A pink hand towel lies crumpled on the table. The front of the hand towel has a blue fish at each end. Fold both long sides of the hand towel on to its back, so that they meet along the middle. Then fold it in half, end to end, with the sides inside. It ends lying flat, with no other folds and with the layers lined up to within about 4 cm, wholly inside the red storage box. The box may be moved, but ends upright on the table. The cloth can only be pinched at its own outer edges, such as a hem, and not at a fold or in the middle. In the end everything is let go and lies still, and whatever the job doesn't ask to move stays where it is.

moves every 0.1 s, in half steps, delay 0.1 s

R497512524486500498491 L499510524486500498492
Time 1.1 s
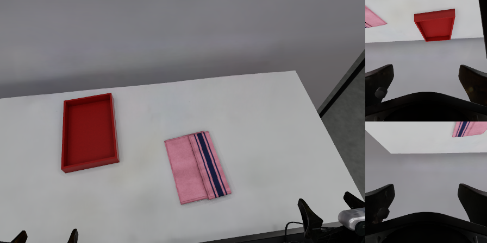C557 R577637291486543589401497486100 L429642274495549587400499495100

R494524546472500496491 L496518546472500498492
R489542581452500494480 L493530582452502496479
R488552605441500492484 L490534606442502494483
R474556605443498492478 L485532599448504499477
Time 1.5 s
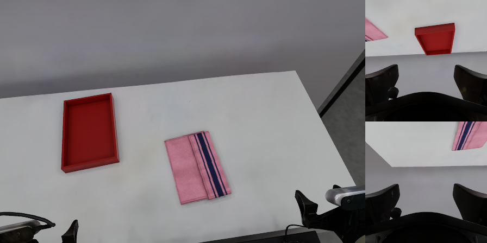C557 R576644301488565575401497487076 L428648284497570571400500496077

R461552596450494495485 L477528582455506504485
R433560578462484501475 L467524548468514516475
R415570565467478504482 L458524527478518525482
R395580559471474506483 L448520509482524530483
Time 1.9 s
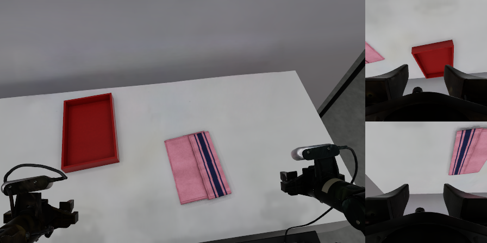C557 R569654312486583554402495483049 L425653293496584555400495500050

R384584555471476506491 L443518500484528532491
R377584556469480506495 L440514496482530532495
R375582558469484504500 L442512494480532530500
R371576559467490502500 L440512494476534525500
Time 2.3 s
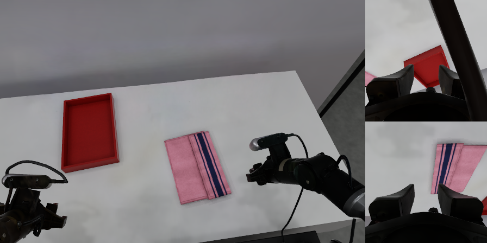C557 R549671321478593530405488470036 L414656292486588546405475519037

R367568561466494497500 L437514491475538523500
R369572559466498495500 L439522490475540521500
R374580552465500491500 L443530490475542519500
R390596540467502490500 L448542493478538513500
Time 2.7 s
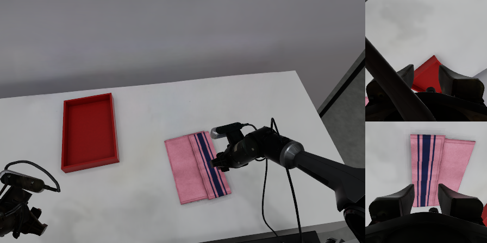C557 R527683332480597512406485469036 L403659290483592536415468542037

R400606535469504490500 L452546496482534512500
R420598526473504490500 L458542500487528508500
R435582521479504491500 L466540499489524507500
R462548509487504494500 L482526502494514503500
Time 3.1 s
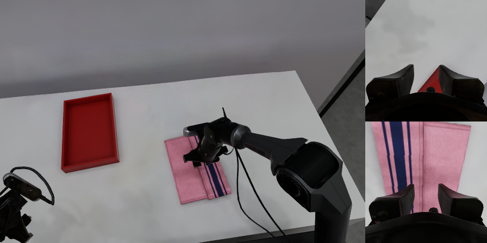C557 R514698337485599499405486472036 L396665289483594529425468558037

R482522502492502497500 L494516501498506500500
R494504497 L500510502
L502510500
L502508500
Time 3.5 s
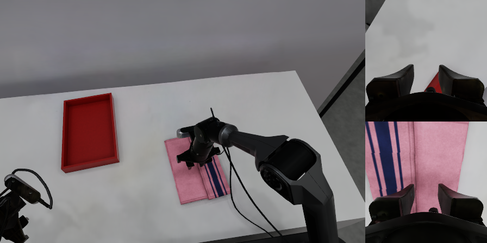C557 R510703338487599496404487474036 L394667289483594529429468562037

L504508501
L502506502
L502504502
hold
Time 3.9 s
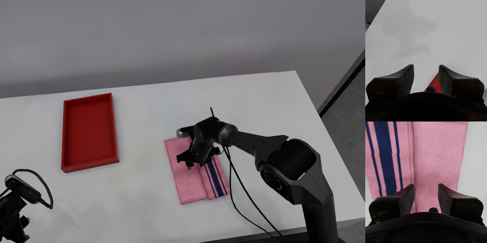C557 R510702338487599495404486474036 L395668289484594529428469562037

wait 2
R512518498
R525536495
R529544494
R528544500
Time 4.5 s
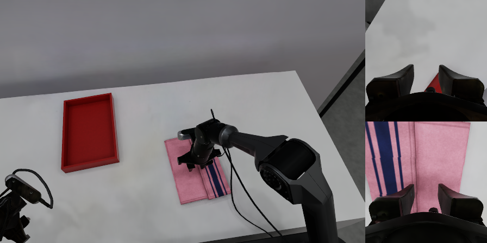C557 R512706336488599493404487474036 L395668289484594529428469562037

R518538502
R512534504
R507522505
R510518503
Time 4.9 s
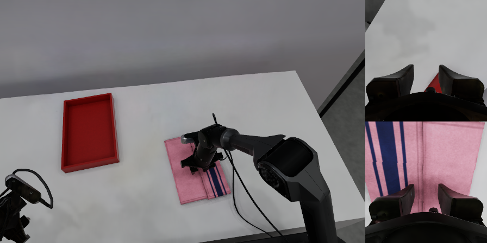C557 R513710336487599494404486474036 L395668289484594529428469562037

R512518500500500500464
R512516500500500500464
R510516497500500498479
R510514497498500498489
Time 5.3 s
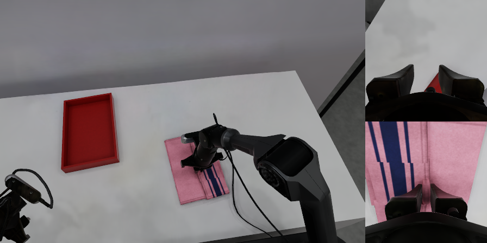C557 R513710337486599495405485474011 L395668289484594529428469562037

R510512497498500498489
R508512497498500498489
R508512497
R508510497
R508510497
R508510497
R508510497
R508510497
R508510497
R508510497
R501482494498502500490
R495454493498506502490
R482408487495510505490
R468362486497514510490
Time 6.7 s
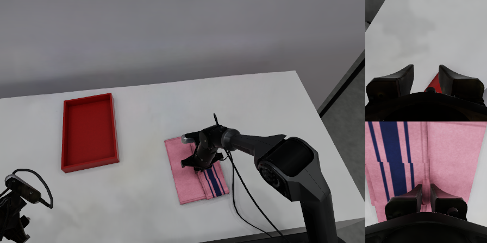C557 R513709336486599494404485476012 L395668289484594529428469562037

R438334484500516518490
R414328478501516526490
R388344465499516534490
R373358455499518538490
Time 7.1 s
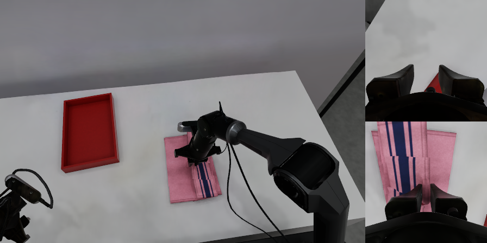C557 R503685334476597495404475486012 L395668289484594529428469562037

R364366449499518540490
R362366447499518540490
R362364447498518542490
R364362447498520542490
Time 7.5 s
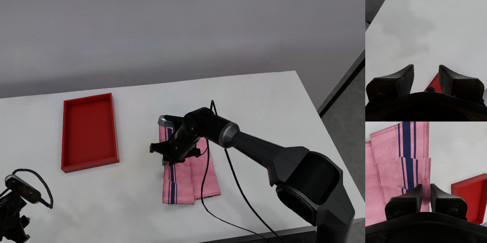C557 R485672327460592496409460495012 L395668289484594529428469562037

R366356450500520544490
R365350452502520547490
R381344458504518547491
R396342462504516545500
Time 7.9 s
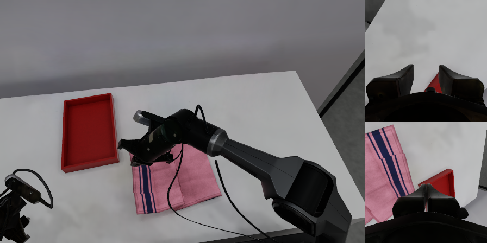C557 R464654320442581501419442505000 L395668289484594529428469562037

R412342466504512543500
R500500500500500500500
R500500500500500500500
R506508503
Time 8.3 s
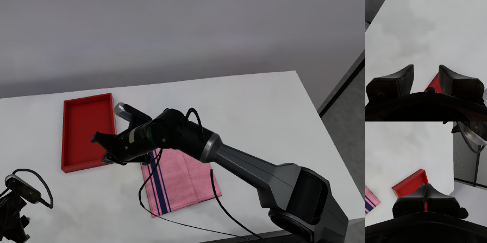C557 R455645316434575503426433509000 L395668289484594529428469562037

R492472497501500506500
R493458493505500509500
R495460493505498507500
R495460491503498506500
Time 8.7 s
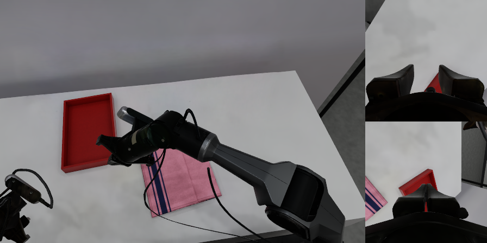C557 R454646317434575503426434510000 L395668289484594529428469562037

R495460493505498507500
R497468492503498504500
R501480494
R501488494
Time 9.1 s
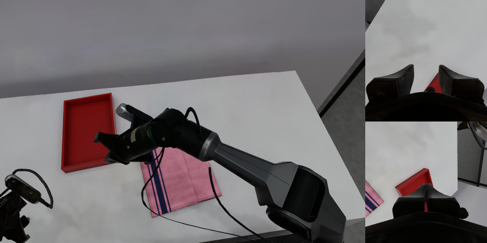C557 R453642317432573504427432509000 L395668289484594529428469562037

R502494498
hold
hold
hold
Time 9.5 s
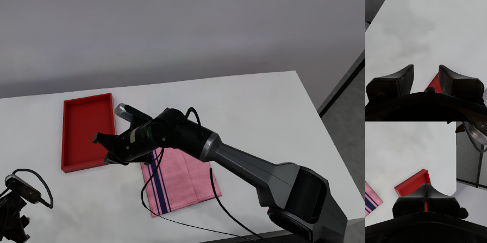C557 R453641316432573504427432508000 L395668289484594529428469562037

hold
R504522503503498496515
R507542505503496490515
R513568508504492482530
R513584510507490479520
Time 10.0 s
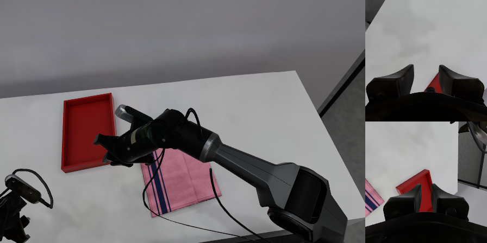C557 R454643316433574504426433507019 L395668289484594529428469562037

R517608512506486473512
R520624513507484467500
R527644512507480463500
R530656514506478458500
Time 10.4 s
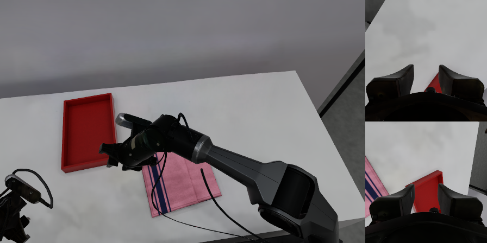C557 R456656318443582503418443498035 L395668289484594529428469562037

R533666512506476456500
R535668513506474454500
R533658512506472456500
R530648514503472460500
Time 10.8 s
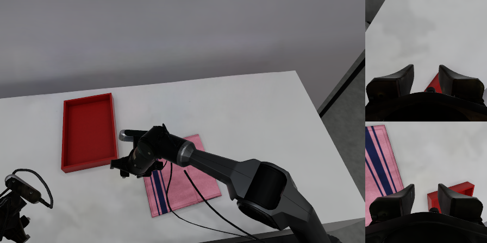C557 R462684321466594500407466484035 L395668289484594529428469562037

R525624509503476466500
R521604507502480472500
R516566502500488482500
R510534499499492490500
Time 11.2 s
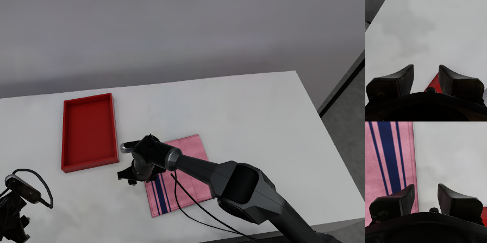C557 R465701322481598498405481473035 L395668289484594529428469562037

R506516497499496496500
R504510499
R504510499
R504510499
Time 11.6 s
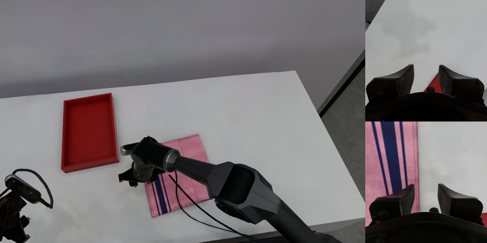C557 R466701322482598498406482472035 L395668289484594529428469562037

R504510499
R502510498
R502506498
hold
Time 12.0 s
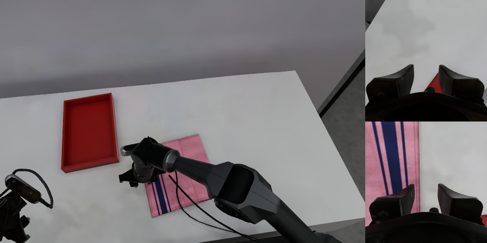C557 R466703322482598497406482472035 L395668289484594529428469562037

hold
hold
R502518502501500496500
R503538504501502494500
R505552507501502492500
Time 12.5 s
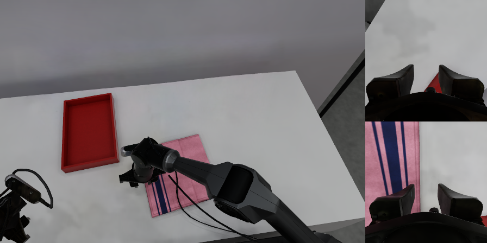C557 R466704322483599497406483472035 L395668289484594529428469562037

R505556507501504492500
R501544506
R495530505
R491522505
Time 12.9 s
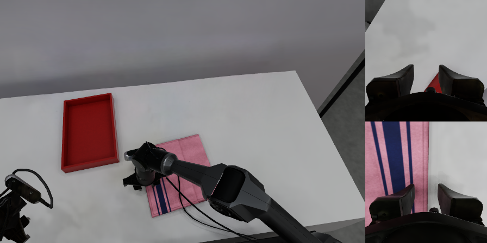C557 R468712323488599496405488472036 L395668289484594529428469562037

R491524505
R491522505
R491522505
R491522505504500503464
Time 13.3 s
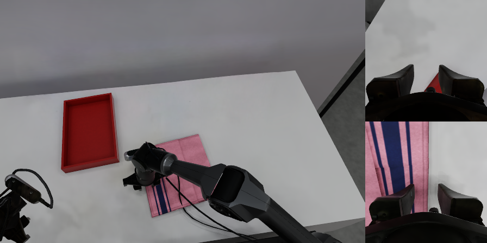C557 R468713323488599497405488473036 L395668289484594529428469562037

R493522505504500503464
R492520503504502503479
R498520500502502500489
R500520500500502500489
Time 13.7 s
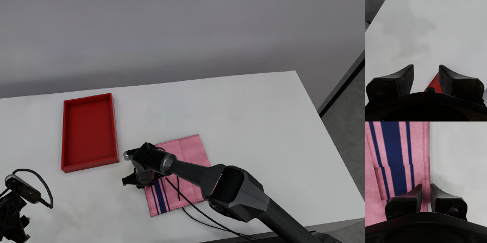C557 R467713324487599498405487473012 L395668289484594529428469562037

R500518500500500500489
R502518500
R502518498
R502518498
R500518498
R500518498
R502518498
R502518498
R502518498
R499490496500502502490
R497464496499504506490
R493416493496508512490
R487370490496512516490
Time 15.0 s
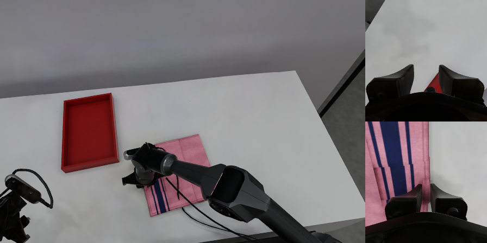C557 R467712323486599498405486474012 L395668289484594529428469562037

R473330488495518526490
R468314486494522531490
R458312480493526539490
R451314477492526545490
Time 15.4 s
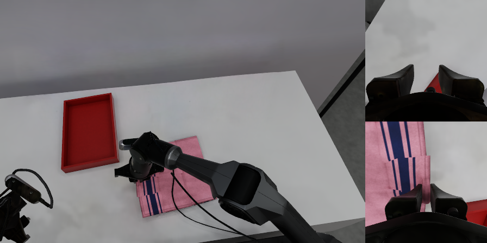C557 R462691321474597498405474482012 L395668289484594529428469562037

R447316473491526549490
R443318472491526553490
R441316472493526554490
R445314472495526554490
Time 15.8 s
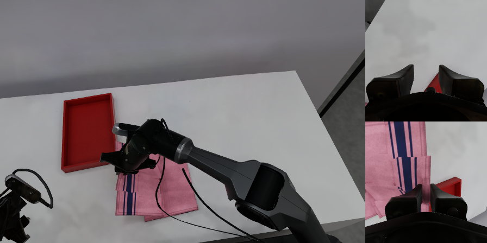C557 R453663318449586500414449500012 L395668289484594529428469562037

R453316474497520552490
R463316477501516551490
R470316480504514549490
R476314483504514549490
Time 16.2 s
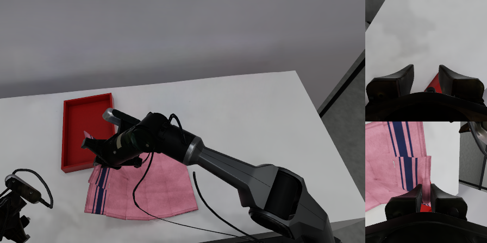C557 R446642315432574505427432507012 L395668289484594529428469562037

R488322486504510545490
R498334488505506541490
R507342491503502537490
R515346492503498535490
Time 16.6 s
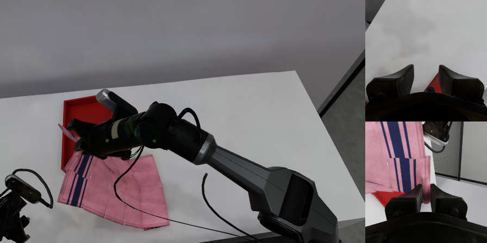C557 R443618314418557511444418509012 L395668289484594529428469562037

R529348498504498533490
R540356499504498531490
R564362503504498527490
R584364503505498525490
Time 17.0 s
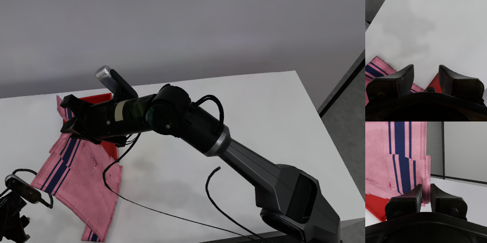C557 R445602314412546511455411508012 L395668289484594529428469562037

R600394507506498519490
R608424506504500513490
R618482510502500502490
R623518515501500494490
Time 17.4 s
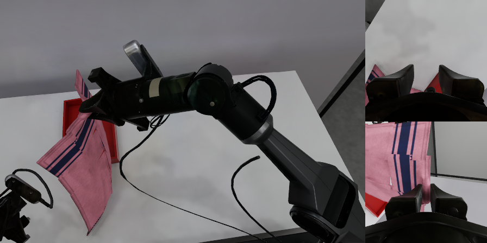C557 R459590317409540511461408508012 L395668289484594529428469562037

R635546520501502490490
R640558521504502488490
R647562520506504487490
R649562516508504487490
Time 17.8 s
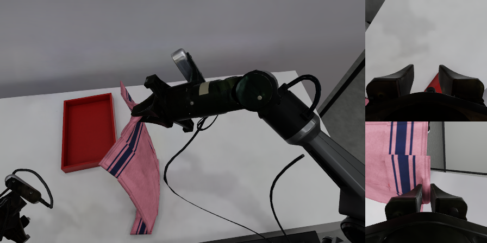C557 R484603322414549512452413511012 L395668289484594529428469562037

R651562514510506487490
R649562514512508487490
R649564516514508488490
R647564516514508488490
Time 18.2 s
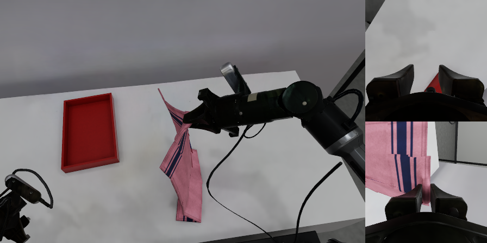C557 R509616327420557520445418511012 L395668289484594529428469562037

R645566515514508488490
R641568515514510486490
R636576512510504483490
R631582514507500479490
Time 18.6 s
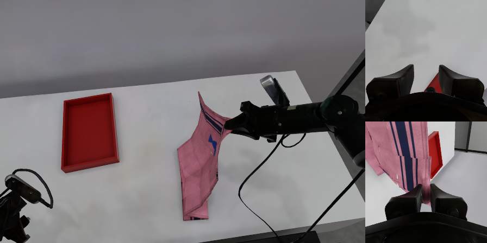C557 R533631332427563528438423512012 L395668289484594529428469562037

R625588513505496476490
R625596515504496472490
R625604515502496472490
R625606515502496472490
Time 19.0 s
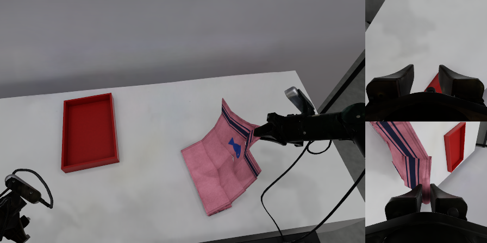C557 R552645335436571529429431511012 L395668289484594529428469562037

R621608516499490478490
R618610520496486483490
R618614520492482487490
R618614522491480489490
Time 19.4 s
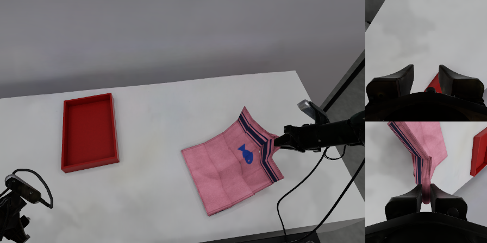C557 R571664338443579523421440510012 L395668289484594529428469562037

R620610524493480489490
R620608524495482489490
R618604524497484492490
R618602524497486494490
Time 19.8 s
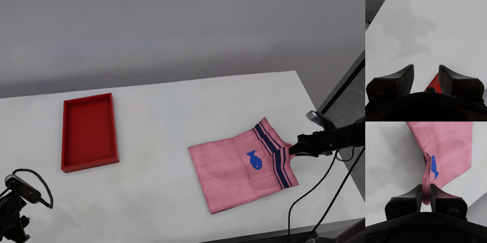C557 R593687342446583511417445505012 L395668289484594529428469562037

R602584520499488494490
R585568515499490494490
R551534509501494496490
R527510506
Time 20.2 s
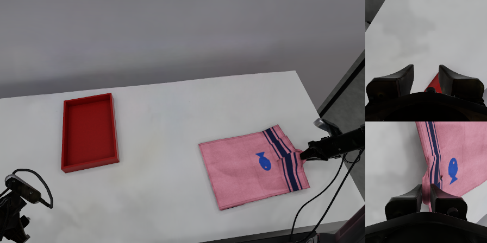C557 R606700345447585506415447503012 L395668289484594529428469562037

R512494504
R508488503
R506488503
R506488503
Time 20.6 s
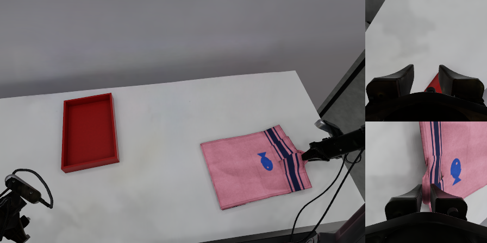C557 R608702345448585506415447502012 L395668289484594529428469562037

R504490501
R502490500
R500492500
R500492500
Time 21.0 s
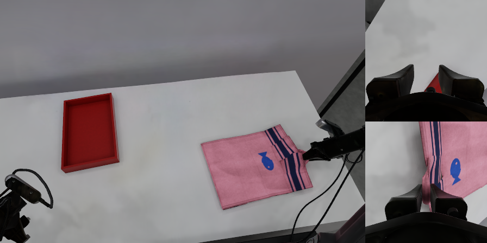C557 R608701345448585506415447502012 L395668289484594529428469562037

R500494500
hold
hold
hold
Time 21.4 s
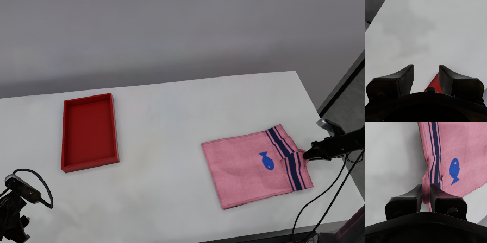C557 R608701345448585506415447501012 L395668289484594529428469562037

hold
R485478494502502500490
R469456490504504501490
R440424480506508501490
R416402477508514501490
R388396475505514507490
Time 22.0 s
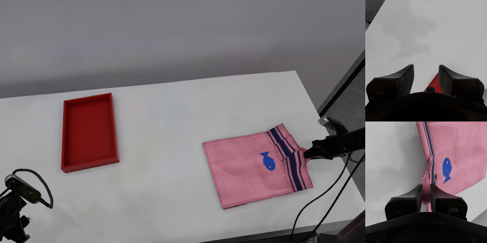C557 R604692343449585510414448501012 L395668289484594529428469562037

R372400475503512510490
R356412473498508516490
R346420471495506520490
R341426469493504521490
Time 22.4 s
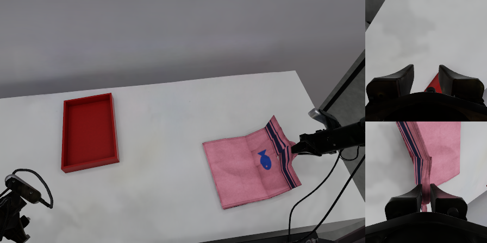C557 R585675339447583515416446503012 L395668289484594529428469562037

R341426469493504521490
R341426469491504523490
R341426467491506523490
R341428465491506521490
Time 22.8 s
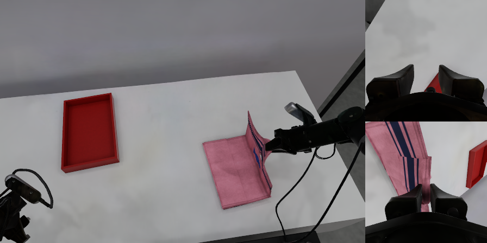C557 R560662335439578514422438504012 L395668289484594529428469562037

R341430465491504519490
R343434467492504515490
R344436471492506513490
R342434471494506513490
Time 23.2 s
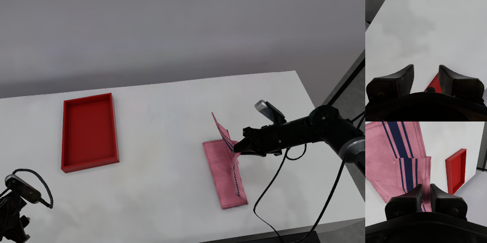C557 R534651327433573509427432506012 L395668289484594529428469562037

R343434469494506513490
R344432471494506513490
R346434471494506513490
R356438477494506513490
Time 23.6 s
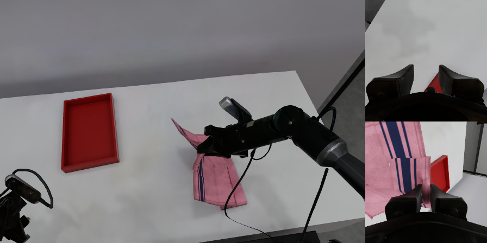C557 R508639321428569508431428507012 L395668289484594529428469562037

R365440480496506514490
R373438485500506514490
R375436485500506516490
R396432490502506516490
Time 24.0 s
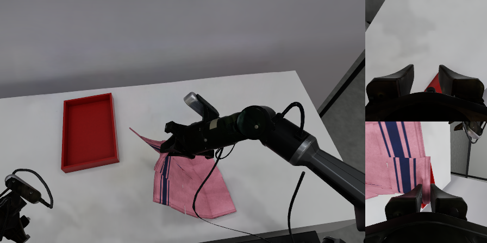C557 R485627316423563507437423508012 L395668289484594529428469562037

R420430493500504516490
R462424499502504516490
R495420505502504518490
R531434508500502514490
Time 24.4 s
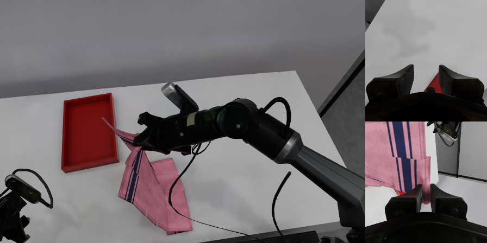C557 R476616315418557509444418507012 L395668289484594529428469562037

R559440512500502514490
R586466518499502508490
R604496520500502500490
R618530524497502494490
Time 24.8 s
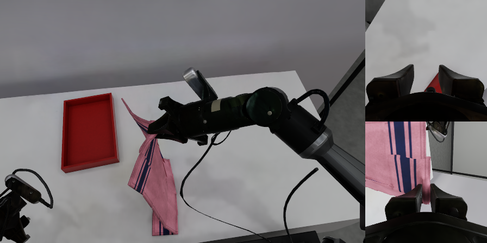C557 R487609317416553510447415508012 L395668289484594529428469562037

R624546525497502492490
R628560527501506490490
R629568529506510489490
R631578532510512487490
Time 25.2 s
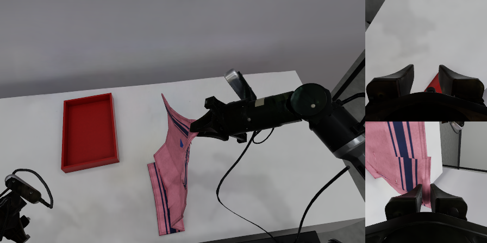C557 R512618323421559514441420510012 L395668289484594529428469562037

R631586534512514485490
R631590534514516484490
R631592534515516482490
R627600533511508481490
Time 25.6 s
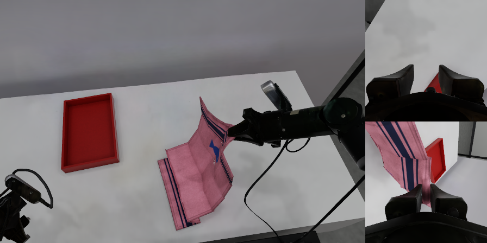C557 R532630327427565523436424510012 L395668289484594529428469562037

R622608535505502480490
R619618534499496480490
R617628532495492479490
R615630530493490479490
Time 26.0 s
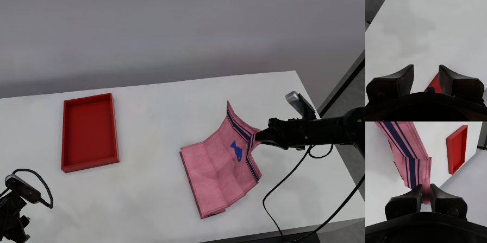C557 R555649334436572527427432509012 L395668289484594529428469562037

R615630528491488481490
R615630528490486485490
R617630530490484487490
R621628532491484489490
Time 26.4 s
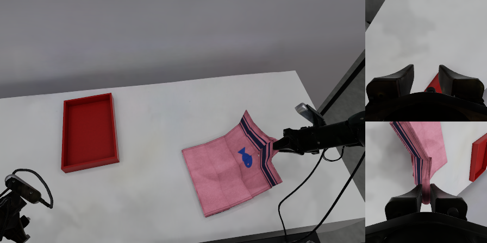C557 R571667337440578518422439508012 L395668289484594529428469562037

R621626532493484489490
R619624528493484491490
R615624528495486491490
R598608521495488491490
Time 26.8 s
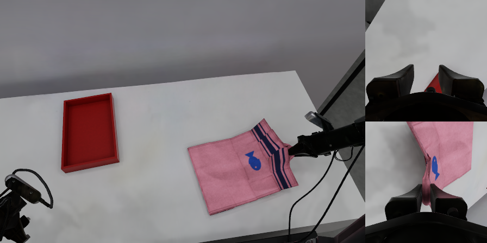C557 R591687342443582509418442503012 L395668289484594529428469562037

R582590517495490493490
R549556509497494496490
R524530503
R504514501
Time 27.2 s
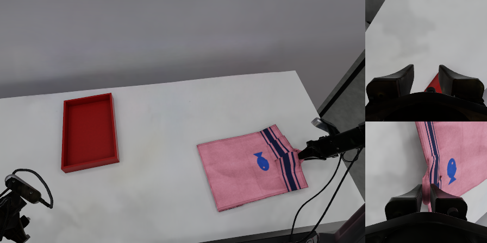C557 R603699345445584505416445501012 L395668289484594529428469562037

R500510500
R498510500
R498508500
R498506500
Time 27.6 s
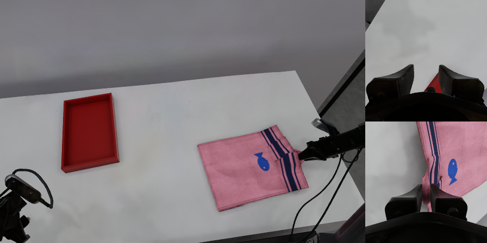C557 R603700345445583504416445500012 L395668289484594529428469562037

R500502502
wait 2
R486476498504504499490
R471452494506506497490
R445412487510510497490
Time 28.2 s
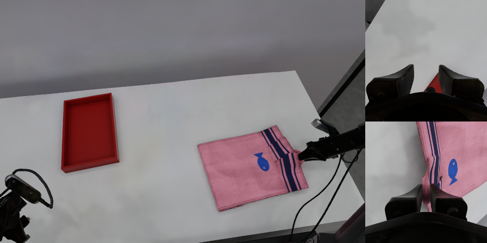C557 R603699344446584505416446501012 L395668289484594529428469562037

R425382486512514498490
R403372483512514502490
R388372479511514506490
R366386474506512513490
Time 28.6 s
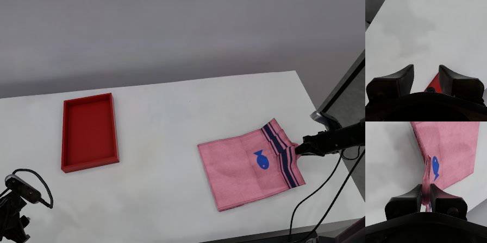C557 R592682342449585514415448501012 L395668289484594529428469562037

R353394468504510519490
R345402467501510522490
R345404465501508524490
R342416463495502522490
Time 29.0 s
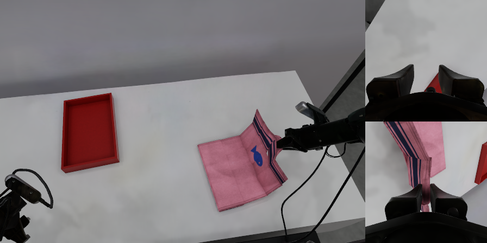C557 R567663338443580520419441503012 L395668289484594529428469562037

R340428462490496517490
R336446460484488512490
R338456462483484508490
R351476468484482502490
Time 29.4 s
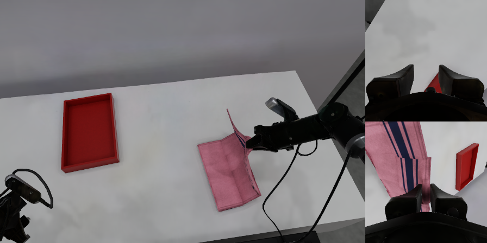C557 R543655332438577512422437502012 L395668289484594529428469562037

R363500471484482498490
R380544476488484484490
R392578479493484475490
R400602480498484469490
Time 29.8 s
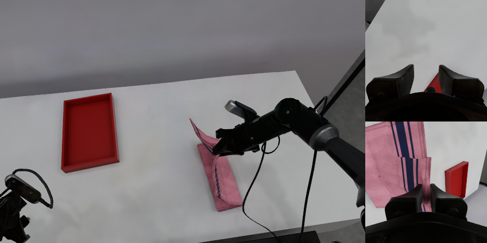C557 R521656327440580498420440497012 L395668289484594529428469562037

R401614483500484468490
R407616486502486468490
R413612488504486468490
R420610491506488471490
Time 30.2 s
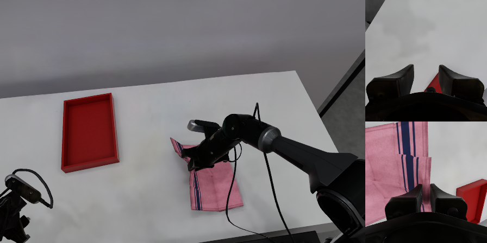C557 R505675323457590491411456488012 L395668289484594529428469562037

R426608492508488473490
R432606493508490473490
R434604493510490473490
R446590495509492477490
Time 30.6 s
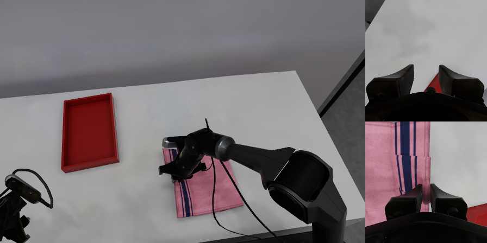C557 R492697321475596491406474479012 L395668289484594529428469562037

R458578494509494481490
R470566496506496485490
R476560499506498485490
R484536502505500491525
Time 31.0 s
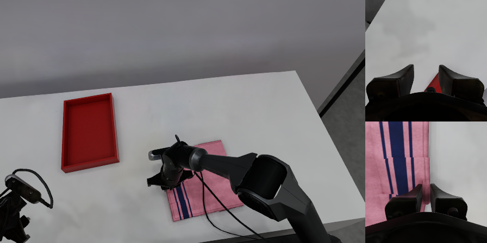C557 R486708320485599493405484474012 L395668289484594529428469562037

R492516501503500494525
R498500500502500498519
hold
hold
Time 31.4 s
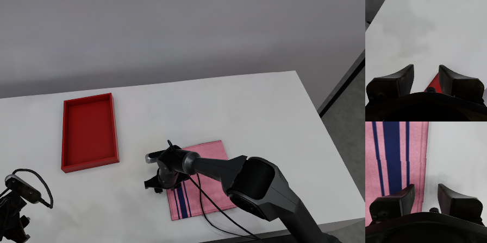C557 R485712320488599495404487474035 L395668289484594529428469562037

hold
hold
hold
hold
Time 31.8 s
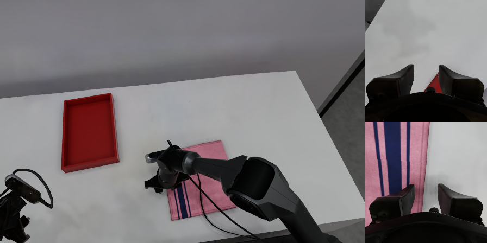C557 R485712320488599495404487474036 L395668289484594529428469562037

hold
hold
hold
hold
hold
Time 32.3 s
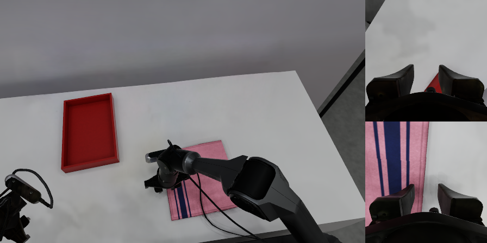C557 R485712320488599496404487474036 L395668289484594529428469562037

hold
R503510504498510500500
R504516513498520500500
R503524510500516500500
R503532508500510500500
R503528508
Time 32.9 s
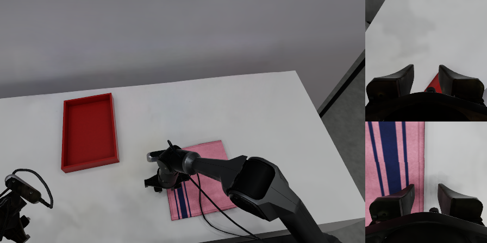C557 R485712320488599496403487480036 L395668289484594529428469562037

R503522506
R503522506500502500464
R503522506500502500464
R505522505500502500479
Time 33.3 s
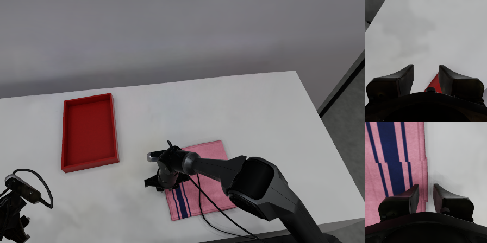C557 R485713321487599497403486481017 L395668289484594529428469562037

R508518503498502498489
R506518503498502498489
R506518503498502498489
R506518503
R506518503
R506518503
R506518503
R506518503
R506518503
R506518503
R506518503
R502490500498504502490
R500460498497506504490
R495412493497508510490
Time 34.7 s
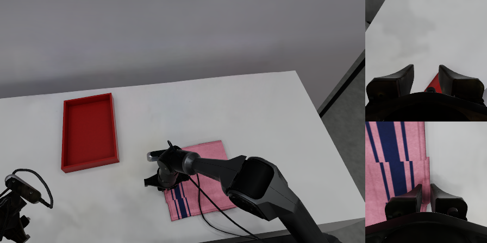C557 R485713321487599497403486481012 L395668289484594529428469562037

R487366492496510516490
R476332487497512526490
R470320484496516532490
R464318481496518542490
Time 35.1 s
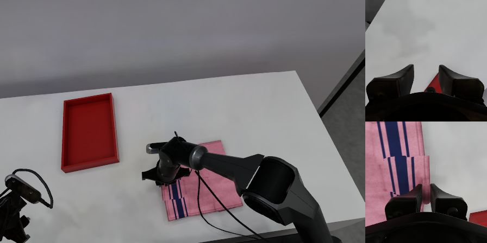C557 R482692320477597497404476487012 L395668289484594529428469562037

R461318479496522548490
R459318474495522552490
R459320474495522554490
R459324476497520554490
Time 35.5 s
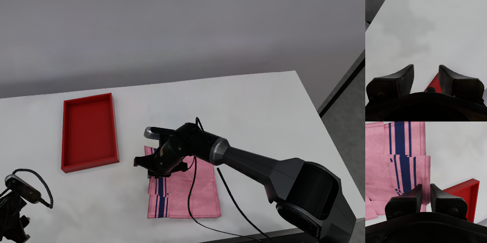C557 R477668317456590499410456497012 L395668289484594529428469562037

R461326479499520552490
R462330481500518548490
R462330481502514547490
R466332481504512545490
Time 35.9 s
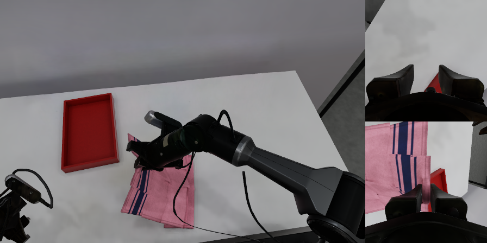C557 R472644314436576504424435507011 L395668289484594529428469562037

R470334480504510543490
R482350483505506537490
R492362487504504533490
R504372488504500529490
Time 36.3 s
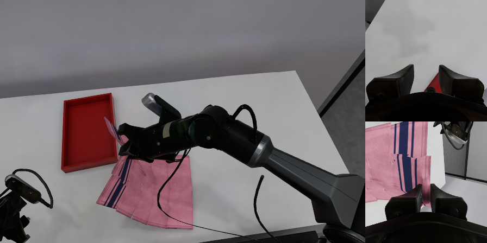C557 R467621313422561509439421509012 L395668289484594529428469562037

R510376489504500529490
R517382492502498527490
R519384494503498525490
R515414494504498519490
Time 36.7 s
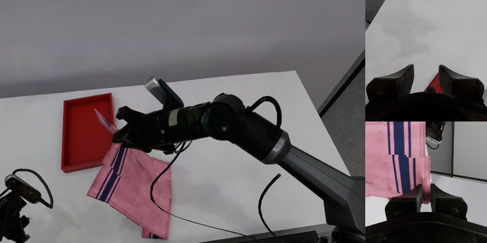C557 R468606313415552510449415509012 L395668289484594529428469562037

R511440491504498513490
R507462491503498508490
R507468491501498506490
R507468491501498506490
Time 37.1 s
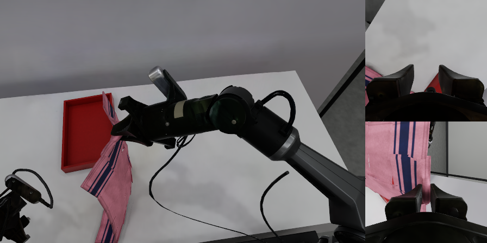C557 R468603313414550510451413509012 L395668289484594529428469562037

R507468493503500506490
R505472493503500506490
R503480496
R500490498
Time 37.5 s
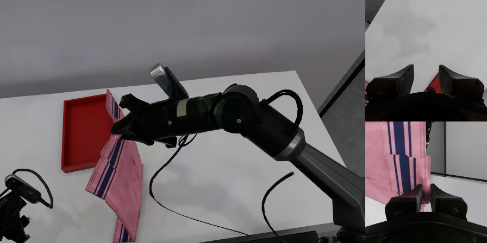C557 R469600312413548510453412508012 L395668289484594529428469562037

hold
hold
hold
hold
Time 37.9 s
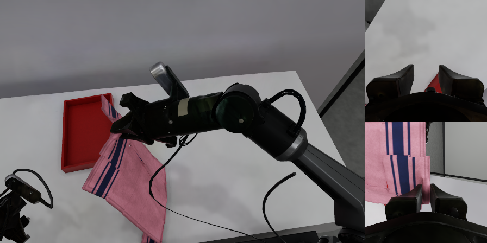C557 R469599312412547510453412507012 L395668289484594529428469562037

hold
hold
hold
hold
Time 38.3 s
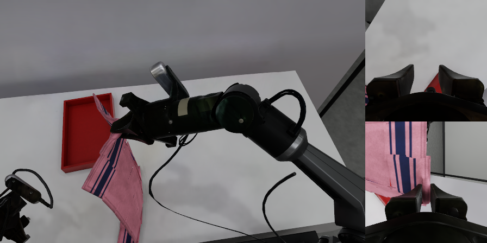C557 R469599312412547511454412507012 L395668289484594529428469562037

hold
hold
hold
hold
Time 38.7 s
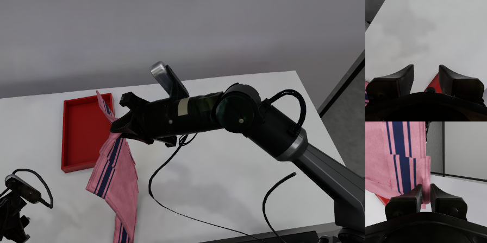C557 R469599312412547511454412507012 L395668289484594529428469562037

hold
hold
hold
hold
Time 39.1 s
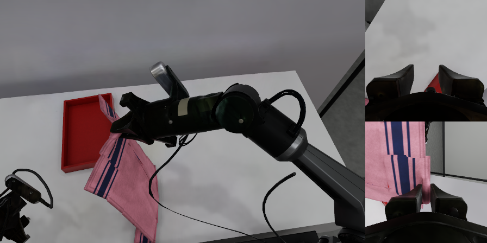C557 R469599312412547511454412507012 L395668289484594529428469562037

hold
hold
hold
hold
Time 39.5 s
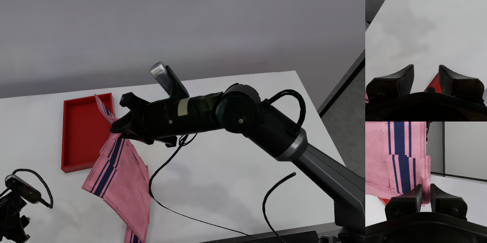C557 R469599312412547511454412507012 L395668289484594529428469562037

hold
hold
hold
hold
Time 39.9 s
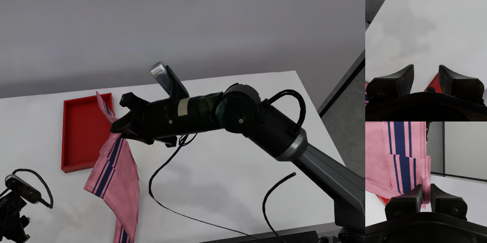C557 R469599312412547511454412507012 L395668289484594529428469562037

hold
hold
hold
hold
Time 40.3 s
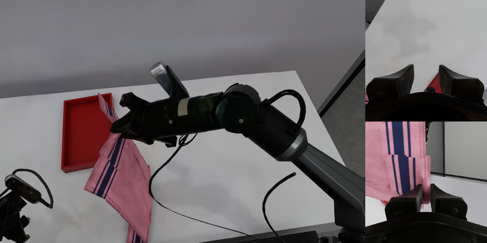C557 R469599312412547511454412507012 L395668289484594529428469562037

hold
hold
hold
hold
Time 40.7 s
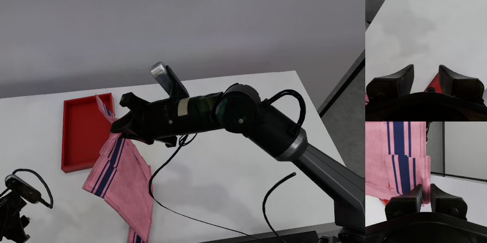C557 R469599312412547511454412507012 L395668289484594529428469562037

hold
hold
hold
hold
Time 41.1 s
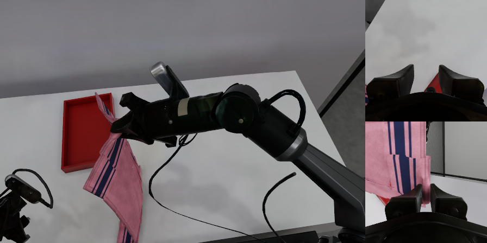C557 R469599312412547511454412507012 L395668289484594529428469562037

hold
hold
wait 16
R527502508
R553506513
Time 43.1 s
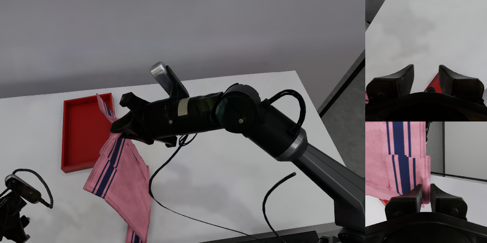C557 R470599312412547510453412507012 L395668289484594529428469562037

R596510525500502502490
R625512531
R645518534
R649524532502498502490
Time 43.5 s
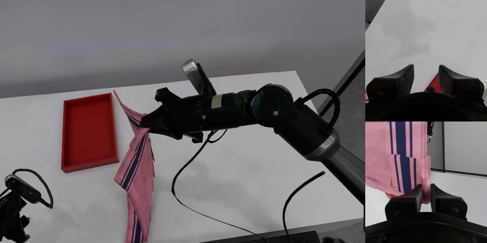C557 R488600317412546513455411509012 L395668289484594529428469562037

R647546530505504495490
R641566529508510489490
R637584529509514481490
R635594530511516479490
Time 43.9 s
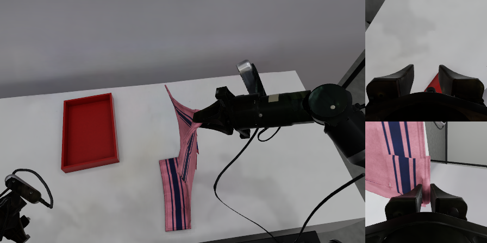C557 R513609324415549521452413509012 L395668289484594529428469562037

R633600530509516477490
R631604530509516477490
R628608527506508473490
R626614525502500468490
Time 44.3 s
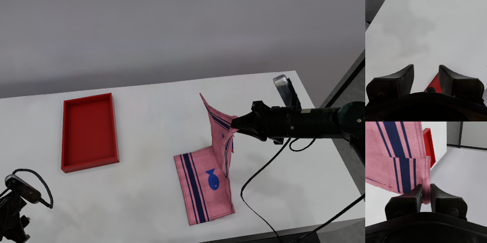C557 R535625330425557533443419511012 L395668289484594529428469562037

R622618522499496464490
R622624522497494463490
R622630522493492465490
R620630522492490469490
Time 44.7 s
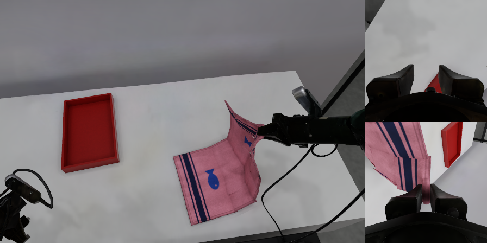C557 R555643335438570534428431509012 L395668289484594529428469562037

R616630522489486476490
R614632519486482484490
R613634517483480488490
R611632517483478490490
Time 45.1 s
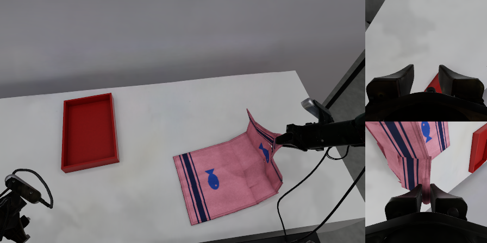C557 R574664339444579525420440508012 L395668289484594529428469562037

R610628519485478490490
R612626519487478492490
R611622517487480494490
R611618513489482494490
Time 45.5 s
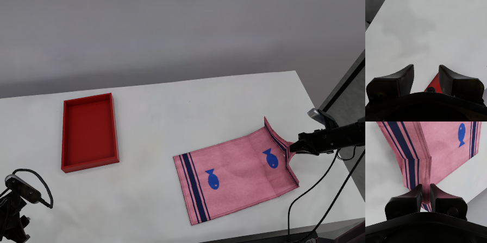C557 R590682343446583515417445505012 L395668289484594529428469562037

R596600509490486497490
R580584505492488497490
R547552498494492499490
R521526495496494501490
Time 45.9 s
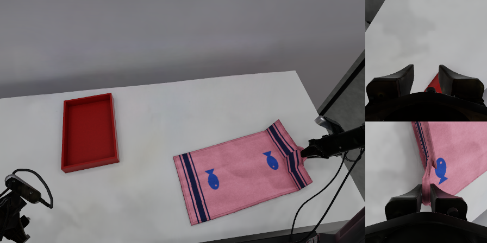C557 R605698346448585509415448502012 L395668289484594529428469562037

R503512492497496504490
R499506492
R499506490
R499506490496498503490
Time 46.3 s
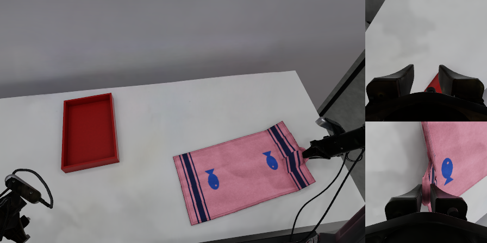C557 R607699346448585508414448500012 L395668289484594529428469562037

R499506492
R497502494
R497500496
R499500496
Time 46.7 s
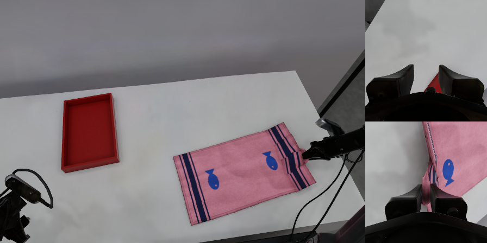C557 R607700345448585507415447500012 L395668289484594529428469562037

hold
hold
hold
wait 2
R500500500500500500519 L522508513498510498500
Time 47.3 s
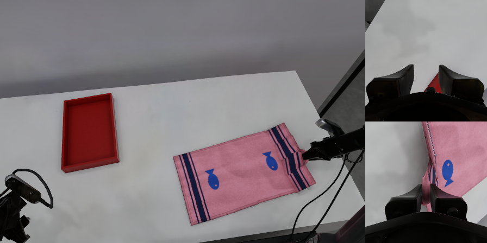C557 R607700345447585506415447500012 L395668289484594529428469562037

R500500500500500500519 L545514526498520498500
R516482502501506494515 L582528547497534496500
R530464504502512488500 L605536560495544493500
R537454511505510480500 L621542573495546493500
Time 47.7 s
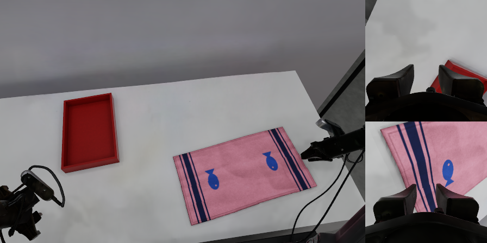C557 R608699345448585506415448502030 L404670294490595529436471571037

R538450519509506477500 L627542578495546495500
R522468531515478476500 L631544580495542495500
R507484541520454474500 L631542580494540497500
R489496549522434473506 L630538586496532497500
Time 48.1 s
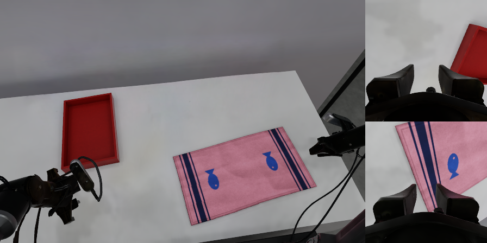C557 R613694347457590509410457498030 L425679306502597525456478587037

R479504552522428475506 L629536588496526499500
R477506551521426477500 L631536590498520500500
R479504554523426477500 L631536588498518500500
R479500554523424477500 L633536589498512502500
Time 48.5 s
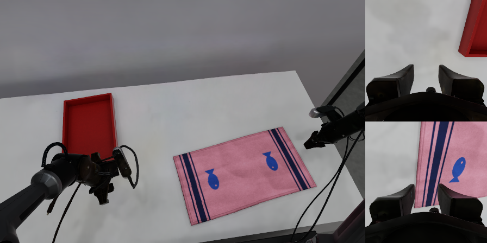C557 R610694355466594505414471459035 L446686319506598520470483594037

R476498555523424477500 L634536587498510502500
R476498557521424477500 L636534585498504502500
R476500557521424477500 L633532578496500503500
R476504557521424477500 L633532576493496505500
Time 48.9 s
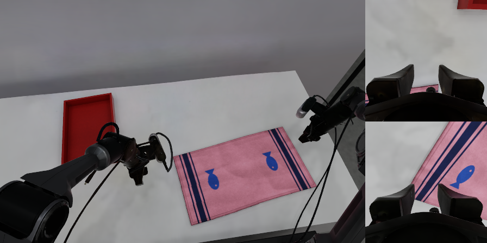C557 R607694364477597503440488421035 L472694336507598518474484595037

R474506557519424476500 L631532576493494505500
R476512559519424476500 L627538574495492505500
R474516561519424476500 L624542569495492505500
R476528561519424476500 L603538556497492506500
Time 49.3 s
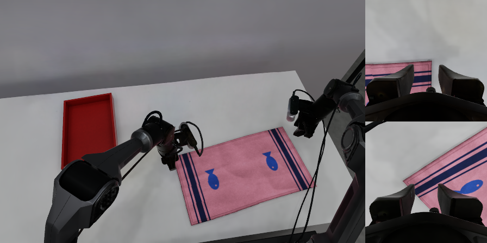C557 R603695371485599503473499404035 L491701348504599515471487595037

R475536563519424476500 L585532546497492506500
R476544561519426478500 L547514524497496506500
R476548561517430478500 L521500511
R482530544514452486500 L504492501
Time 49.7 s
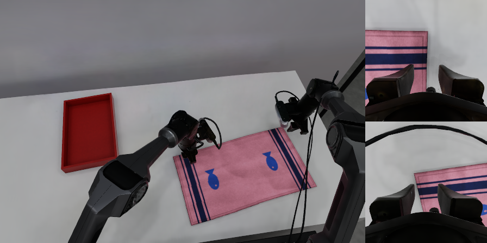C557 R599702379494600506514507401035 L504708355502599513468488594037

R488512529509474491500 L502490502
R496498518508490497500 L500490500
R498494514508496499500 L502490500
R498494512506496499500 L502492500
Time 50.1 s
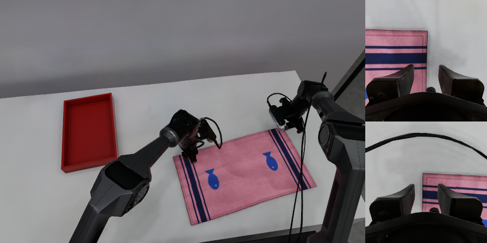C557 R597706382497600508528509405035 L504708355501599513468488594037

R497494510506496499500 L502492500
R497496508 L502494500
R497496506 L502494500
R498496502 L502494502
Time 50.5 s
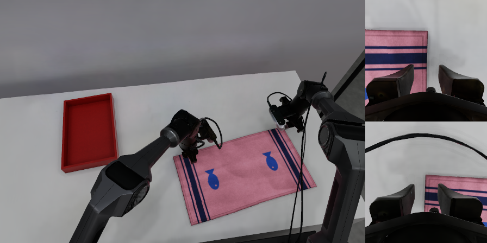C557 R598706384498599511529511405035 L504707355500599513468488594037

R498496500 L502496502
hold
hold
hold
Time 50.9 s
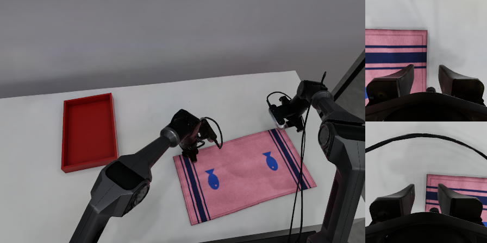C557 R597705384498599511530511405035 L504707355500599513468488594037

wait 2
R486512498500502502500 L498510502
R472524496500506502500 L495522505
R462534495500508502500 L491532507
R460540495499512504500 L489542507
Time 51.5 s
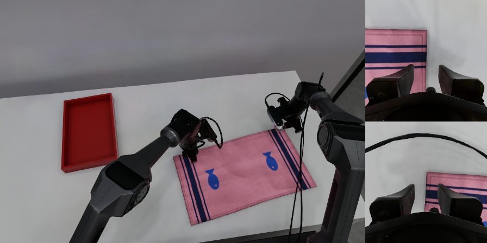C557 R594707383498599511529512405035 L504707356500599513468488594037

R470538496497510504500 L489544509
R480536497498508502500 L489542507
R488536496498506502500 L489540505
R492534497 L489538505
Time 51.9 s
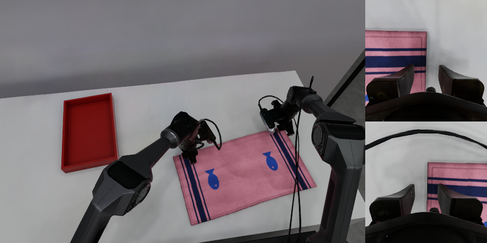C557 R591711383498599512526512404035 L504711356500599513468488594037

R496528497 L492532503
R499520496 L492526503
R499514496498502502465 L492522501500502500464
R499514496498502502465 L490520501500502500464
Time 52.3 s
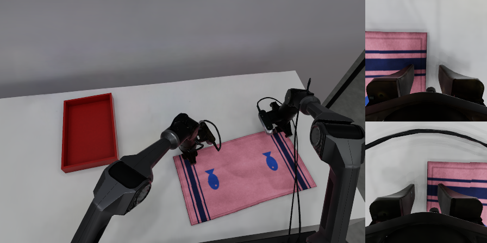C557 R590713383498599512526512404021 L504713356501599513468488594023

R498512498498502502479 L490520501500502500478
R498512498498502502489 L490518503500502502490
R498510498498502502489 L492516501500502502490
R498510498498502502489 L494514499498500502490
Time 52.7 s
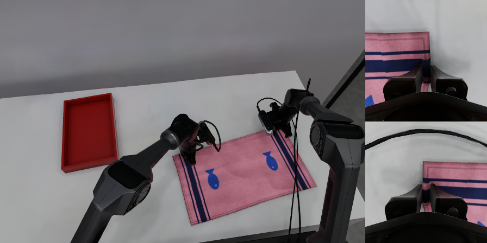C557 R590713383498599512526512404012 L504714356501599514469487594012

R498508498 L494514499
R500508498 L494512499
R500508498 L496512499
R498506498 L496510499
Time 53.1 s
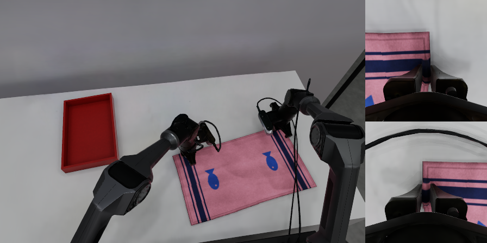C557 R590714383498599511526512404012 L504714356501599514469487594012

R498506498 L496510499
R498508498 L496510499
R500508498 L496510499
R500506498 L496510499
R492482499500502500490 L488486500500500502490
R486458500502502502490 L482462502
R472416500506502503490 L465422503504500503490
R459374503510500503490 L451382507508500503490
R443350506518502502490 L437350520518504504490
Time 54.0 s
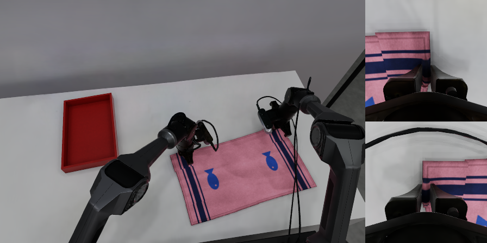C557 R588709383497599512524513404012 L500710357500599514470486594012

R431346505524504503490 L426340528526508505490
R423352504527506506490 L411346530527510506490
R419358499529506506490 L405352532529510506490
R421358502531508506490 L406354536531510506490
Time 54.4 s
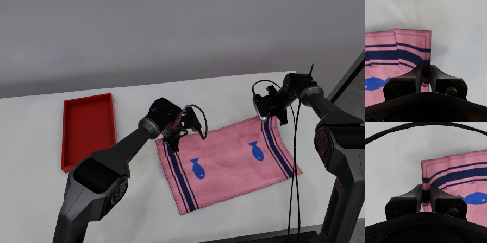C557 R575685384495597525521526406012 L486686361498596527475473593012

R423356502531508506490 L408352536533510507490
R435358505531508506490 L421356534532508504490
R445362507532506504490 L429360531530508504490
R457362508530506502490 L444362527528508504490
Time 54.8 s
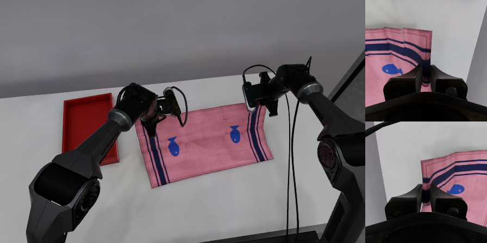C557 R564668384492592537516538409012 L472669367496592540481460590012

R463360507530506502490 L450362526526508503490
R467358504528506502490 L452358526526508501490
R467358502528506502490 L451356522526506501490
R472366500526506499490 L455366516524506501490
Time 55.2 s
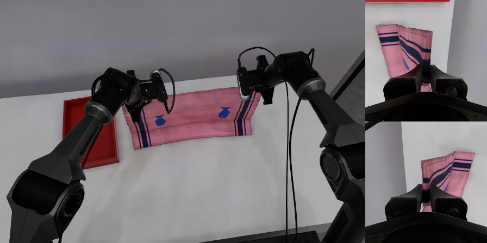C557 R556650386491586550512550414012 L464651373496585552487448584012

R476376499524504499490 L460378513522504501490
R488412496518504500490 L477412503514502498490
R499442494512502500490 L491442495508500497490
R505462495508502499490 L503464490
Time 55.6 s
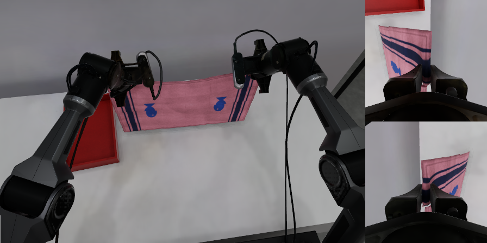C557 R551637387491581558510558419012 L457637377495580560490439579012

R509468495506502497490 L506470489
R509466495506502497490 L506470489
R509468495508500497490 L506470489
R506472497506500499490 L507472491
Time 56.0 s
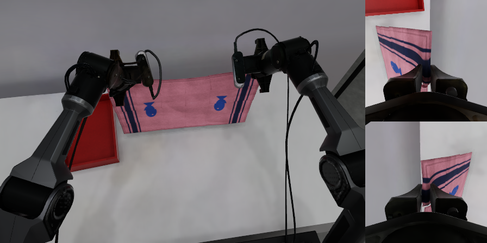C557 R552635387492581558510559420012 L457636376496580560490439579012

R504480497 L507480495
R502492500 L506490497
L504498499
hold
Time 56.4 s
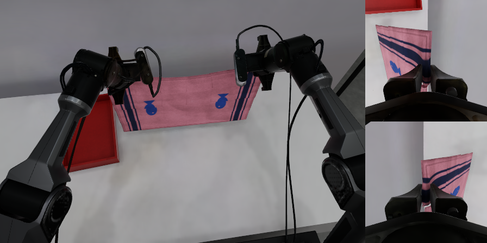C557 R552633387492580560510560421012 L457633376497579562489439578012

hold
hold
hold
R501516478 L503516480498500500490
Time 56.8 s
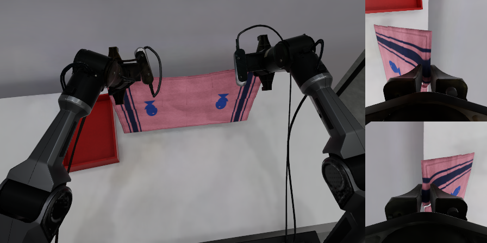C557 R552633387492580560510560421012 L457633376497579561489439578012

R504534456498500500490 L508534459
R508558426496500499490 L512560425494500499490
R509576406494502501490 L516576407494502499490
R509588390494502501490 L516588393494502499490
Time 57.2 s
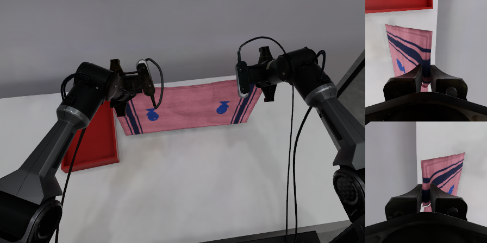C557 R554639378493581558511558419012 L459639366498581558488442581012

R510592382494502501490 L517590385496500499490
R510594380496500501490 L518592383496500499490
R512594381496500501490 L520594382496500499490
R512596381496502501490 L520594382496502499490
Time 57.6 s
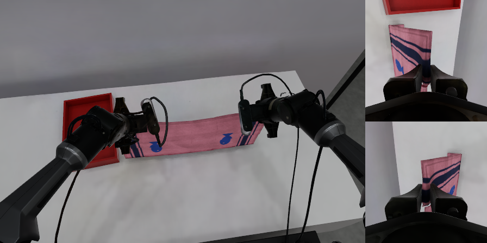C557 R556653357494584553512554416012 L462654346498584554487446583012

R510596378494502501490 L518596379496502499490
R510598378494502501490 L520596380496502499490
R511598376494502501490 L520596380494500499490
R511598376494502501490 L520598378
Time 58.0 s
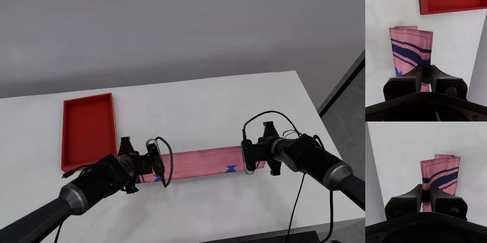C557 R559669336495586550512550414012 L465669325498586551487449585012

R511598376494502503490 L518596377496500497490
R510596378494502503490 L518596379496502497490
R510596378494502503490 L518594381494502497490
R510582396 L516580397
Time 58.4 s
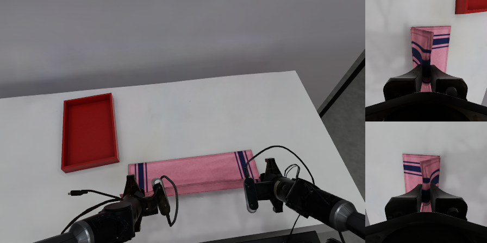C557 R561684315496588547513547413012 L468683304498587549487451586012

R510568413 L512572413494500499490
R505540448 L505546446
R504522472 L498528473
R504514486 L493516489
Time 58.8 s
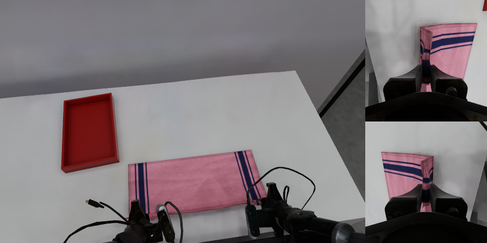C557 R562693304494587548511549413012 L472692292501588548485453587012

R506512489494500497490 L491512493499504506490
R508512487492500497490 L489512492497504506490
R508514487492500497490 L489512492497504506490
R508512489494502497490 L491510495497504506490
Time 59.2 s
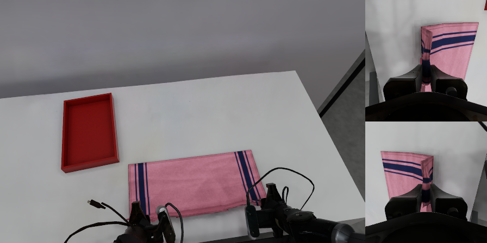C557 R561693303494588548512548413012 L472693291501588548485453587012

R507508495 L494508497
R504502499 L496504499
hold
hold
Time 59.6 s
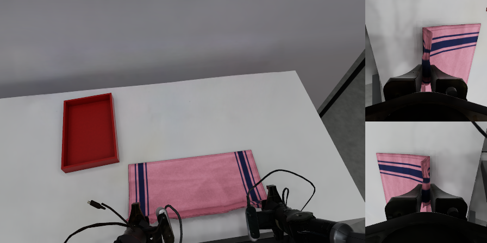C557 R562694302495589546511546412012 L471694291500588547487453588012

hold
hold
R496498516490500499490 L499496520490500499490
R495498520490500499490 L499496520490498499490
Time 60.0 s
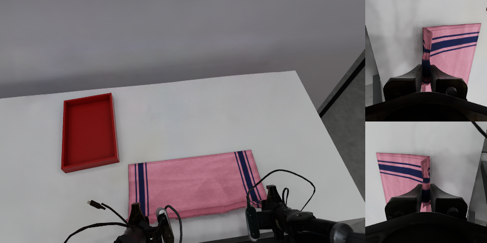C557 R562694303495589545511546412012 L471694291500589546488454588012

R487492537482498500490 L503492537482500496490
R481496552476498501490 L506496549475498493490
R479502568468498500490 L506502563467500492490
R476512571466498499490 L505514565465502491490
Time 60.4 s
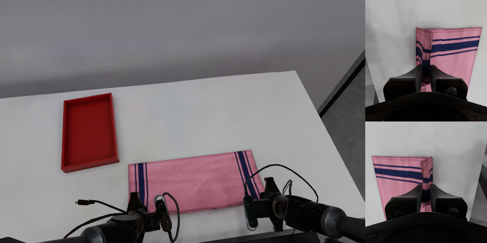C557 R561695309498595532512533406012 L469694299499594534487466593012

R483522568466498497490 L504522563465502491490
R489532555466498495490 L504532557469500492490
R494538548468498496490 L502538549471500494490
R495544540470500496490 L499544536471500494490
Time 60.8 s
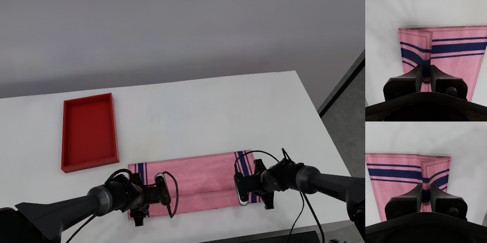C557 R559699319499599516513516402012 L469699308503598518486482597012

R495546536472500496490 L500546530471500494490
R497530522482500498519 L502528518480500495520
R498512512492500501519 L503512508488498496520
R499500504498500502515 L504500503496498497515
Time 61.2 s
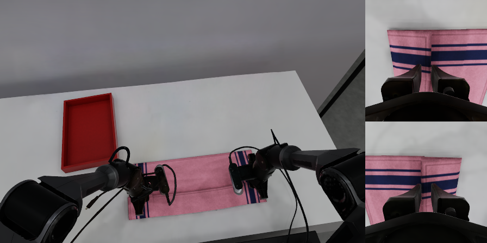C557 R558706323501600503513503401021 L468706313505600505486496599022

L506496501
L504496501
L504496501
L504496501
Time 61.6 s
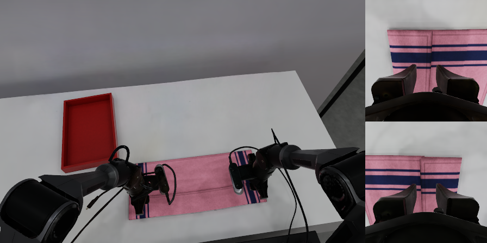C557 R558706324500600503513503401030 L468706313505600504486496599030

R497474506 L505472505
R493450509504500501500 L507448511504500501500
R483434522506500501500 L511434526506500501500
R475430533510500501500 L515430538510500503500
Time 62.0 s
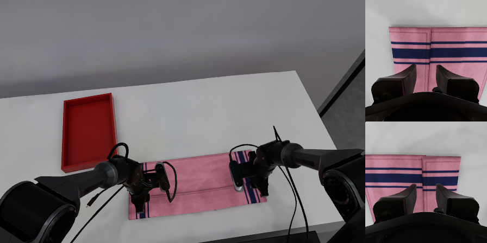C557 R557700325500600503513503401030 L469701314506600504485497599030

R463442553508498501506 L522442561507500505507
R452452570508498499506 L526452580507500507507
R439470593508498499500 L533470603507500509500
R432486602508498499500 L535488616505500511500
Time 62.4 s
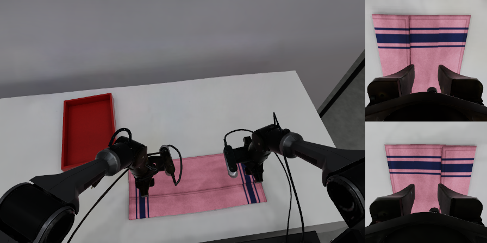C557 R551693335499600507513507401035 L473693325504600509485492599036

R437516596506500499500 L532518609504500513500
R442538587 L527540598505500511500
R454556569504500499500 L520558577505498511500
R463562553 L516564563503498508500
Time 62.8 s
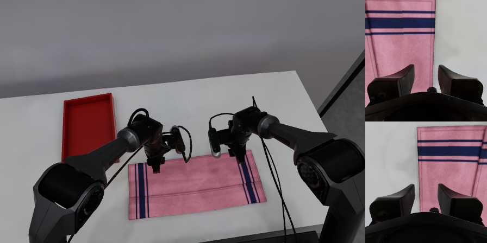C557 R540697352499600510512510401035 L479698345499599511485489598036

R475542533 L509542538503500506500
R483518520506500499500 L504520517
R490500513506500501500 L501502506
R490496511508498501500 L501496506
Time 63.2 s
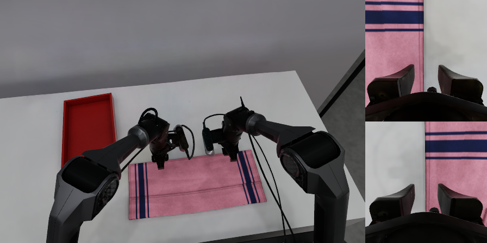C557 R538703354500600509512509401035 L480704349496599511486489598036

R493496509506498501500 L503496506
R493496507506498501500 L503496504
R495496505 L504496503
R496496503
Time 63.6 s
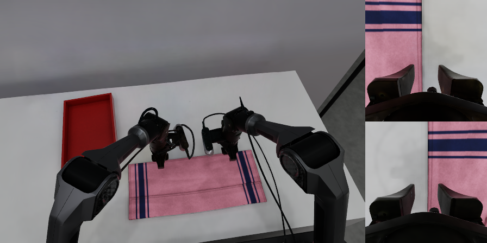C557 R538703355500599511512511401035 L480703349496599512486488598036

hold
hold
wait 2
R498522500 L496524497
R494546499 L495548495
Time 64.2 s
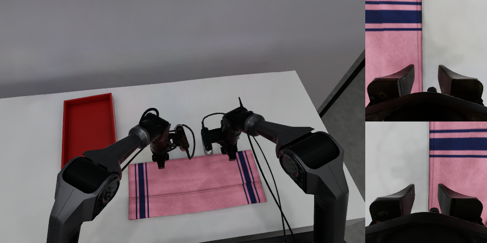C557 R537703356500599512513511401035 L480703349496599512486488598036

R494558497 L493558493
R497562492 L491560493
R501552490 L493550495
R503544492 L494540499
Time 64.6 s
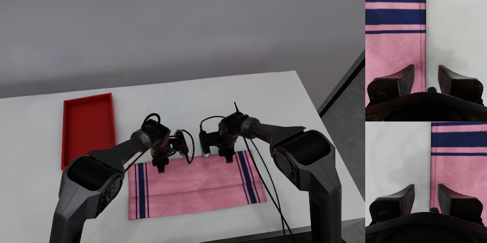C557 R536711356499599513513513402035 L480711348496599512486488598036

R503532492 L494528499
R503522492 L494518499
R505514493496500497465 L494512499500498500464
R505512493496500497465 L494512499500498500464
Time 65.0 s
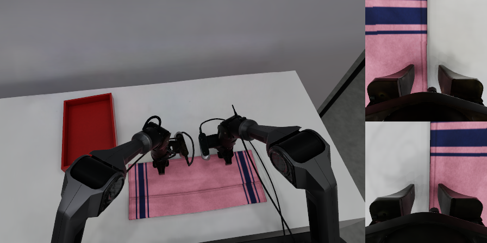C557 R536713356499599513513513402021 L480713348496599512486488598022

R505512493496500497479 L494512499500498500479
R503510492498500500489 L494512499498498500489
R503508494498500500489 L492510497498498500490
R503508494498500500489 L493510495498500500490
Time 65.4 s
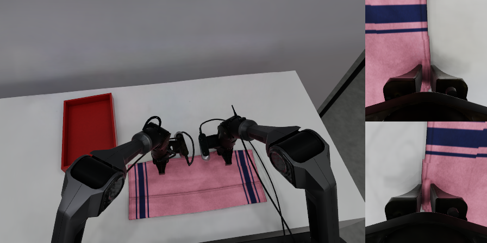C557 R536713356499599513513513402012 L480714348496599513486487598012

R503506494 L495510495
R503506494 L495508495
R503506494 L495508495
R503506494 L495508495
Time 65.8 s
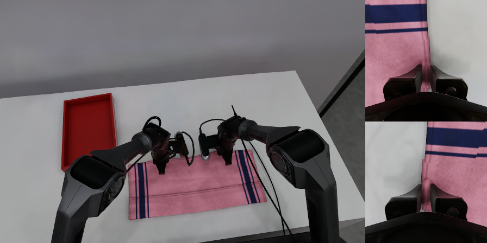C557 R536713356499599513513513402012 L480714348496599513486486598012

R503506494 L495508495
R503506494 L495508495
R503506494 L495508495
R503506494 L495508495
R503482492502500500490 L495484493502500502490
R501458492506500501490 L495460491506500503490
R504432482514500502490 L496432483514500504490
R500406484524500503490 L502408482524500503490
R499398474536500505490 L512398471536500503490
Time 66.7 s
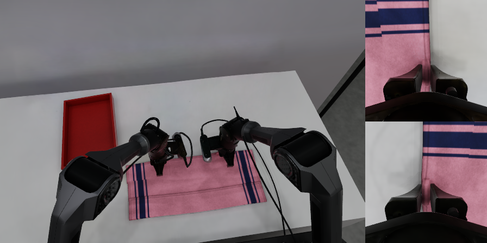C557 R537707353499599517513517402012 L478707345493598517486482597012

R498400467543500508490 L517402464542500502490
R500412456547500508490 L519412450548500502490
R501420448549500511490 L520420444550502503490
R502434438543500510490 L521434434542502502490
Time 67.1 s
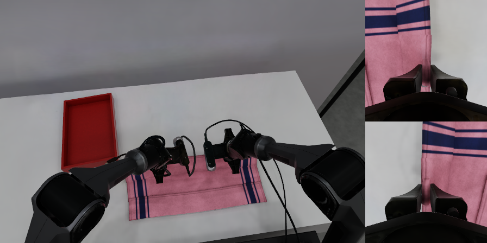C557 R538696345498593536513536407012 L479696338490593536487463592012

R501446432535500511490 L522446428534500501490
R501472430523502509490 L522474426520500499490
R501494430513502508490 L518496426512498498490
R501522448503502506490 L512524443506498497490
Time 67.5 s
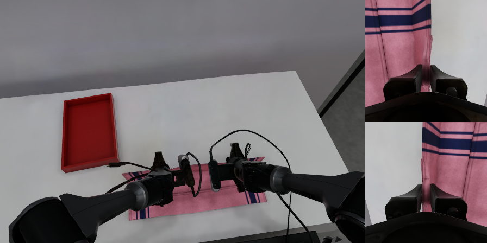C557 R540691331496586551513551415012 L483691324490585551490448585012

R499540466497502504490 L507540461504498497490
R496550487490502503490 L506550483
R496558499484502500490 L507558495
R494536503488500500519 L508538501502500498520
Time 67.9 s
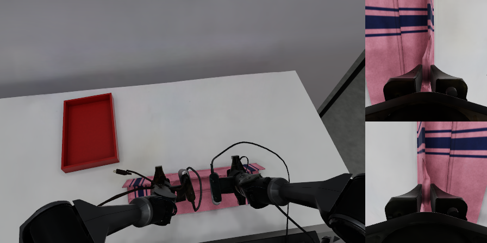C557 R540700326496589545512546412012 L483699319490585552488447584012

R492512511496502503519 L508514503504500499520
R494494513501500504515 L506498503504500499515
R494490513 L506494503
R494490513 L506494501
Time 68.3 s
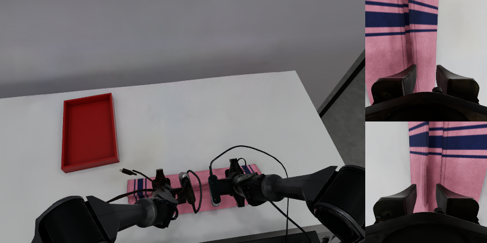C557 R540702325496590542513543410030 L483702319490584553488446584030

R494490513 L506494501
R494492511 L504496501
R499476496508500501500 L503478490496500499500
R502460482512500502500 L503462480492500499500
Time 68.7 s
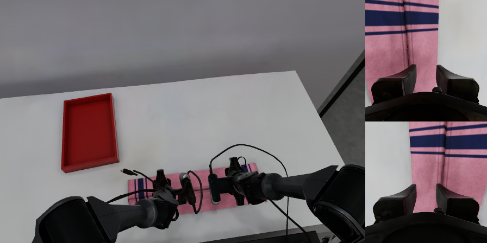C557 R540701327495590543512544411030 L483701319491584553488446584030

R513452476510504501500 L497460477484486496500
R529454476508508497500 L490464483481470493500
R545458482503510492500 L482476487475450493500
R552460485501512490500 L475484491471436490500
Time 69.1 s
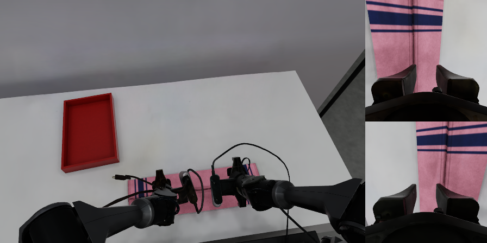C557 R540694324493587549510549413030 L483697315489589545480454586030

R556466485500512488500 L471488494467428490507
R560470488500514488500 L469492494465426489507
R560478490495514489500 L469494492467424490500
R558482490493514491500 L471496490467424490500
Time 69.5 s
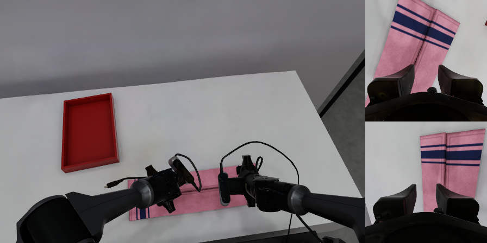C557 R548687323500587550507550414030 L478695315480596521441471575036

R554488487491514493500 L475494491469424488500
R552492487491516493500 L477494491471422488500
R550494489491516495500 L479492491471420488500
R550494489491516495500 L479494491472420486500
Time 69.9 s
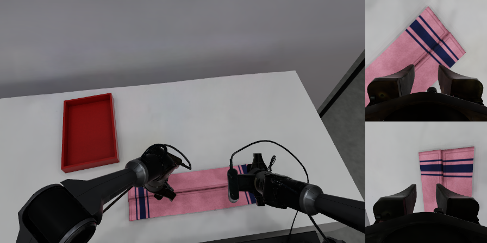C557 R556685323506588546501546411030 L474694314482598498413485547036

R546494488490514497500 L481494491474420484500
R544494490488514498500 L483494494476420485500
R542496489488516500500 L487496494476422485500
R540496489488516502500 L486496496476422485500
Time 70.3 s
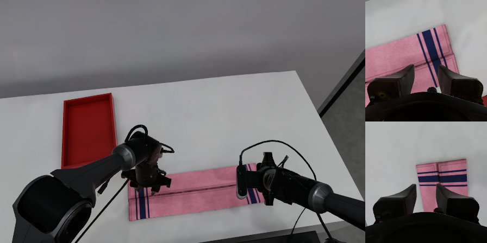C557 R563684322511591541495542409030 L470693313494598480400495506036

R538494491488516502500 L488498496476422483500
R535492493490516503500 L488496496478420483500
R535490493489516505500 L488498496478420481500
R536488491489518509500 L487500494478420481500
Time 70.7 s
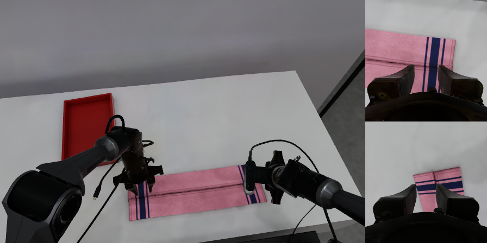C557 R568683321512593536487537408030 L468694312510595471405501469036

R536486491488518511500 L486500496481420477500
R536486491488518511500 L488500502485420478500
R534484490490518511500 L489500507487420476500
R534484488490518513500 L489502509487420478500
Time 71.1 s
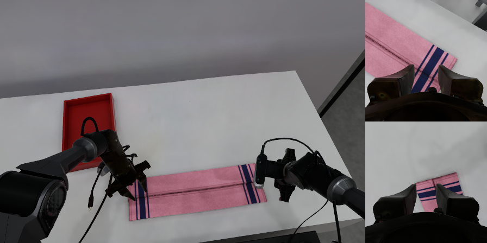C557 R574681321511595529476531408030 L465695310533589469428503431036

R534482490492520515500 L488506511487420476500
R536482491494520517500 L487510510489420474500
R536482491495522520500 L482514512490422472500
R538480491497524522500 L480518513492422473500
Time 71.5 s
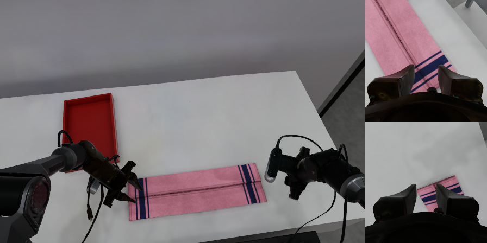C557 R581679320507597525463525411030 L463697310554582481465501407036

R536480491499524524500 L478520515492424473500
R536480491499524524500 L478524515492422473500
R519486492500514516500 L484518512494448481500
R505492495499506510500 L490510511499472490500
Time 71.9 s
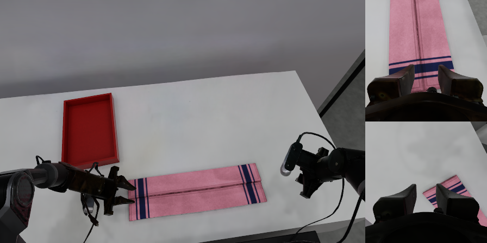C557 R588676319499597524448520417030 L460700311569573502506497400036

R497496496 L497502510503490496500
R494496497 L497500506
R494496497
R494498497
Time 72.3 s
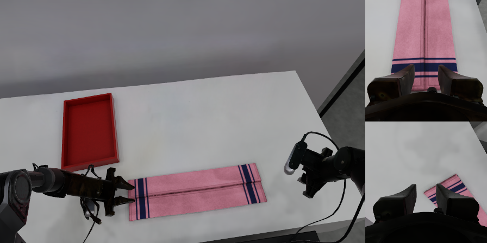C557 R589675319497597524446519418030 L460701312570571507513497401036

R496498497
hold
hold
hold
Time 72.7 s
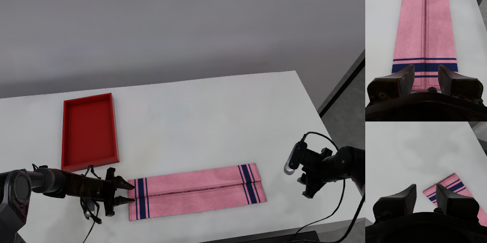C557 R588675318496597523446518418030 L460701312570571508514497401036

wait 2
L498520500500498500500
L496540499500496500500
L496544499
L496540501502496500500
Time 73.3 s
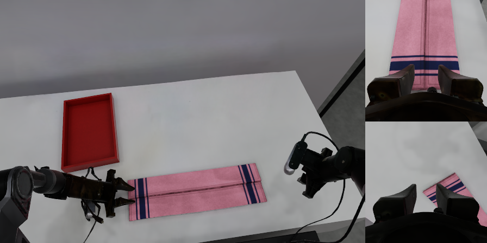C557 R588675318496597523446518418030 L459705311571570508515497401036

L498532502
L500528502
L500516500
L500508502
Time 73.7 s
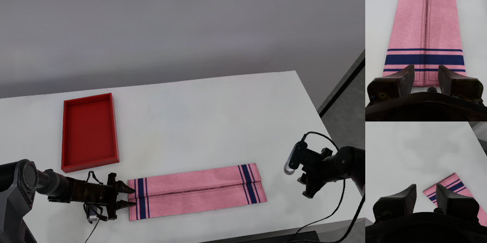C557 R588675318496597523446518418030 L459710311570570510517497401036

L500502502500500502464
L500502500500500502464
L500500500500500500478
L498502502500500502489
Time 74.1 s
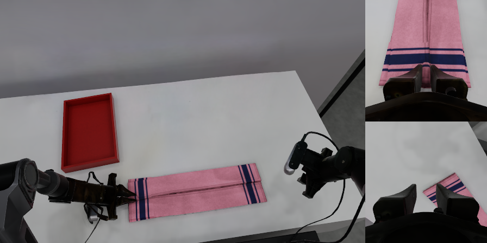C557 R588675318496597523446518418030 L459710311571570510517498401012

L498502502500500502489
L498502500500500502489
hold
hold
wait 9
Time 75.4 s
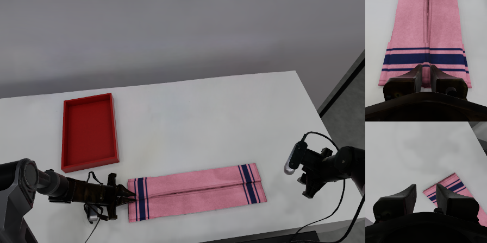C557 R588675318496597523446518418030 L459711312570570510517498401012

hold
hold
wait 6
L500474500493508523490
L498450500486514547490
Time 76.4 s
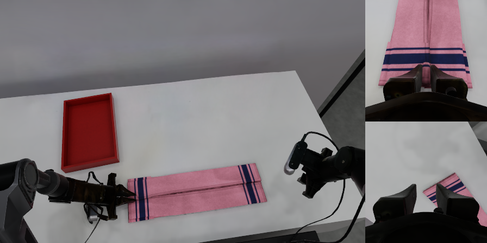C557 R588675318496597523446518418030 L459710312569572510517497401012

L496422501487516565490
L494404501492514572490
L488402496501522569490
L479406493505532567490
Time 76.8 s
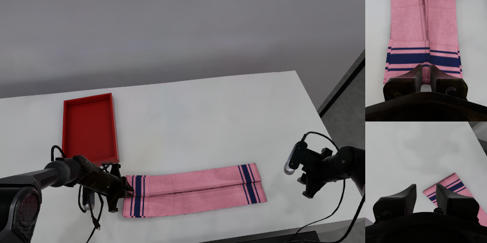C557 R588675318496597523446518418030 L458699313540592502508499400012

L472408486503542565490
L464406481501544567490
L456402482503546565490
L452398481506546563490
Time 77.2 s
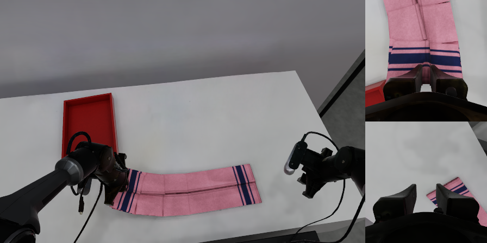C557 R588675318496597523446518418030 L454683313502600503480503402012

L442386482515552554490
L434374481524560548490
L430366482533566541490
L428366480535572539490
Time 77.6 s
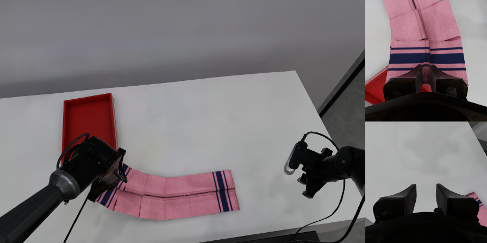C557 R588675318496597523446518418030 L448666312482597518454508412012

L428370480535572541490
L428370482533572543490
L429364488529562540490
L428358494527552538490
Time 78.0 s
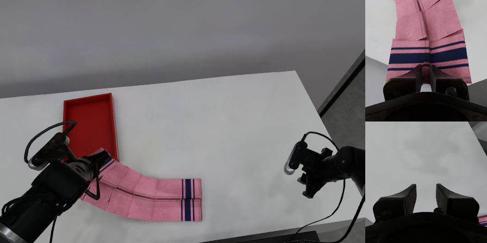C557 R588675318496597523446518418030 L437642311479584551418513445012

L429350505523540535490
L428342511524534533490
L435346520525532528490
L442354527525534524490
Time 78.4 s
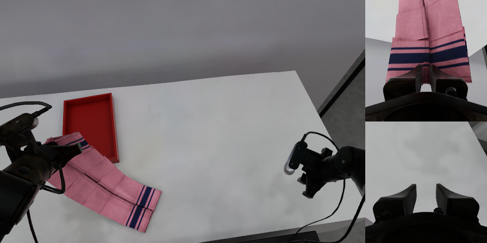C557 R588675318496597523446518418030 L426617314478571567407504465012

L456366559524528517490
L468374587524520513490
L475400614519512507490
L477428628512506504490
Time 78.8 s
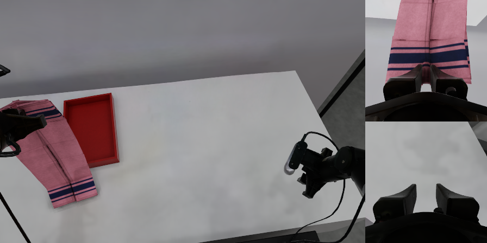C557 R588675318496597523446518418030 L419598324481561577403501475012

L478462634506502501490
L476476632506500501490
L475496624502500500490
L476510616
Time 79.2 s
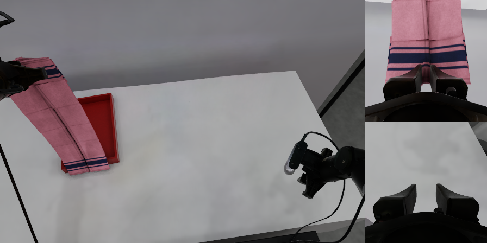C557 R588675318496597523446518418030 L415594347481559579403500476012

L477524608498500498490
L476532604496500497490
L476538604
L476540604
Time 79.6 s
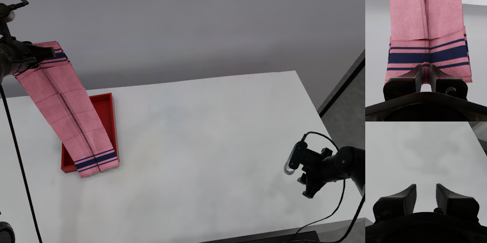C557 R588675318496597523446518418030 L411601366481561577403500476012

L477546600
L477550600500502500490
L477562594502502500490
L478574590506500501490
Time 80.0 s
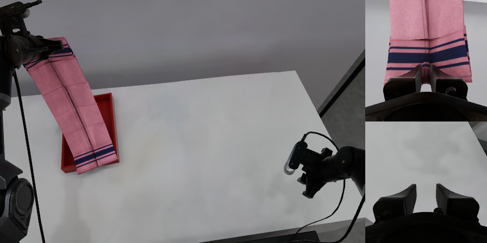C557 R588675318496597523446518418030 L406614385481563575403499476012

L481584584508500499490
L481586584510500499490
L479590582508500499490
L477592580506500499490
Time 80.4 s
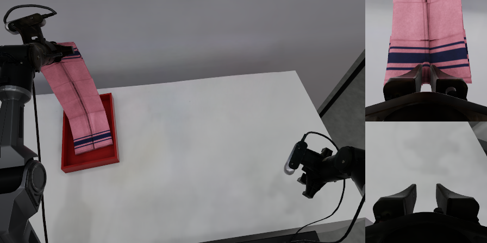C557 R588675318496597523446518418030 L403631399481561577403499477012

L478592572508500499490
L482588562510500499490
L487580539514500500490
L491576519514500500490
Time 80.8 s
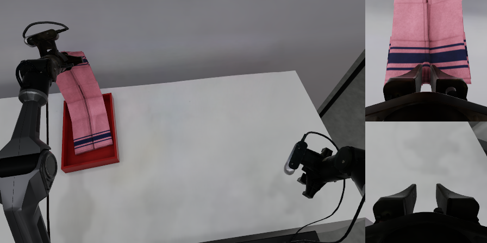C557 R588675318496597523446518418030 L401647409481559579403500477012

L495544507512500500490
L494508503508500501490
L494482501506498501490
L492478499
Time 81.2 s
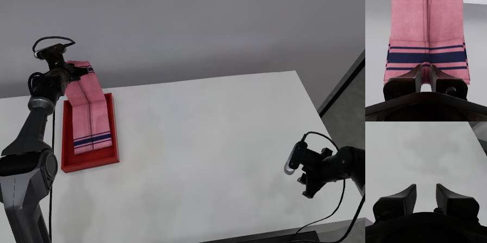C557 R588675318496597523446518418030 L401658410482556581402501478012

L492480499
L494480499
L494482499
L496482499
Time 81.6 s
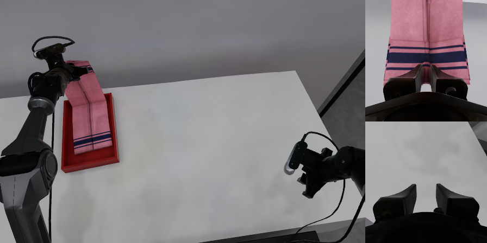C557 R588675318496597523446518418030 L401657410482556581403501477012

L496486499
L498492498
hold
L500504498
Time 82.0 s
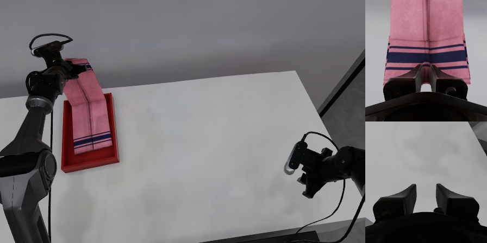C557 R588675318496597523446518418030 L400655410481554582403501477012

L500506498
L500506500
L500504500
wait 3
L507516481502504498490
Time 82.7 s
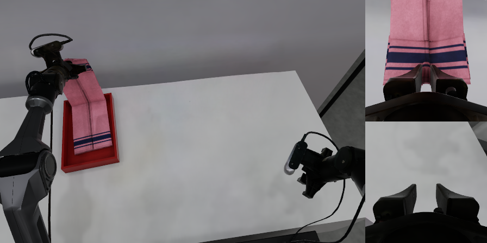C557 R588675318496597523446518418030 L400655410481555582403501477012

L512532459504506499490
L519548434510506499490
L523556418516506498490
L529556419520502501490
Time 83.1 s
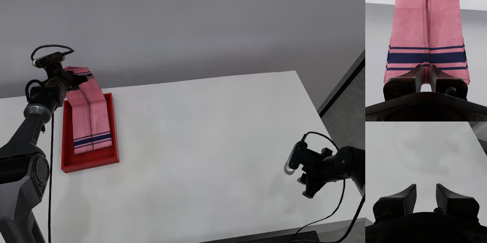C557 R588675318496597523446518418030 L403662400484553583402502480012

L520538442516498504490
L514540441515490508490
L519546432515490508490
L527558423515492508490
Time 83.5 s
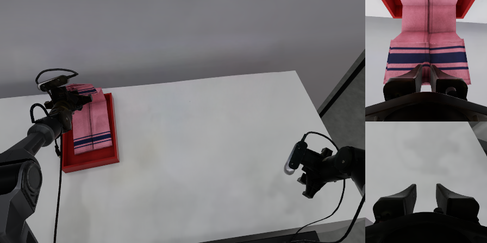C557 R588675318496597523446518418030 L405669390482548586402503479012

L528566425515494506490
L525566431518494504490
L520558444518496504490
L516560456514498504490
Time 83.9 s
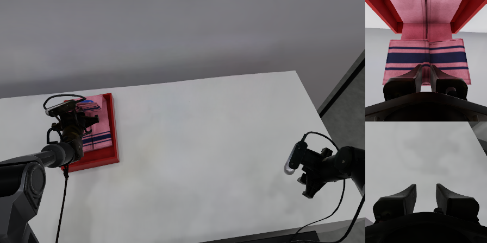C557 R588675318496597523446518418030 L408679378477540589403501475012

L515562464510500503490
L516564468510502503490
L516564472510502503490
L514566472508502501490
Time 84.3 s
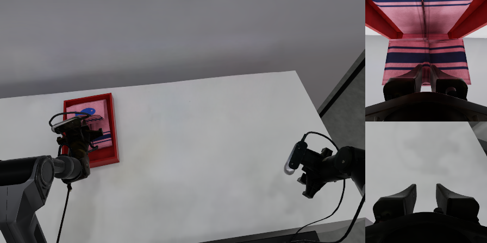C557 R588675318496597523446518418030 L410689373476534591403501474012

L513544480506500501519
L510524487504500501519
L509510493502502500515
L507506493
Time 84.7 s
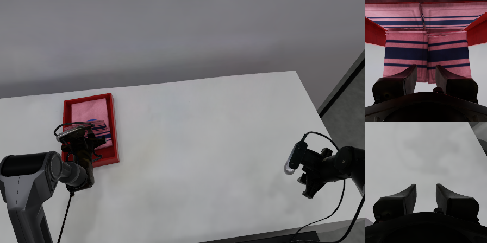C557 R588675318496597523446518418030 L410694370476531592403501474029

L507508493
L505510493
L505510493
L510508473494500499500
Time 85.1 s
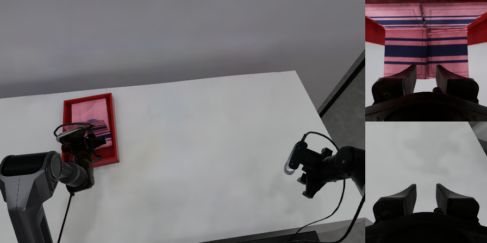C557 R588675318496597523446518418030 L411694370476531592403501474029

L514502453490500499500
L517496436486500496500
L516486427486500496500
L511480421486498496500
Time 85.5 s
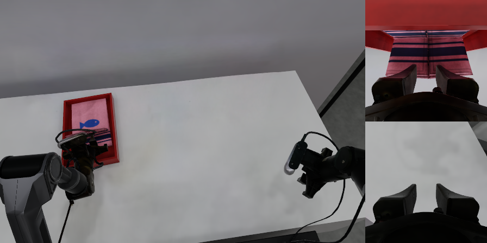C557 R588675318496597523446518418030 L414695360478537590403500476029

L509478416486498496500
L507468402484500496500
L507460390485500494500
L506452378485500494500
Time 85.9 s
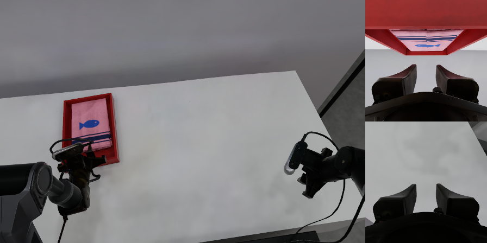C557 R588675318496597523446518418030 L416691347479543588403500476029

L505450376484502496500
L502456391478502495500
L502466407474502495500
L502486442478502497500
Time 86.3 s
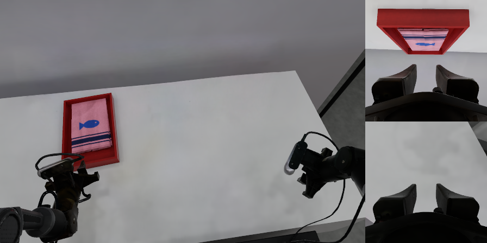C557 R588675318496597523446518418030 L417681329481550585403502477029

L500500468486502498500
L498506486492500499500
L497504494
L497504496
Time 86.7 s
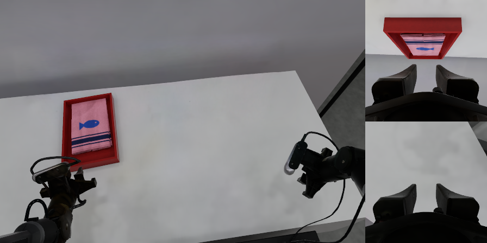C557 R588675318496597523446518418030 L418679324483556581402502478029

L497504496
L497502496
hold
hold
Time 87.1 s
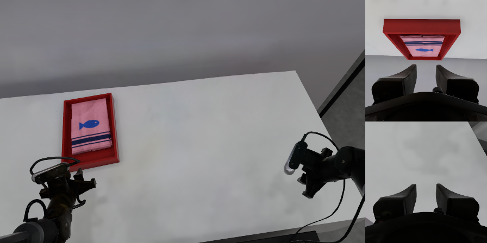C557 R588675318496597523446518418030 L417679323482557581403502477029

hold
hold
hold
hold
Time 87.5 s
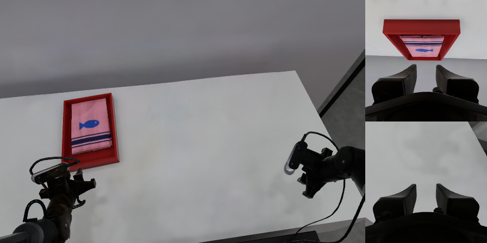C557 R588675318496597523446518418030 L417680323482557581403502477029

hold
hold
hold
hold
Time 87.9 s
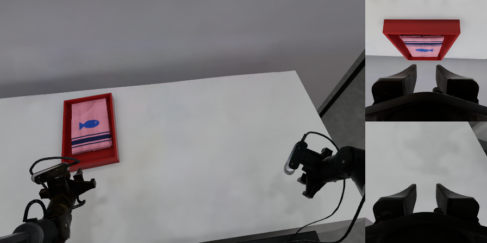C557 R588675318496597523446518418030 L417680323482557581403502477029

hold
hold
hold
hold
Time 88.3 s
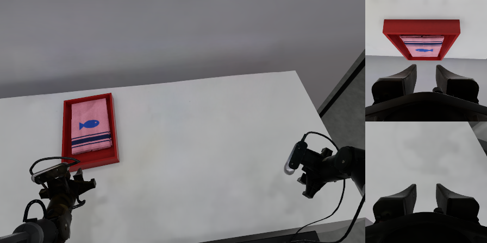C557 R588675318496597523446518418030 L417680323482557581403502477029

done
